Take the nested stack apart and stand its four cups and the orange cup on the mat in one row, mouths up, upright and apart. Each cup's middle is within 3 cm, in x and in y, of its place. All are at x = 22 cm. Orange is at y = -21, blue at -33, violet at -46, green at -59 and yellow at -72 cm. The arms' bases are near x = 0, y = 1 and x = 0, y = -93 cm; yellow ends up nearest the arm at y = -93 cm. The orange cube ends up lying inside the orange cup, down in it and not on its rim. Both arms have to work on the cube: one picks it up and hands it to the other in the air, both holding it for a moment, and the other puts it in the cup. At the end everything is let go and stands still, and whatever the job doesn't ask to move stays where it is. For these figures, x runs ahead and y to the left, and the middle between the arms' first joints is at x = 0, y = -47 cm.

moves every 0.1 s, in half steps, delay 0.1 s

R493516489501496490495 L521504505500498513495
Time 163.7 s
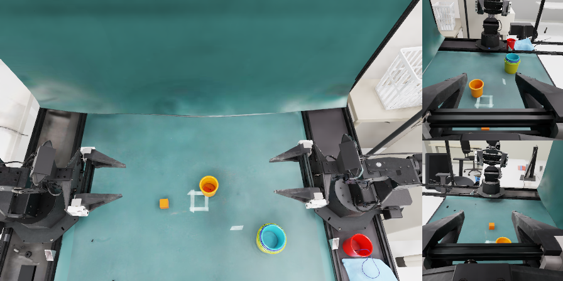C564 R535655304400502495495497600068 L450658302599511503503496400067

R489532477503492478495 L544508508501498523495
R484558454505484460489 L582518519501494540488
R484568434509476448491 L607526527499492552490
R493578422512472439486 L619544536499492561486
R505582417515470436490 L619556540498492563490
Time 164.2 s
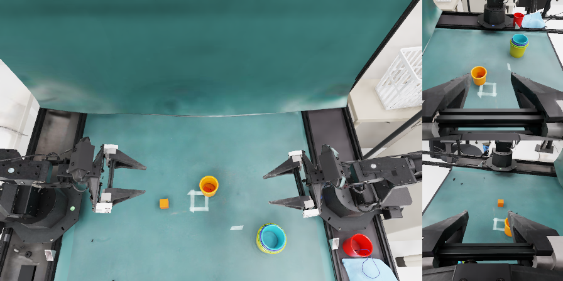C564 R533668297405530487486496599053 L464664304592539505507497400052

R520580420517468436486 L612570542496492562486
R531574422519468437490 L606576544497492560490
R546568427519468437486 L592584546496492556486
R555562430521468437490 L583590547494492555491
R560550440523468444487 L567592546495492551488
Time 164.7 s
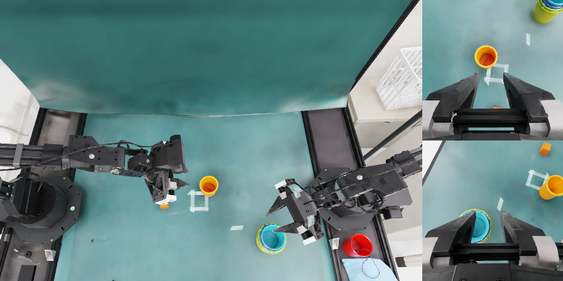C564 R540688281438575477461497592032 L486686313560579507513499401030

R562540447524468449491 L556586542495492547492
R549524462517476463493 L540558532495494532493
R535510472513482475500 L529534527497496520500
R515498482506490487500 L517504518500496506500
R504492489501494496500 L513484513
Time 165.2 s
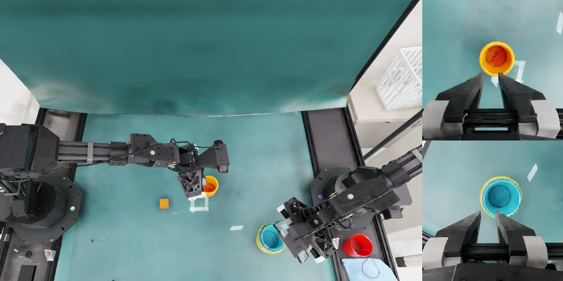C564 R551697273471594481445500584019 L495706319532595505516500401018

R497490491 L511472510502498494500
R494488492 L510470508502498494500
R494488492 L508470507501498492500
R496488492 L508472507501498492500
R497492495 L508474507500498494500
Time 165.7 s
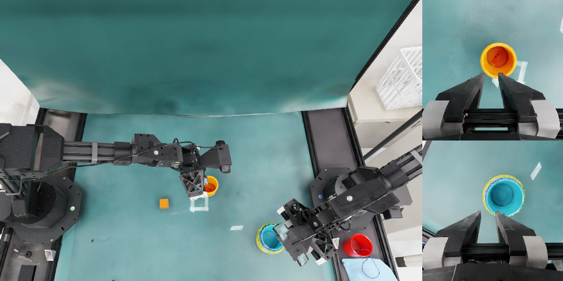C564 R551697272473594481445501583019 L495707319530595505516500401018

R497494495 L506476506502498494500
R499496497 L503482503
R499496497 L502490501
L500496500
hold
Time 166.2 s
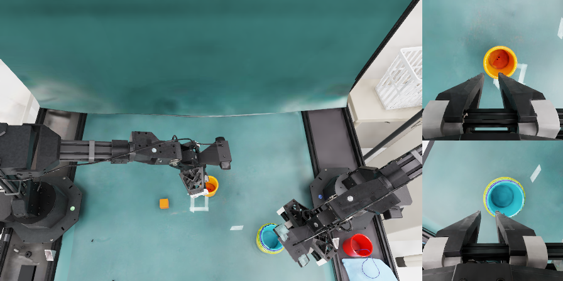C564 R551696272472594480444501583019 L496704320533594506517501402018

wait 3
R490522492 L509520511
R480544485500504500500 L518540523
R484562486 L515562524
R494572494 L508574520499498504500
R502556501 L503556509
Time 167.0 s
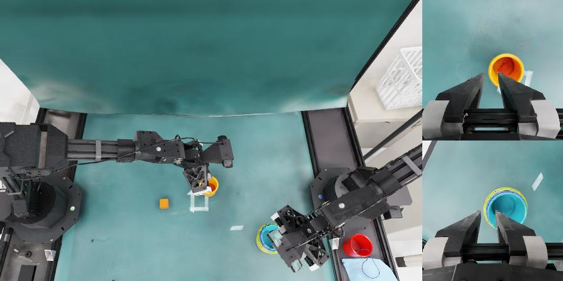C564 R547702269470593480444500583019 L499708323535594507518501402018

R507534504 L497540501
R510520508 L494528500
R510516508 L492524499
R510516508 L492522499
R510514508 L492522499
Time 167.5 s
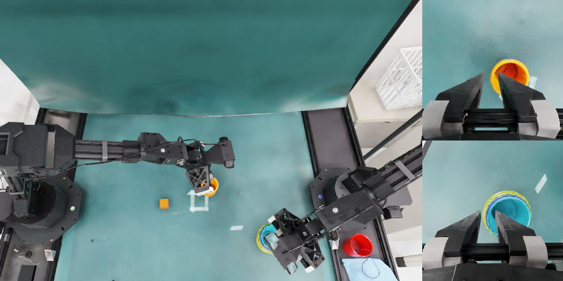C564 R546706269470593480445500583019 L500712324535593507519501402018

R506510506 L490522499
R505508504 L491518501
R503504503 L494512500499500502482
L497506501500500500481
L497504501500500500494
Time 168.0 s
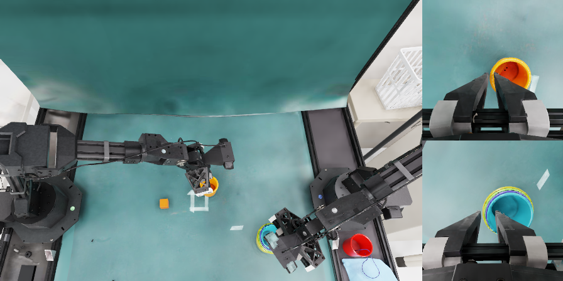C564 R548708269471594481445500584019 L499714324534594507518501402005

hold
L498502499
hold
R500498500500502500481
R500498500500502500481
R500500500500500500493
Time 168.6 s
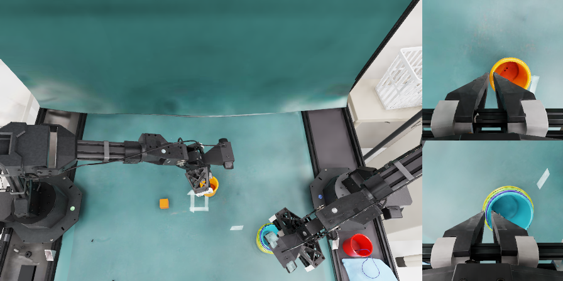C564 R548708269471594481446501584005 L499714324534594507518500402004

hold
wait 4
L502478501
L508454501
R497476497 L508438501
R493456496 L514424503
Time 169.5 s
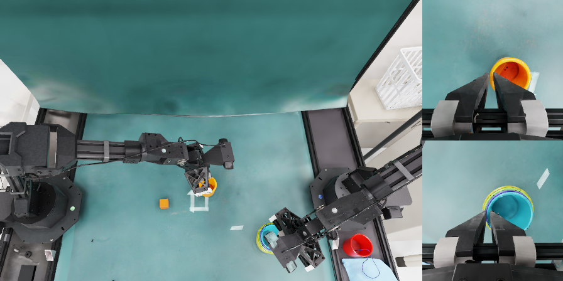C564 R548707270472594481446501584003 L498714324530595506518500402004

R490424492 L516432503501500492496
R491404495 L518448504501500492496
R492412497 L516462503501500492496
R492428497 L518464504501500490496
R494456498 L516466503503500491496
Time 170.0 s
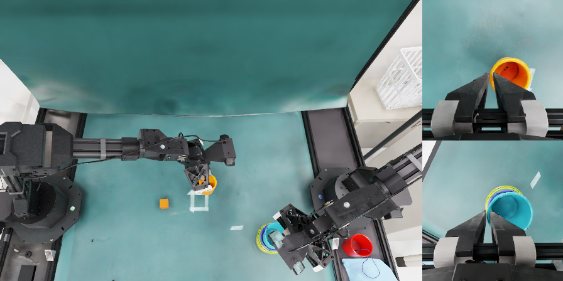C564 R548693269473594481444500583003 L498709324529596505518500402004

R494476500 L516466503503500491496
R492486499 L515472501503500492496
R492488499 L509484499
R492490499 L504492499
R492490499 L503496499
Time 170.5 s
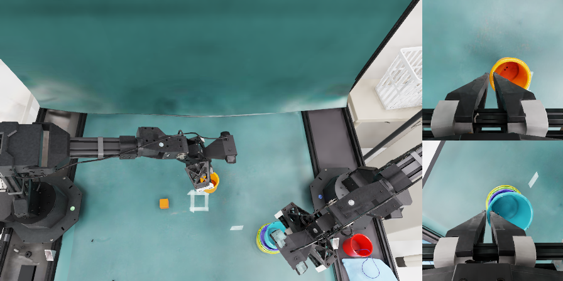C564 R548690269473594481444500583003 L499705324532594506518500402004

R494492500
R496494501
R498496499
hold
hold
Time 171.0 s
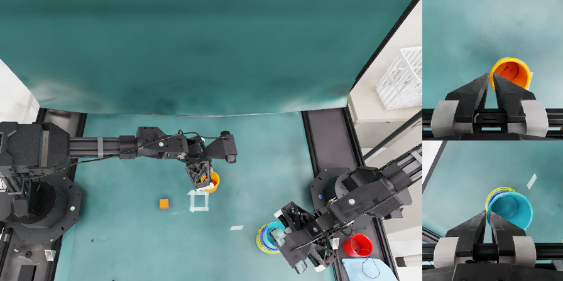C564 R547689269472594481445501584003 L500704325533594507518501402004

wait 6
R480500516500504500497 L476500509500494500496
R459502535500510500497 L450500523500488500496
R425502568500520500497 L408502543500476500496
R402502585500526500497 L373506563499466502496
R387500599500530500497 L355508574499462502496
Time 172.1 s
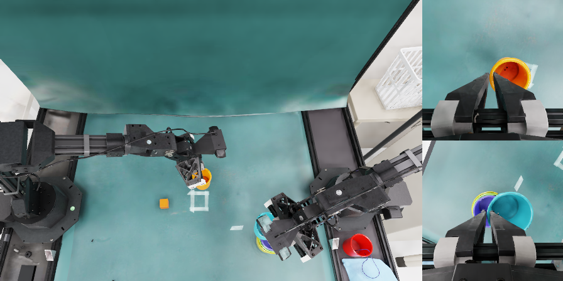C564 R538689276470594483452500588003 L490703328534594510527500404004

R382502602500530500497 L347510573499462504496
R378502600500530500497 L344514570499462504496
R378504600500530500497 L342516567498462506496
R378506598500530500497 L345516566498462506496
R380510601500528500497 L345518566498460506496
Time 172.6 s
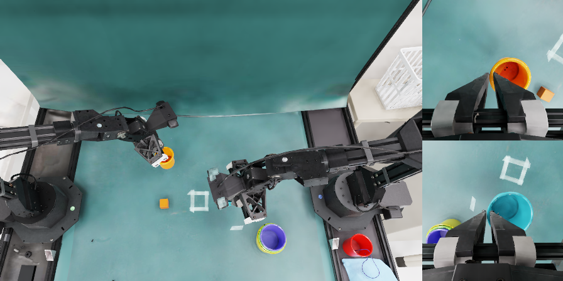C564 R512689299466594491475500597003 L459700344531593519554500416004

R381512603500528500497 L344520564498460506496
R385516605500530500497 L344520562496460505496
R387520605500530500497 L359538554496466505496
R386522607499530502497 L377558545494470504496
R387524605499530502497 L423572523494482504496
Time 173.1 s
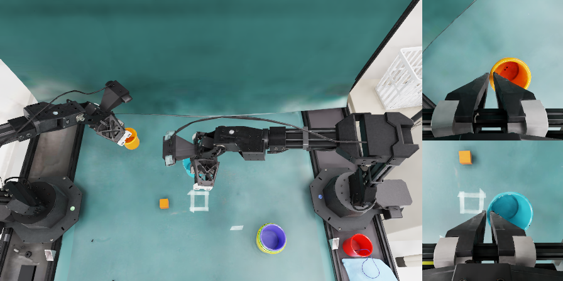C564 R485693323466594499498500600003 L428701360524593529576501435004

R387522605501530503497 L458578505494492504496
R388520602502528501497 L484572492492498506496
R391516598502528501497 L489562490492500506496
R413526578501522503497 L489552488492500506496
R435536561501516503497 L487544487492500506496
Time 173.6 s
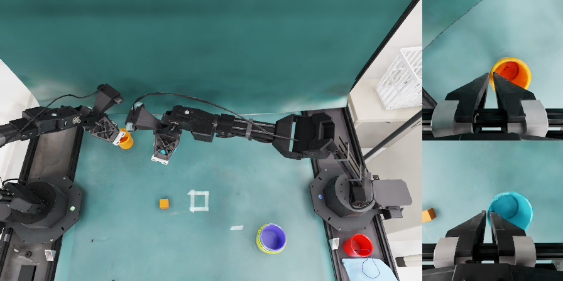C564 R460702345468594506521501598003 L421710363523592530580500440004

R462538532501508503497 L487538489492500506496
R483536513 L489534488492500506496
R493520502 L487532489492500506514
R496512499 L487530487494500506514
R501508498 L485530489493500508510
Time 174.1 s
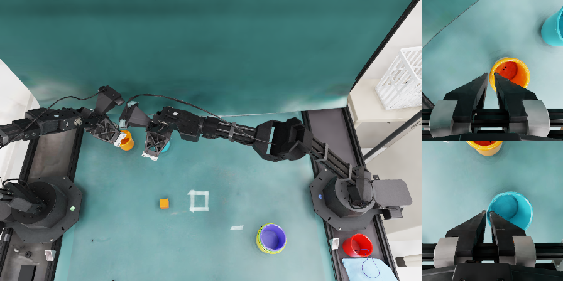C564 R454712351468594508527501596003 L422711363523592530580500440011

R502504501 L487528489494500506500
R503504497 L491522490494500504500
R505502497 L496512494
R507502498500500500515 L497506497
R506502496500500500515
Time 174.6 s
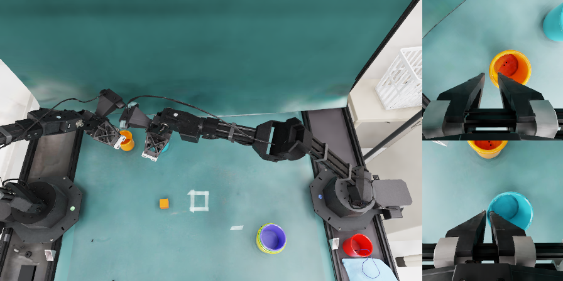C564 R453714352466594509527501596005 L420715362521594528580500440016

R506498496500500500511
R500486500
R496480499
R498482499
R496480499
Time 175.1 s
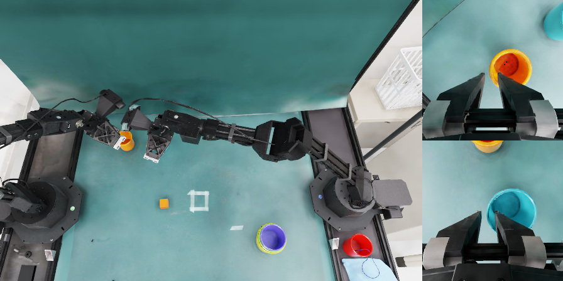C564 R454716351468594508527501596017 L420715361520594528580500440016

R497484501
R498488499
R498492499
R500496500
hold
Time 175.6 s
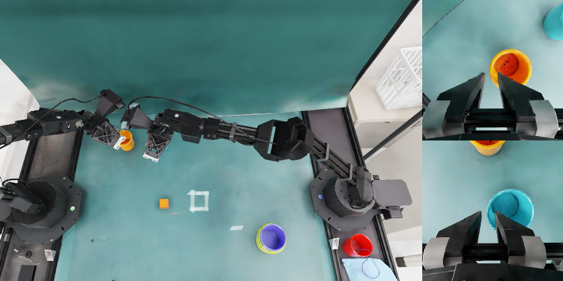C564 R454714351467594509527501596017 L420715361520594528580500440016

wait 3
R501478498 L502476501
R500456494 L502452501
R505448468500494494505 L510430501511518497500
R510450440499486489505 L519416506523534495500
R517478398498478480511 L526420504534548494507
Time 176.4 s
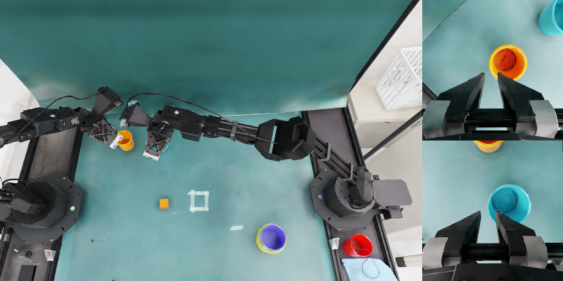C564 R456709350470595508526500597020 L420708360521594528575503434016

R520498365499470477509 L532428500540556494507
R526516348498466474513 L533434496546560496507
R530522348497466472509 L529440489547560499500
R534524362497470472512 L528442486549556499506
R534528374497472472508 L524442485550554502500
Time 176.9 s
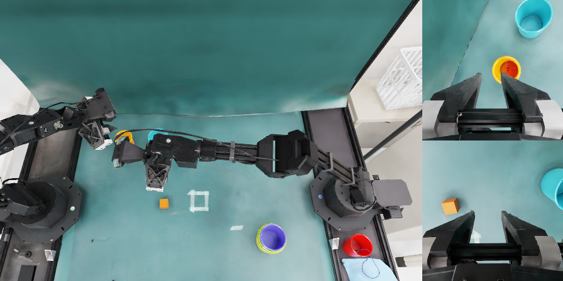C564 R461709322487599502506499600039 L425693360539581544539528413027

R522528408499478478507 L522440484554552503506
R517530432500484481500 L520440484555550506500
R510528465500492487500 L516440482557546506506
R504526489499496491500 L513442479556544508500
R502522501 L511442479558542509506
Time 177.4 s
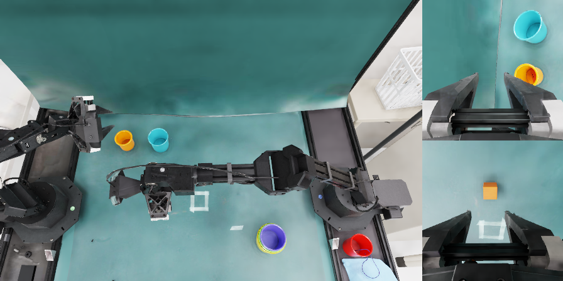C564 R465710304498600500493500600047 L428680357555562556501567426035

R501522503 L510442478560538510500
R499522502 L506444477558532509505
R499522502 L503448478556530508500
R501516503 L504462482542522508500
R501508503 L502474488527512503500
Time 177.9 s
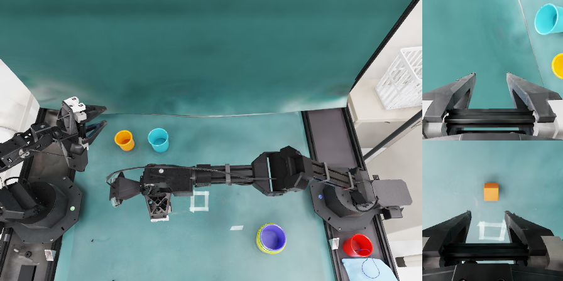C564 R465712304500600499492501600047 L428668353566539564476592468042

R501504503 L503486491513506500500
R501504503 L506496494
R499504502 L508500496
L507502498
L507502498
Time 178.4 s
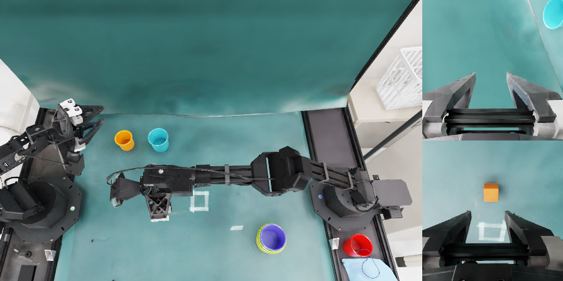C564 R465713304500600499492501600047 L428665352568534565473594479042

L507500498
L505502497
L504502499
hold
hold
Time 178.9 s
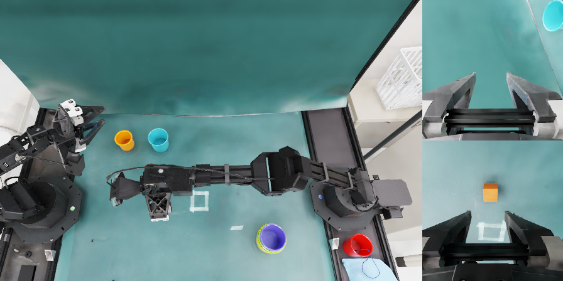C564 R465713305500600499492501600047 L428665351569534564474594478042

hold
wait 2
R500502500499486502500
R499504497499472502500
R501508498500458500500
R500508500501448498500
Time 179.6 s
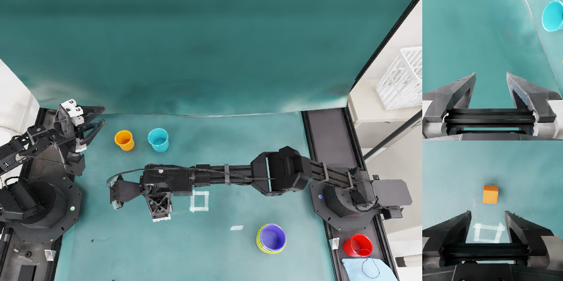C564 R464713305499600499480501598047 L428665351569534564474594477042

R501512498501444498500
R501514498501444498500
R498512499500444500500
R499512497500444500500
R498514499500444500500
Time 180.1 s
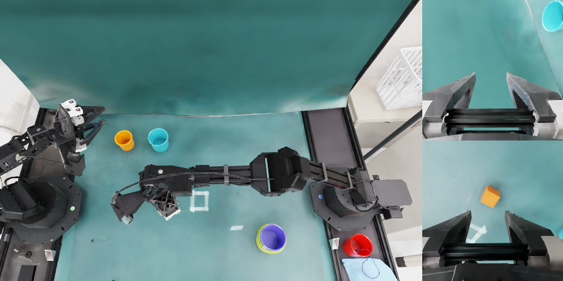C564 R464715305499600500439500579047 L428665351569534564474594477042

R500514500500444500500
R503518499499444497500
R503520499501444496500
R503522499501444496500
R503518499499444497500
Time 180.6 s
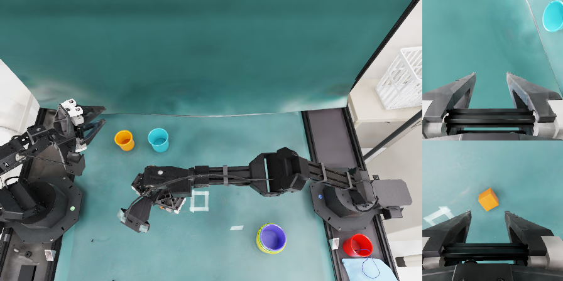C564 R463717305499600500410499543047 L428665351569534564474594477042

R499514497498444499500
R501516498499444497500
R502526501499450497500
R500534500501458498500
R501548498501476498500
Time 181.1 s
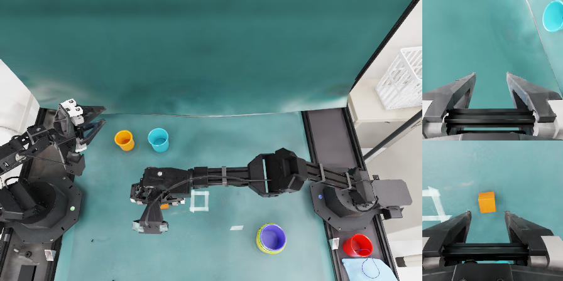C564 R462719306498600500400498500047 L428665351569534564474594477042

R507562498499490496500
R509550497
R509534497
R509518497
R509514497
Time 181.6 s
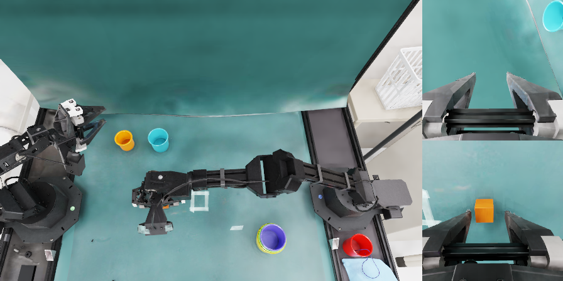C564 R462726306498600500400498493047 L428665351569534564474594477042

R509512497
R509512497
R509512497
R508510496
R503506497
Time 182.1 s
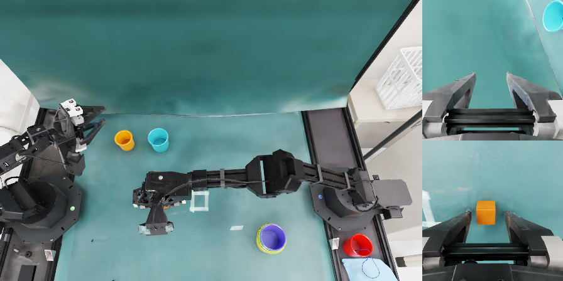C564 R462727306499600500400499492047 L428665351569534564474594477042

R501502496
R501500498500500500466
R501500498500500500466
R501500498500500500479
R500496500500500500490
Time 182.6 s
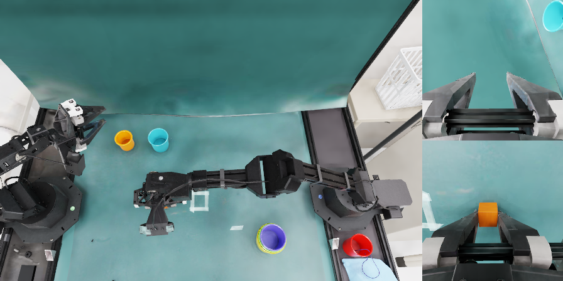C564 R463728306500600500400500493024 L428665351569534564474594477042

R501500498500500500490
R501500498500500500490
R499470497
R501442498
R496424499
R492412499
R488428498499500508490
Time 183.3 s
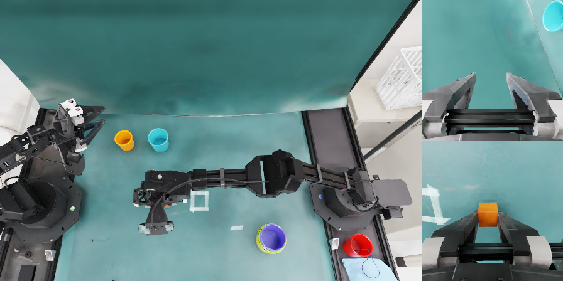C564 R464723306503600500400503492024 L428665351569534564474594477042

R490448499499500508490
R490460499499500508490
R490464499499500508490
R490466499499500508490
R490466499499500508490
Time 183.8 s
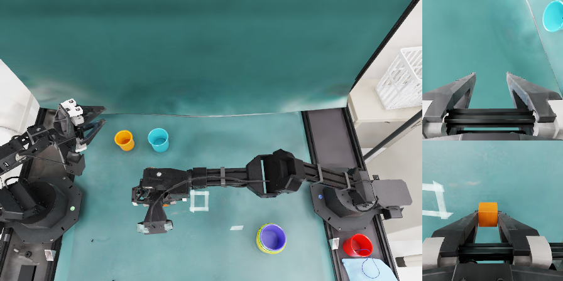C564 R464720305503600500400503492024 L428665351569534564474594477042

R492472499500500506490
R496484501
R497492501
hold
hold
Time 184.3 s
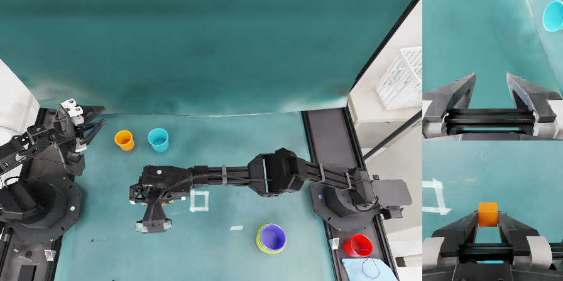C564 R463716305500600500400500492024 L428665351569534564474594477042

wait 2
R491500503501510509490
R481500506501518515490
R470498513499534529490
R465500518498544537490
R463492523493552546490
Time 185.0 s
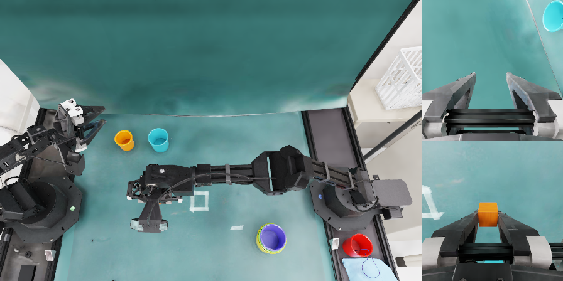C564 R458714306486599500401486507024 L428665351569534564474594477042

R466490525490554549490
R477484526485552552490
R484480524481550551490
R496472520476546553490
R504468518472544552490
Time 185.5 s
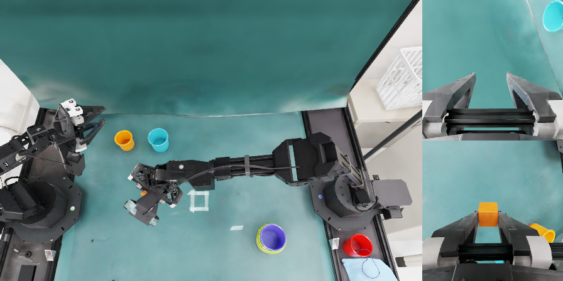C564 R452708310449586503425454548024 L428665351569534564474594477042

R516464514468542552490 L523500501503504497500
R527462513465538554490 L545502505508508496500
R541458510461534552490 L583502492513520492500
R550458508457530553490 L611504478518528489500
R565456503453526552490 L627504454518536485500
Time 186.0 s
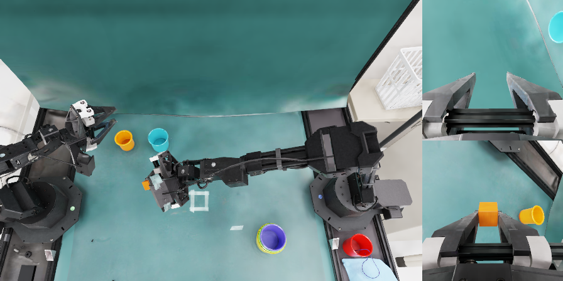C564 R456695312419558503466449579024 L438666351574529560475596484042

R575456502451522551490 L627506437516540482500
R590454496449514550490 L616508419513542479500
R599454493447510550490 L608508405513544479500
R606460491449504546490 L593512392509546480500
R609466490452502541490 L584512383505546479500
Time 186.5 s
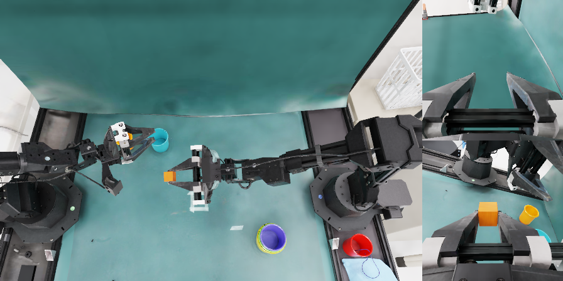C564 R474678312402519500496478597024 L465670336592514536485599499042

R587484491465498528490 L565512381501546479500
R565500494475498519490 L552512382498544480500
R536520499485498506490 L532508410499532485500
R517530499492500497490 L518500432497524489500
R506534500498500493490 L506496464498512493500
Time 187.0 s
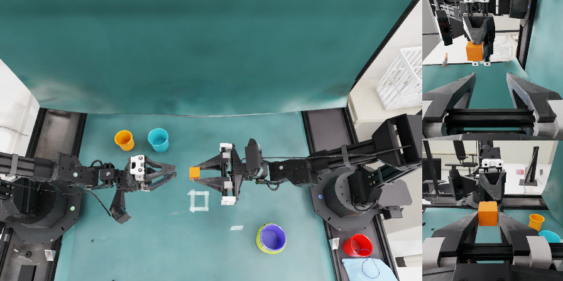C564 R489669310400496498498499600024 L478675312600503507497600501042

R504538499498500493490 L499490485500506494500
R503538497499498491490 L497488495
R503538497499498491490 L496488499
R501534498499500491490 L496490501
R500526500 L496490501
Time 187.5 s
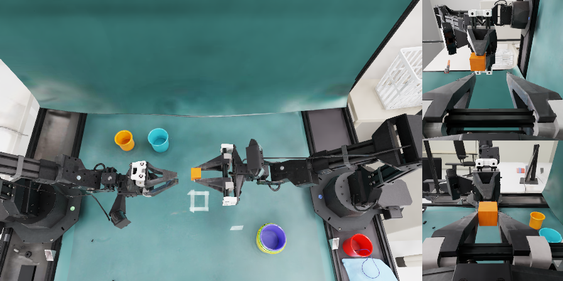C564 R489671310400498498498500600024 L479676309600501502499600501042

R500516500 L496490501
R500510500 L497492501
L498494499
L497498501
hold
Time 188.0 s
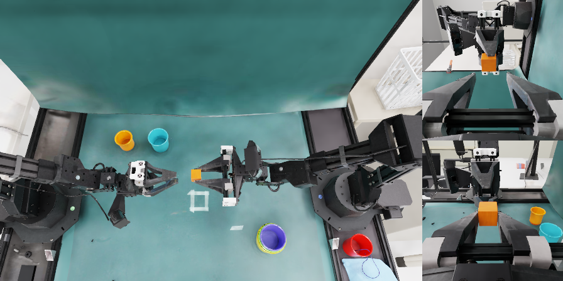C564 R489674310400500498498500600024 L479674309600500502500600501042

hold
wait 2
L521500507
L545496511
L559494513
L560496510
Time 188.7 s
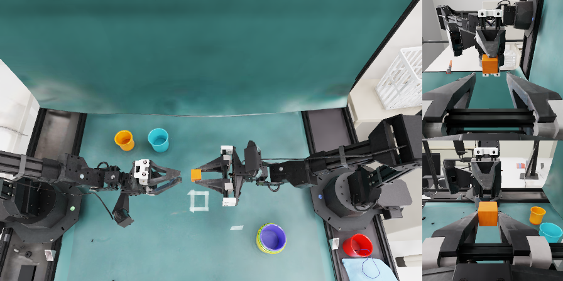C564 R489674310400500498498500600024 L483674310600500502500600501042

L541496503
L525498502
L515496499
L509498499
L507498498
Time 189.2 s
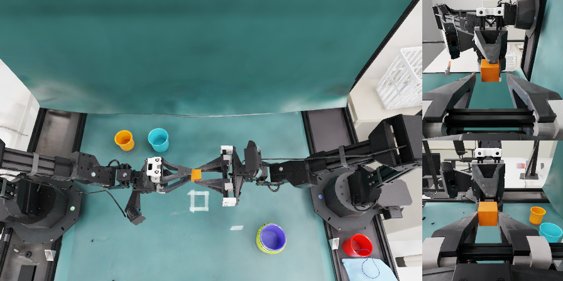C564 R489674310400500498498500600024 L489674311600500503500600501042

L507498498
L507498498
L505500497
hold
hold
L501500498500500500470
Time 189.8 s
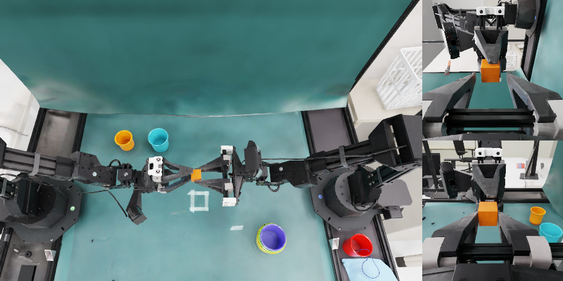C564 R489674310400500498498500600024 L489674311600500503500600501042

L501498498500500500470
L501500498500500500482
L501500498502500501489
L501500498502500501489
L500500500500500500489
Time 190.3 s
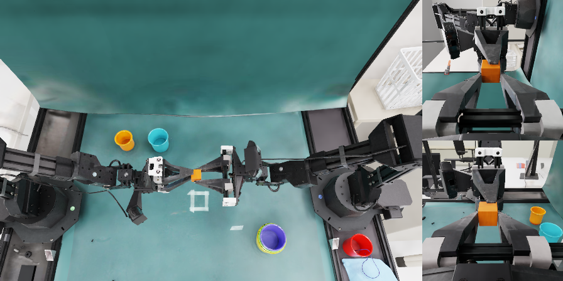C564 R489674310400500498498500600024 L489674311600500503500600500024

hold
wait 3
R500498500501500503521
R500500500500500500521
R500500500500500500514
hold
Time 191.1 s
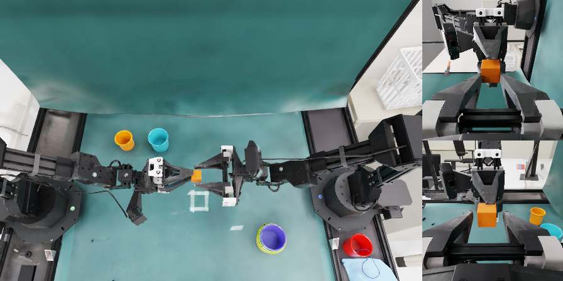C564 R489674310400500498498500600043 L489674310600500503500600501024

hold
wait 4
R522500499 L479502506501498503490
R545502498 L457504509501496504490
R563518477503494484500 L458522543500486519490
R567534457506490468500 L472542577499476534490
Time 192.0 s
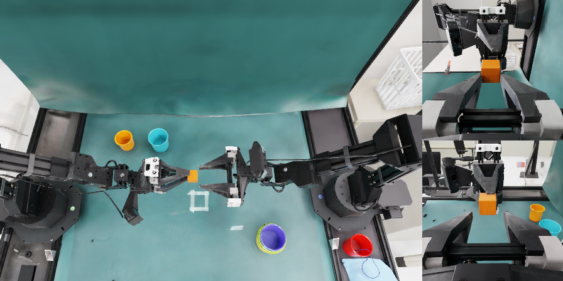C564 R494675310400502498498500600043 L486674311600502504498600501024

R563558426511484449493 L480562611497466547490
R555574407513480437493 L479570630495462558490
R565578400515474431490 L467564635490460560490
R577572402515474431494 L452560636488458561490
R591556412518472434492 L431552623482460561490
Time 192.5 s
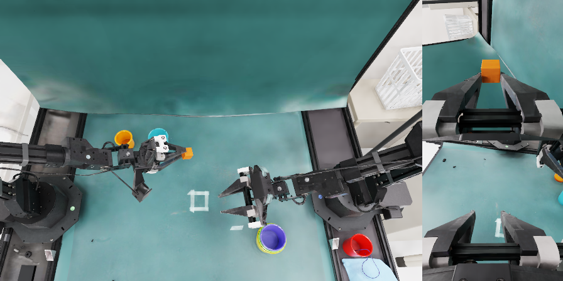C564 R508690293411544487483496598034 L481688335587541527460591492024

R605548415519470437495 L416548611477460562490
R617534428518468439492 L399536595471460562490
R625528436518468439495 L386526582467462561490
R622514450517470444494 L377510558462464557490
R619506460517468451500 L370500543459464554490
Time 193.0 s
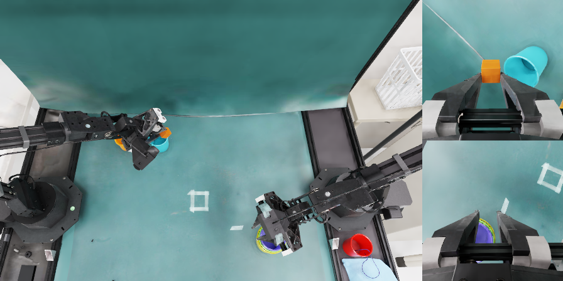C564 R533701277448583480458496591023 L460699357547581534430558459024

R591498474514476465500 L367484521455468552490
R565494482510482476500 L363472505452470549490
R531494489504490487500 L381478490454474542490
R511494493502496494500 L399486481459478533490
R497494495 L438510483473488518490
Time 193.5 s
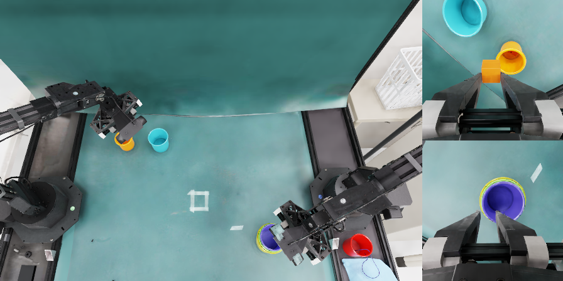C564 R550702273472594481445500584020 L432697360507599510430512429024

R495492496 L467532491484494509490
R495494496 L487530496492500506490
R496494494 L490520492494500504490
R497494497 L490510492
R497496497 L490508492
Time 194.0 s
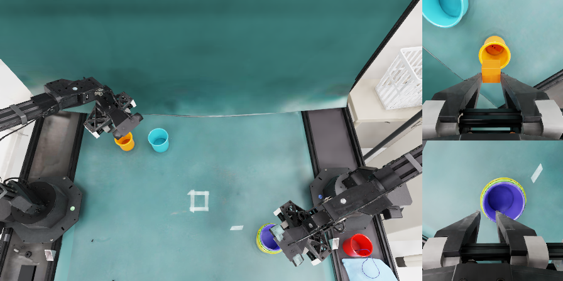C564 R550701272472594481445500583020 L427699360501600502433502426024

L490508492
L492508493
L491506495
L493506496
L496502499
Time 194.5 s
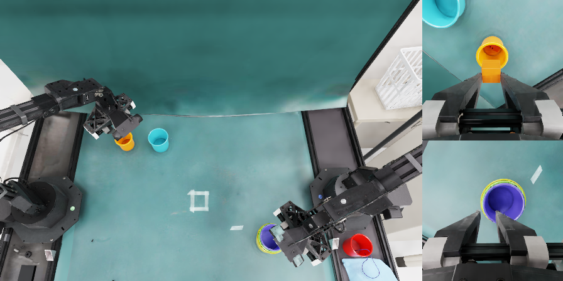C564 R550701272471594481445500583020 L426700359500600501433500426024

hold
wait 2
R497516491 L502518501
R492530478 L504536501500502500490
R494540479 L504548499
R499548489 L504552499
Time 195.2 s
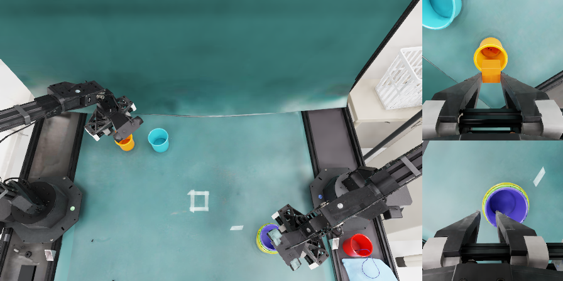C564 R548704270471594481445500583020 L426704359499600500433499426024

R503536499 L503548497
R507524504 L503544497
R509514505 L504538499
R509512505 L503536497
R509510505 L503524497
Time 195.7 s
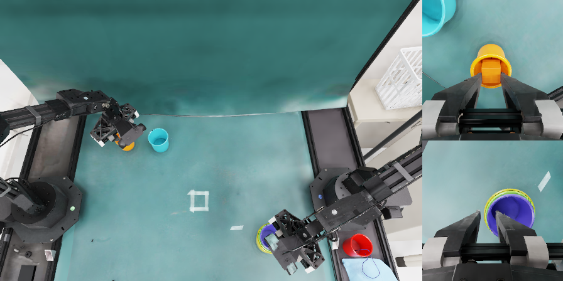C564 R547708268471594480445500583020 L426714359499600500433499426024

R508510507 L503514497
R507506504 L505506497
R504504501 L505502497
L503500497
L503500497
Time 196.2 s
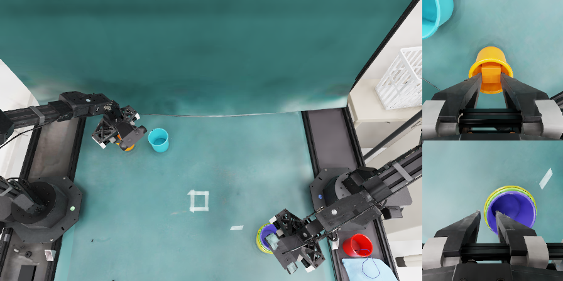C564 R548709269471594481445500583020 L426717359499600500433499426024

R500500500500500500480 L505500497
R500500500499500502480 L503500499
R500500500500500500492 L503500497
hold
hold
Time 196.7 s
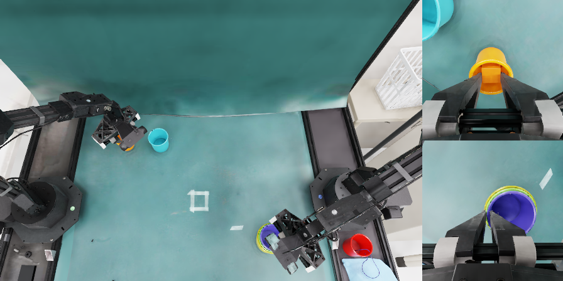C564 R548709269471594481445500583004 L426717359499600500433499426024

hold
hold
hold
L499500502501500498514
L500500500501500498507
hold
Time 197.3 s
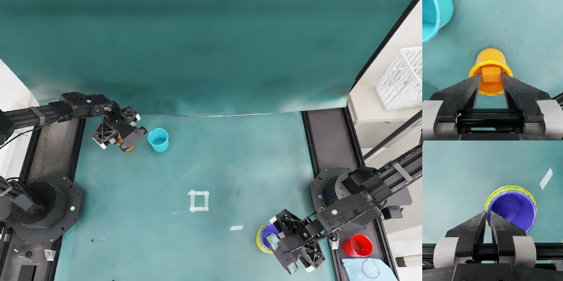C564 R548709269471594481445500583003 L427717359500600500432500426029

hold
hold
hold
R496478499
R493454496
R491422495
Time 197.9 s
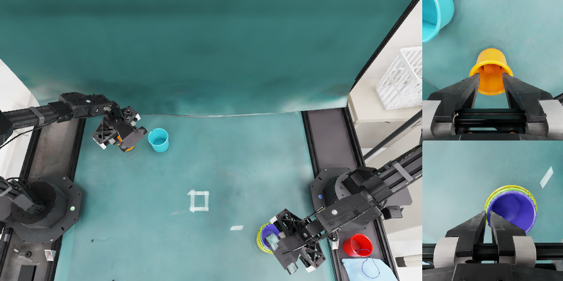C564 R549708269473595482445500583003 L427717359500600500432500426030

R489400494496500505497
R491408495496502505497 L499482502
R491424497496502505497 L500462500
R492452499 L501440503500500500507
R492472499 L506420508503500499507
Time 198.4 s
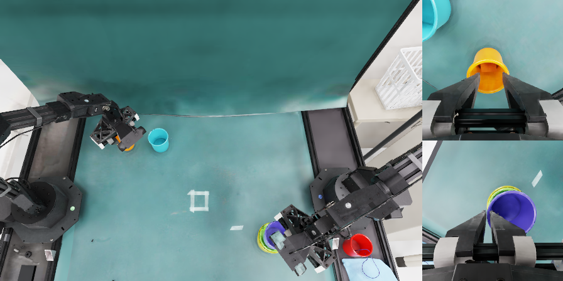C564 R549694268474595481444501583003 L426714357499600499432498426031

R492484499 L507424511503500499509
R491484497498502506497 L505436510503500499505
R491484497496502505497 L505458510
R492486497 L504474512
R494490498 L504484512
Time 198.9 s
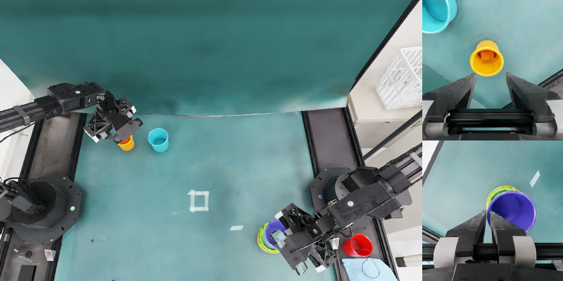C564 R549692269473594481444501583003 L426703357499600498432497427041

R496494499 L506488513
R496496499 L504488512
L504488512
L503490509
L503494505
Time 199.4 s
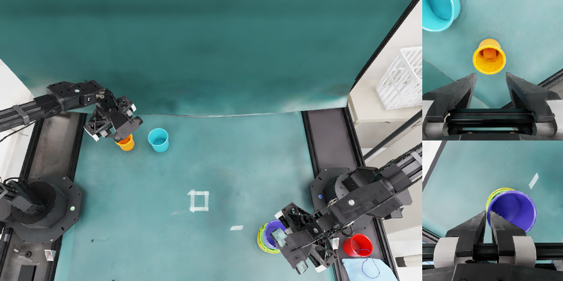C564 R548691268471594480445501583003 L426702358499600499432499426041

hold
hold
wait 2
R486498516500506500497 L502490475500510500500
R471500537502512501497 L504480451500518500500
R445498568500522500497 L505468403499536502500
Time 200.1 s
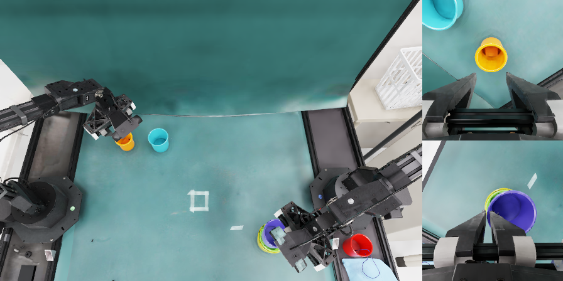C564 R547690270471594481446501584003 L427700357501600500431501428041

R429502592501528498497 L506462369497550501500
R415500609501536498497 L507456348497558503500
R412502612501538498497 L506454344497560503500
R410504611501538498497 L505456348498560506500
R407506612500536500497 L500458355498556506500
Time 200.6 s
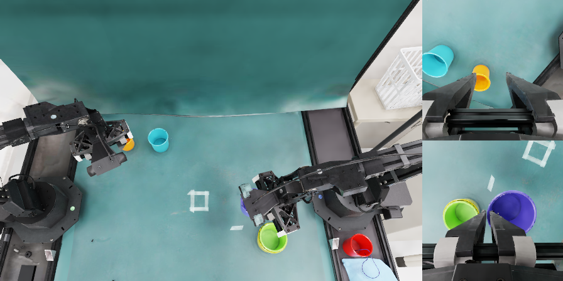C564 R530690292467594489469500595003 L430687330502600501409503458041

R409512613500536500497 L498472387498542506500
R411514614500536500497 L498482419498530506500
R413518614500536500497 L501492460499516504500
R416522617501536498497 L501500484499508504500
R416524617500536500497 L502504494
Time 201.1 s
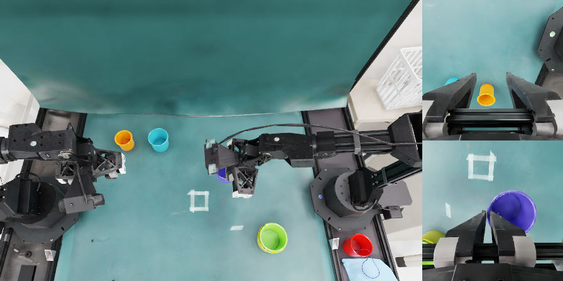C564 R510693317465594499497500600003 L429681311501600500401501483041

R418526618500536500497 L501506496
R417528616500536500497 L501506496
R415526615500536500497 L501506496
R430544597500530500497 L501506496
R442558580502526501497 L501504496
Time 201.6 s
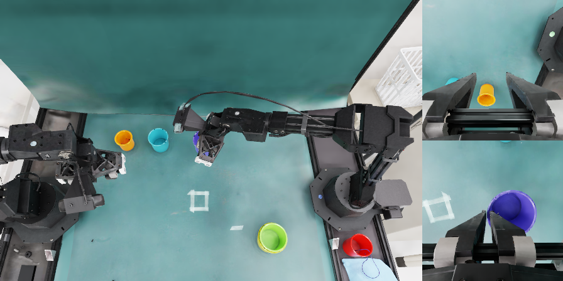C564 R491700343467594508525501597003 L429681310501600500401501483041

R464556545502514501497 L501502496
R481546519501506503497
R492532504
R497524501
R504518499
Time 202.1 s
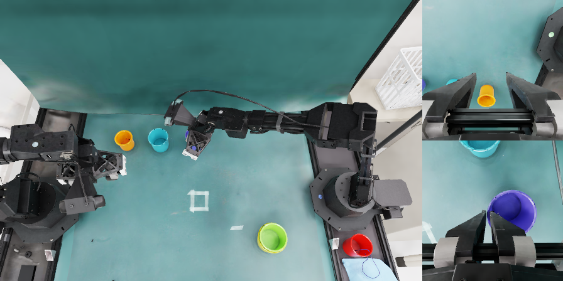C564 R484711352467594511533501594003 L430682310500600500401500484041

R508516496
R508510496
R508508496
R508506496501500498515
R509506497501500498515
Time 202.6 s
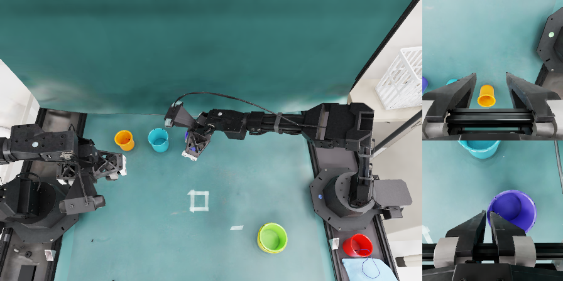C564 R484713352466593511533501594005 L430682310500600500401500484041

R510504495499500497511
R510504495
R506498496
R503496499
R503496499
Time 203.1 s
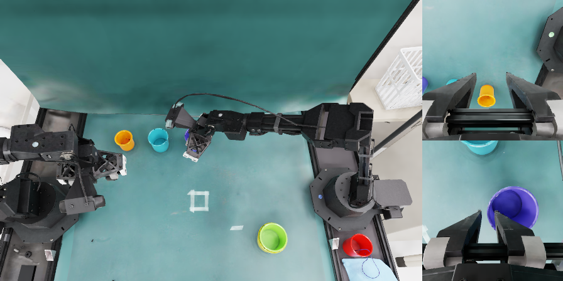C564 R485715352468594511533500594017 L430682310500600500401500484041

R500494500
R500494500
R500494500
R498494499
R498492499
R498494499
R498496499
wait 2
R501476498
R501452496
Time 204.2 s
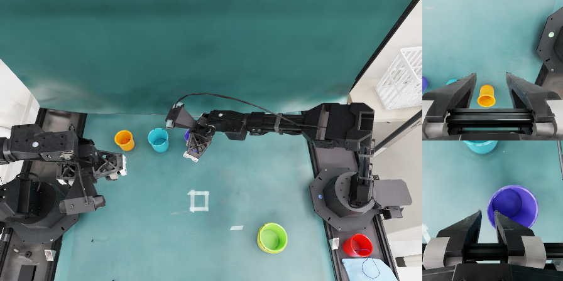C564 R485714352468594511533501594017 L430682310500600500401500484041

R520444473501490503500
R536444449501482503500
R562466415502470501500
R581490390501462498500
R589500380500460500500
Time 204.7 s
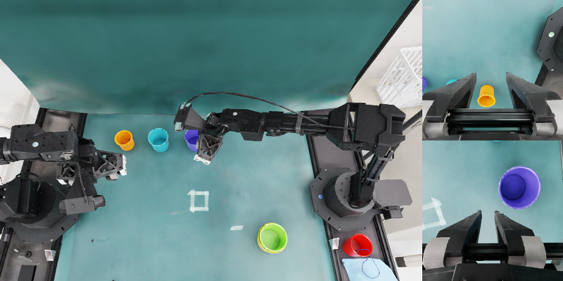C564 R494704343466594508523500597017 L430682310500600500401500484041

R591504381498462499500
R593508381499462497500
R594508384499460497500
R595510382499460497500
R594512384499460497500
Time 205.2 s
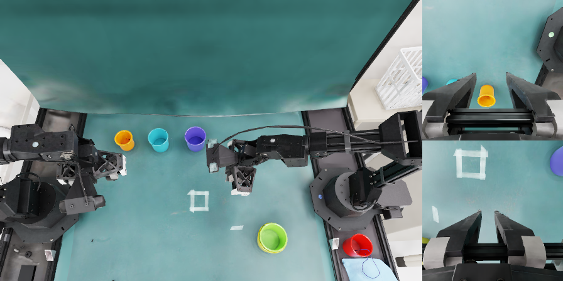C564 R514702317464593497493500600017 L430682310500600500401500484041

R596514384501460496500
R596514384501460496500
R596514384502460494500
R597514387500462494500
R593516394502462494500
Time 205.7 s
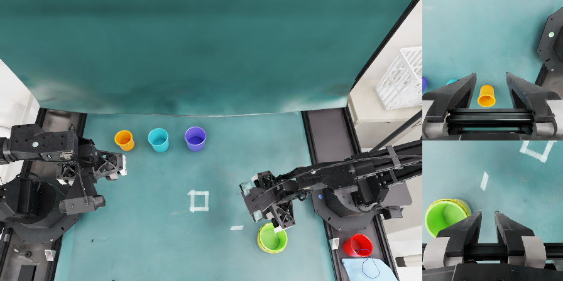C564 R534700291465593487464500593017 L430682310500600500401500484041

R590518402503464492500
R567516426503472492500
R551518448504480493500
R527520477504492493500
R514520490504496495500
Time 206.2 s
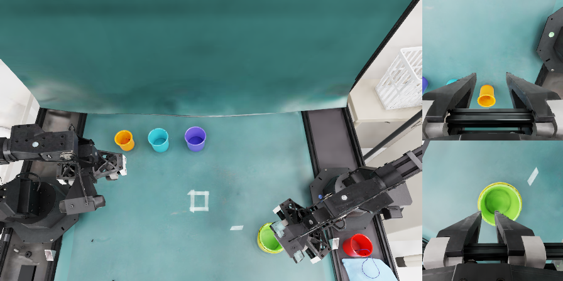C564 R549700272469593479445500583017 L430682310500600500401500484041

R506518500504498495500
R504518501504500495500
R503518499504500493500
R503518499504500493500
R503514499504498495500
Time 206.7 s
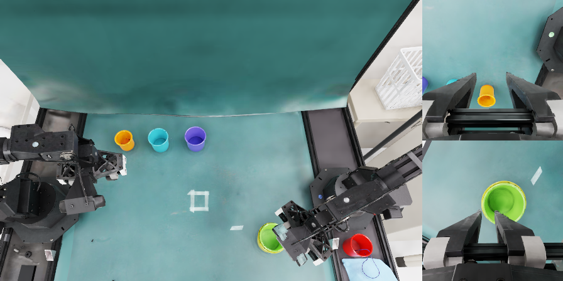C564 R550701272470593479444500583017 L430682310500600500401500484041

R502510501
R500504500
hold
hold
hold
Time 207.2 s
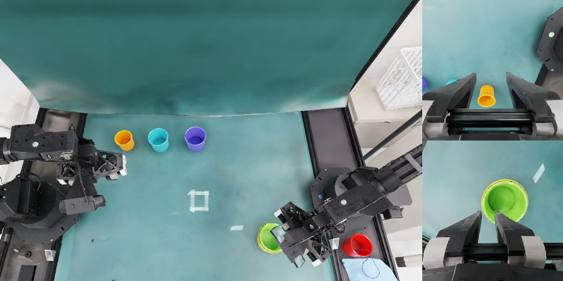C564 R550702272472594481444500583017 L430682310500600500401500484041

hold
R495516490
R491530478
R494540479
R498546487
R499532497
R502520501
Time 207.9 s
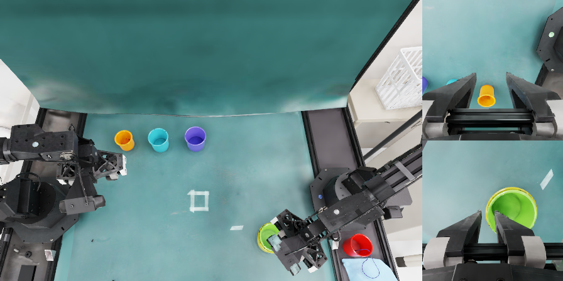C564 R549709268471594480443500582017 L430682310500600500401500484041

R503510503
R503506503
R503504503
R503502503
R503502503
hold
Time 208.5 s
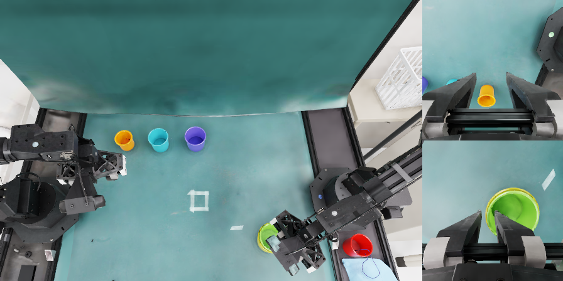C564 R549711268471594480443500582017 L430682310500600500401500484041

hold
hold
R500500500498502499483
R500500500498502499483
R500498500500500500494
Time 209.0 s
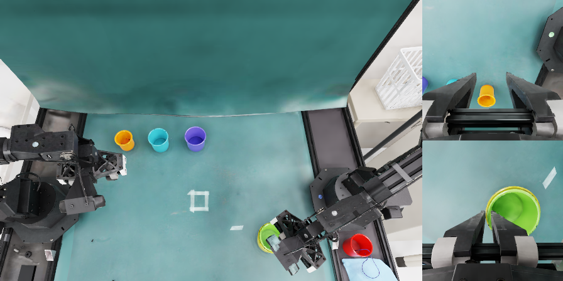C564 R549711269472594480444500583005 L430682310500600500401500484041

hold
hold
hold
R496476499
R493454496
R489424494
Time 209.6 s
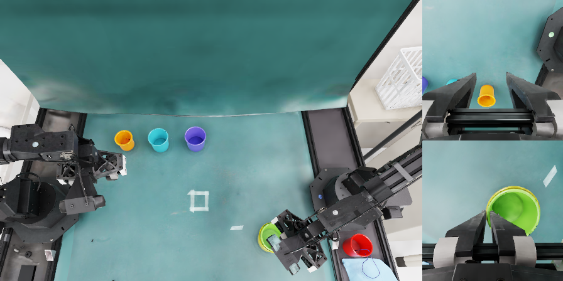C564 R550709269473594481443500582004 L430682310500600500401500484041

R489404494
R489412496
R490428499
R492456499
R492476497
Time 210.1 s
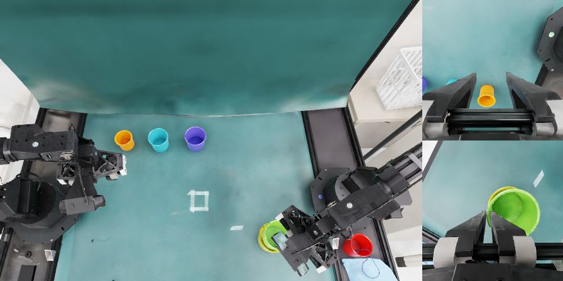C564 R550694268473594481443500582004 L430682310500600500401500484041

R492488497
R491490497
R491490497
R491490497
R494492498
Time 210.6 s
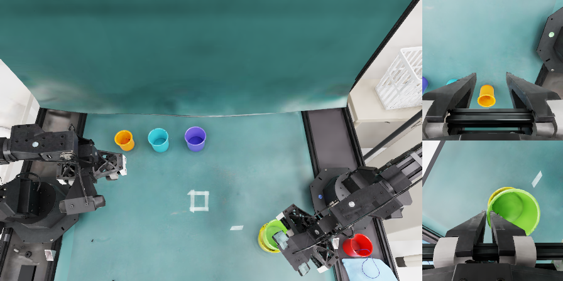C564 R549693268473594481443500582004 L430682310500600500401500484041

R496496501
hold
hold
hold
hold
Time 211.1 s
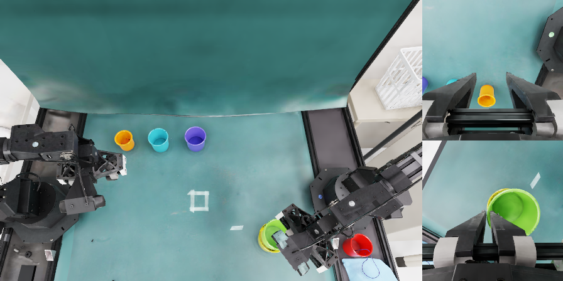C564 R549692268472594480444500583004 L430682310500600500401500484041

R493500521500508500497
R483500543500516500497
R467498580499530502497
R460500607500538500497
R454504626501544498497
R453508634501548498497
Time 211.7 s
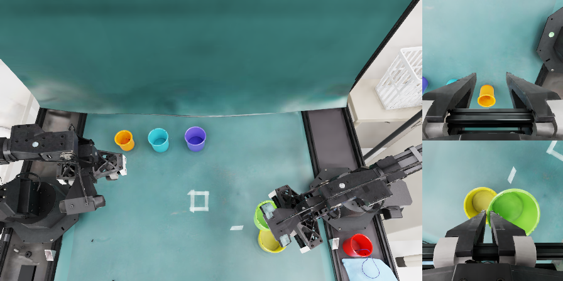C564 R542691283467593486461500592004 L430682310500600500401500484041

R449510633501548498497
R446510630500548500497
R447512632500546500497
R449516633499546502497
R451520633500546500497
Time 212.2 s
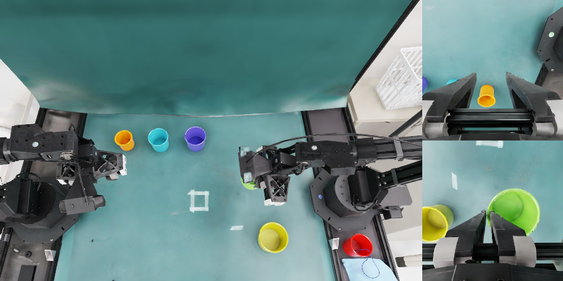C564 R530693313466594499498500600004 L430682310500600500401500484041

R451522633499546502497
R454528632500546500497
R454528632501546503497
R459546611501538503497
R463562591501532503497
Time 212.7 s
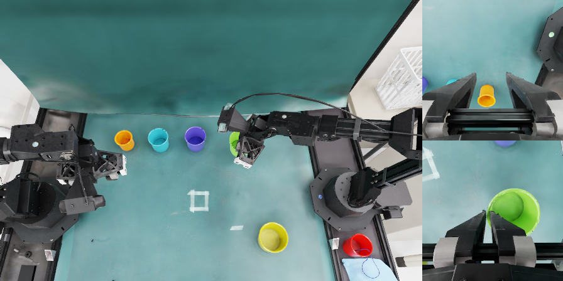C564 R520700343468594511533501594004 L430682310500600500401500484041

R476562551500518500497
R489552521502506501497
R494536504
R499530497
R506526494
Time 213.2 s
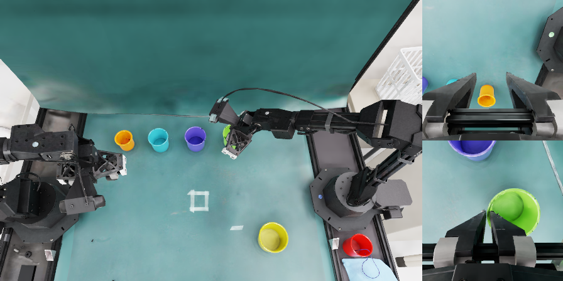C564 R516711353468594515543500590004 L430682310500600500401500484041

R506518494
R507512492
R509510492
R509510492498500499515
R509508492498500499515
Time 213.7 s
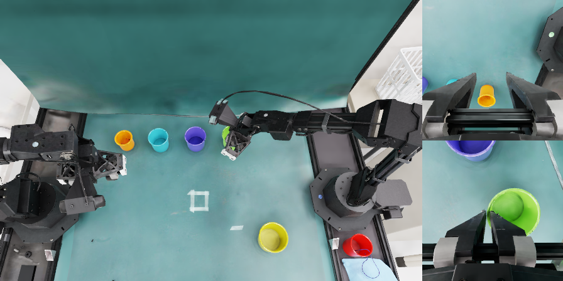C564 R515713353468593515543500590005 L430682310500600500401500484041

R509506492499500497511
R511504493
R506504494
R504500495
hold
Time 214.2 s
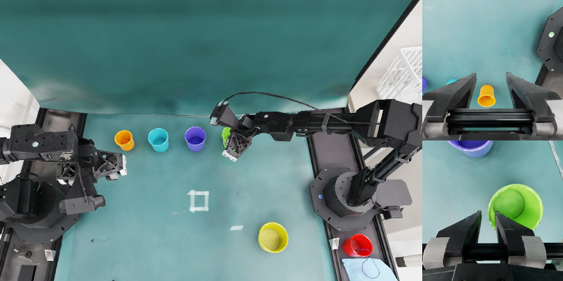C564 R517714352469594515544500590017 L430682310500600500401500484041

hold
hold
hold
R498496499
R498496499
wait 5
R501474496
R502448494500498500500
R515442456499482502500
R524448422501468503500
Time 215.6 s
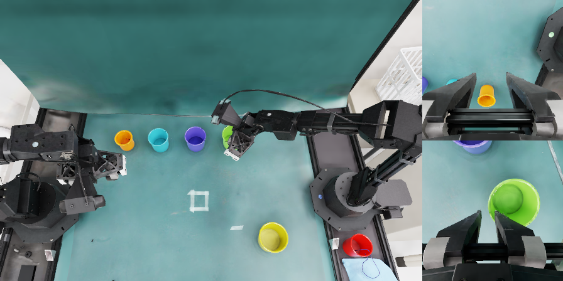C564 R518710351470594514543500590017 L430682310500600500401500484041

R545474380499454502500
R558494359498448499500
R565504351498446499500
R567508352499444497500
R567510352499444497500
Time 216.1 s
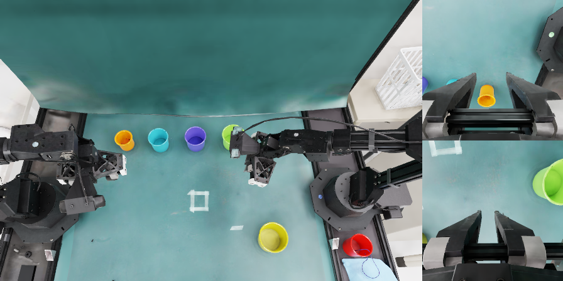C564 R528704324464593503508500600017 L430682310500600500401500484041

R569512352501444498500
R569512352501444498500
R569512350499444496500
R567512358500446494500
R566512366502448494500
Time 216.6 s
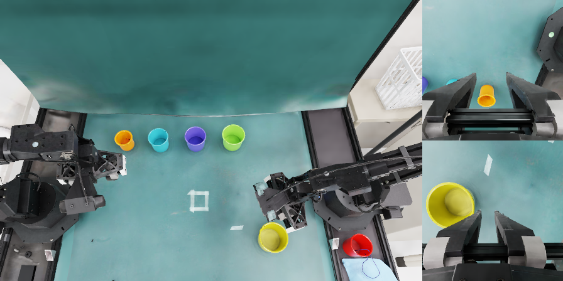C564 R542703290466593487465500594017 L430682310500600500401500484041

R551512399501460496500
R537512428501472496500
R518510466501488496500
R506512487503496497500
R499510496
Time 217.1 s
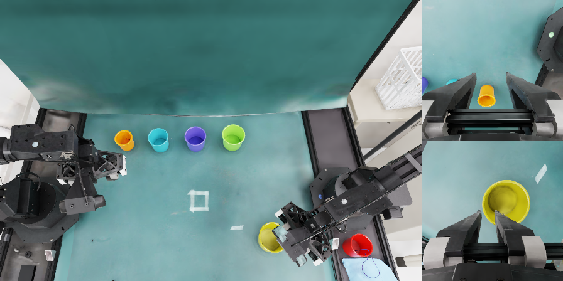C564 R551704272470593479443501582017 L430682310500600500401500484041

R498510499
R498510499
R498510499
R500508500
hold
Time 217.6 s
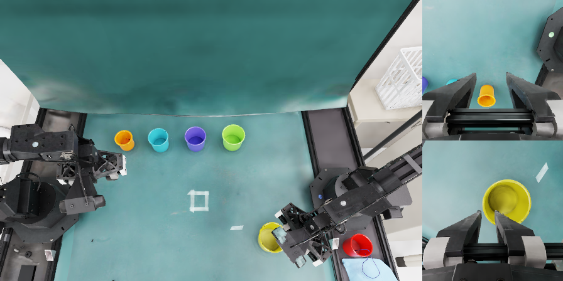C564 R551705272471594480443500582017 L430682310500600500401500484041

hold
hold
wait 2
R496514488
R492530478
R494540479
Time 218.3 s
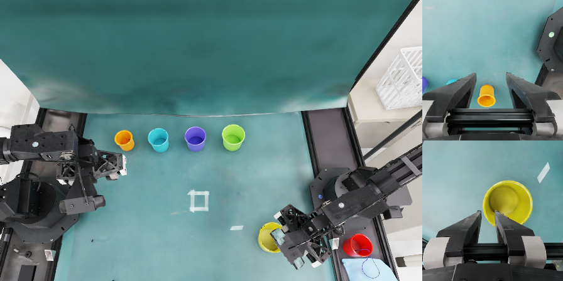C564 R551707271472594480444500583017 L430682310500600500401500484041

R498544487
R503534497
R506522502
R507512504
R506508506
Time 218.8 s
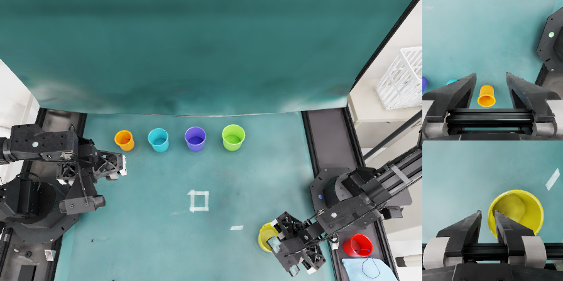C564 R550713268471594480443500582017 L430682310500600500401500484041

R506506506
R506506506
R506506506
R503504503
R501502503500500500482
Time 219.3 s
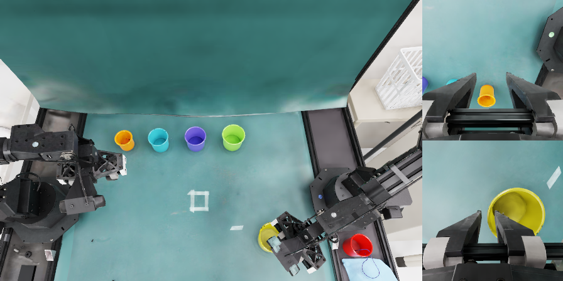C564 R550713268471594480443500582017 L430682310500600500401500484041

R501502503500498500482
R499500502500500500494
hold
hold
hold
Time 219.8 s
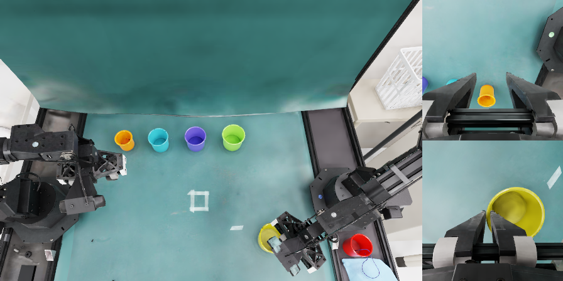C564 R550714268472594480443500582004 L430682310500600500401500484041

R496476499
R493452496
R489436494
R487432494
R489454496
R489470496
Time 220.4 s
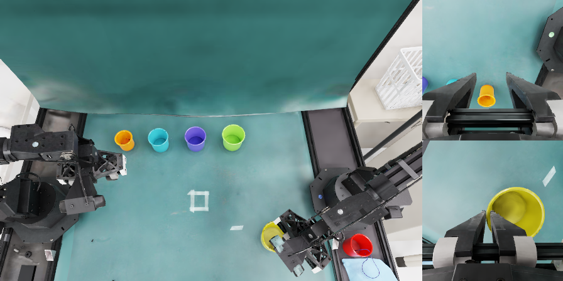C564 R551706268473594481442500582004 L430682310500600500401500484041

R489484496
R489486496
R489486496
R489486496
R491488497
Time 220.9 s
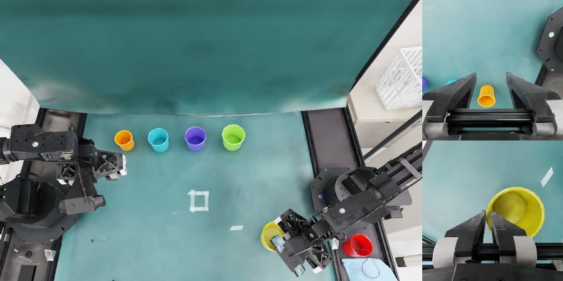C564 R551704268473594480442500582004 L430682310500600500401500484041

R494494498
R498496499
hold
hold
hold
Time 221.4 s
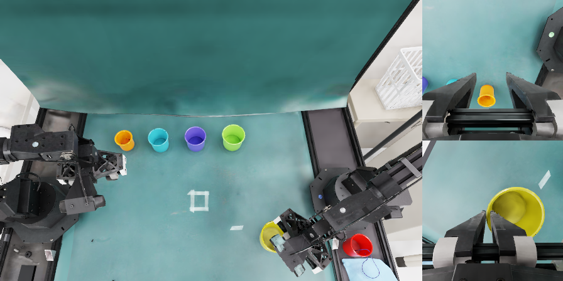C564 R550703268472594480443500582004 L430682310500600500401500484041

hold
R498500525500510500496
R498500550500522500496
R499504599501540498496
R502510632501552496496
R503510653501562496496
R506510658501564496496
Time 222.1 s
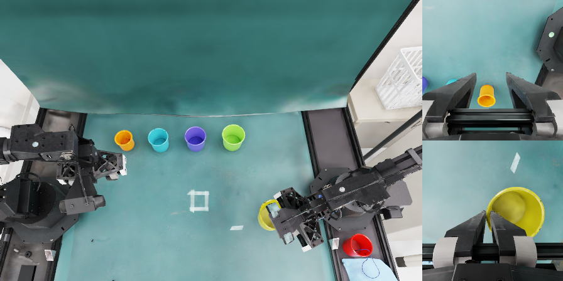C564 R547701285466593487466501594004 L430682310500600500401500484041

R507510656501564496496
R507512656500564494496
R507512654500564494496
R505510654499564496496
R499506654501562498496
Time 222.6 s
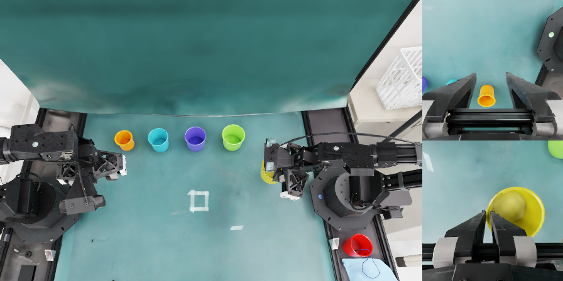C564 R548702321465594506518501598004 L430682310500600500401500484041

R495504654501562498496
R495522633501554498496
R495540614500546500496
R496552568500526500496
R498556531500512500496
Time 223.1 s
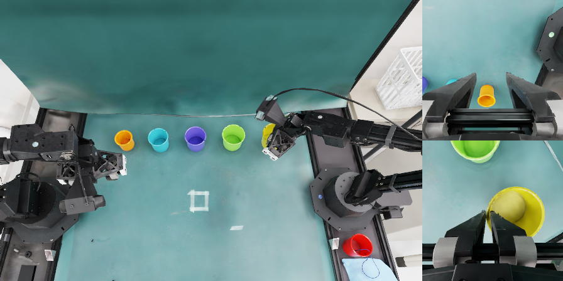C564 R547706351471594520557501582004 L430682310500600500401500484041

R499548508
R504542495
R507534492
R507528492
R508522490
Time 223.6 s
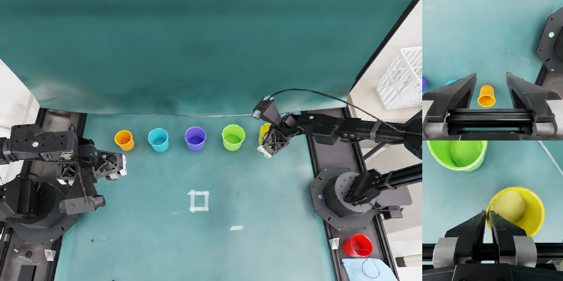C564 R546713355471593522560501580004 L430682310500600500401500484041

R508518490
R510516491497498497514
R510514491497498497514
R510514491497498495510
R510514491
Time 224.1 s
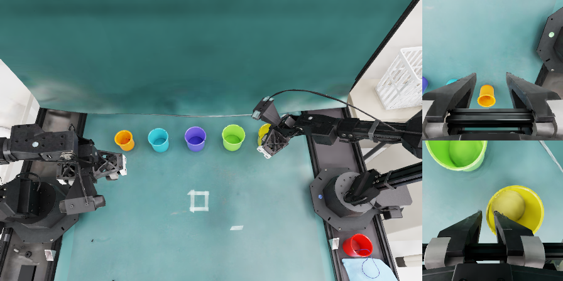C564 R546714355471593521561501580016 L430682310500600500401500484041

R507510492
R504506495
R501504496
hold
hold
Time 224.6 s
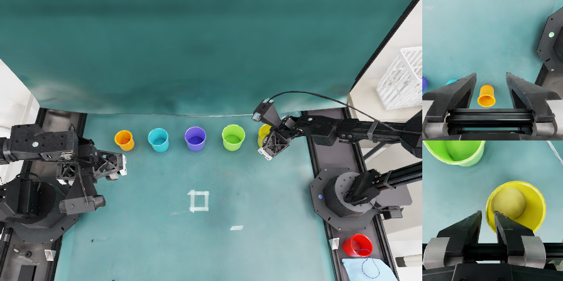C564 R547715354472594521560500580016 L430682310500600500401500484041

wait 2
R498476499
R500454500
R506420496501500503520
R511396491503500503520
R512406489503500505524
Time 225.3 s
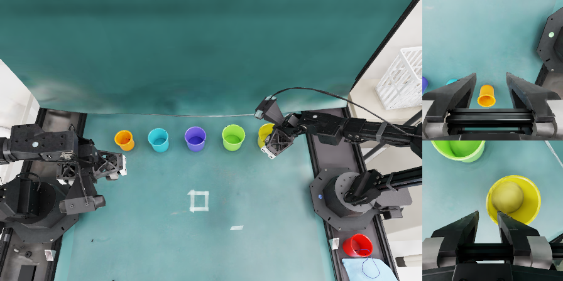C564 R549708352474595519560500580030 L430682310500600500401500484041

R512428489503498503515
R506456496501498503508
R497474501
R494484504
R494486506
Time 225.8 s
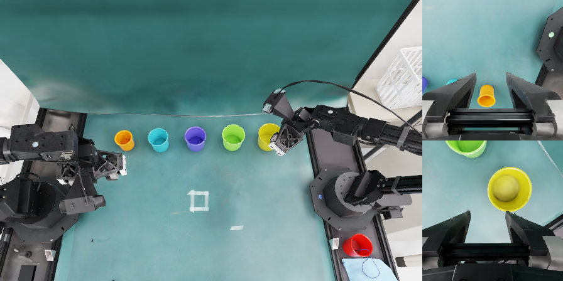C564 R552698350474595519560501580049 L430682310500600500401500484041

R494486506
R494486506
R496488507
R497494503
hold
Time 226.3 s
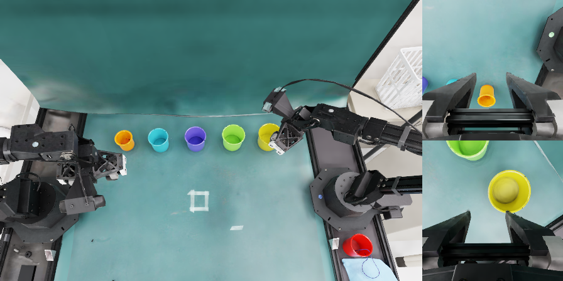C564 R551697350472594520560501580049 L430682310500600500401500484041

hold
hold
hold
hold
hold
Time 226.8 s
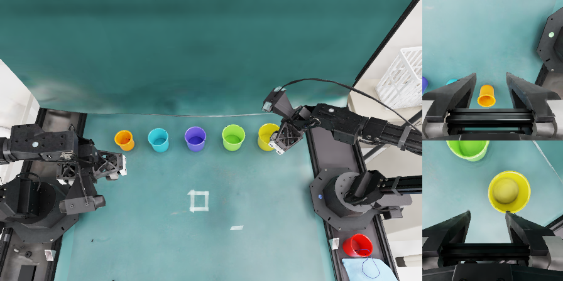C564 R551697350472594520560501580049 L430682310500600500401500484041

hold
hold
hold
hold
hold
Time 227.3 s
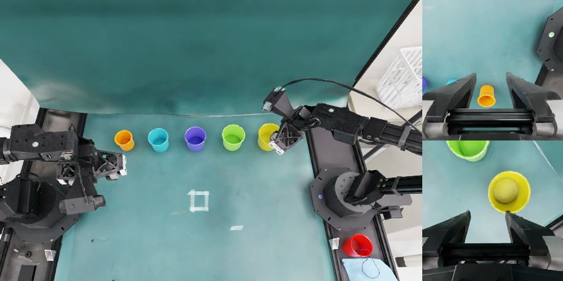C564 R551696350472594520560501580049 L430682310500600500401500484041

hold
hold
hold
hold
hold
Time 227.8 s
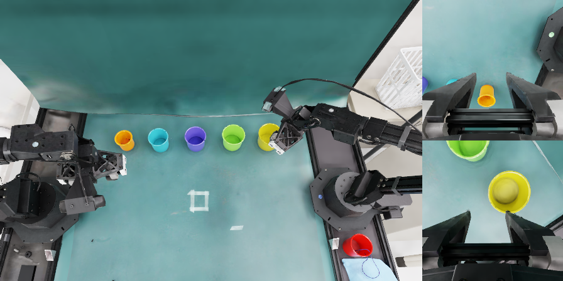C564 R551696350472594520560501580049 L430682310500600500401500484041

done
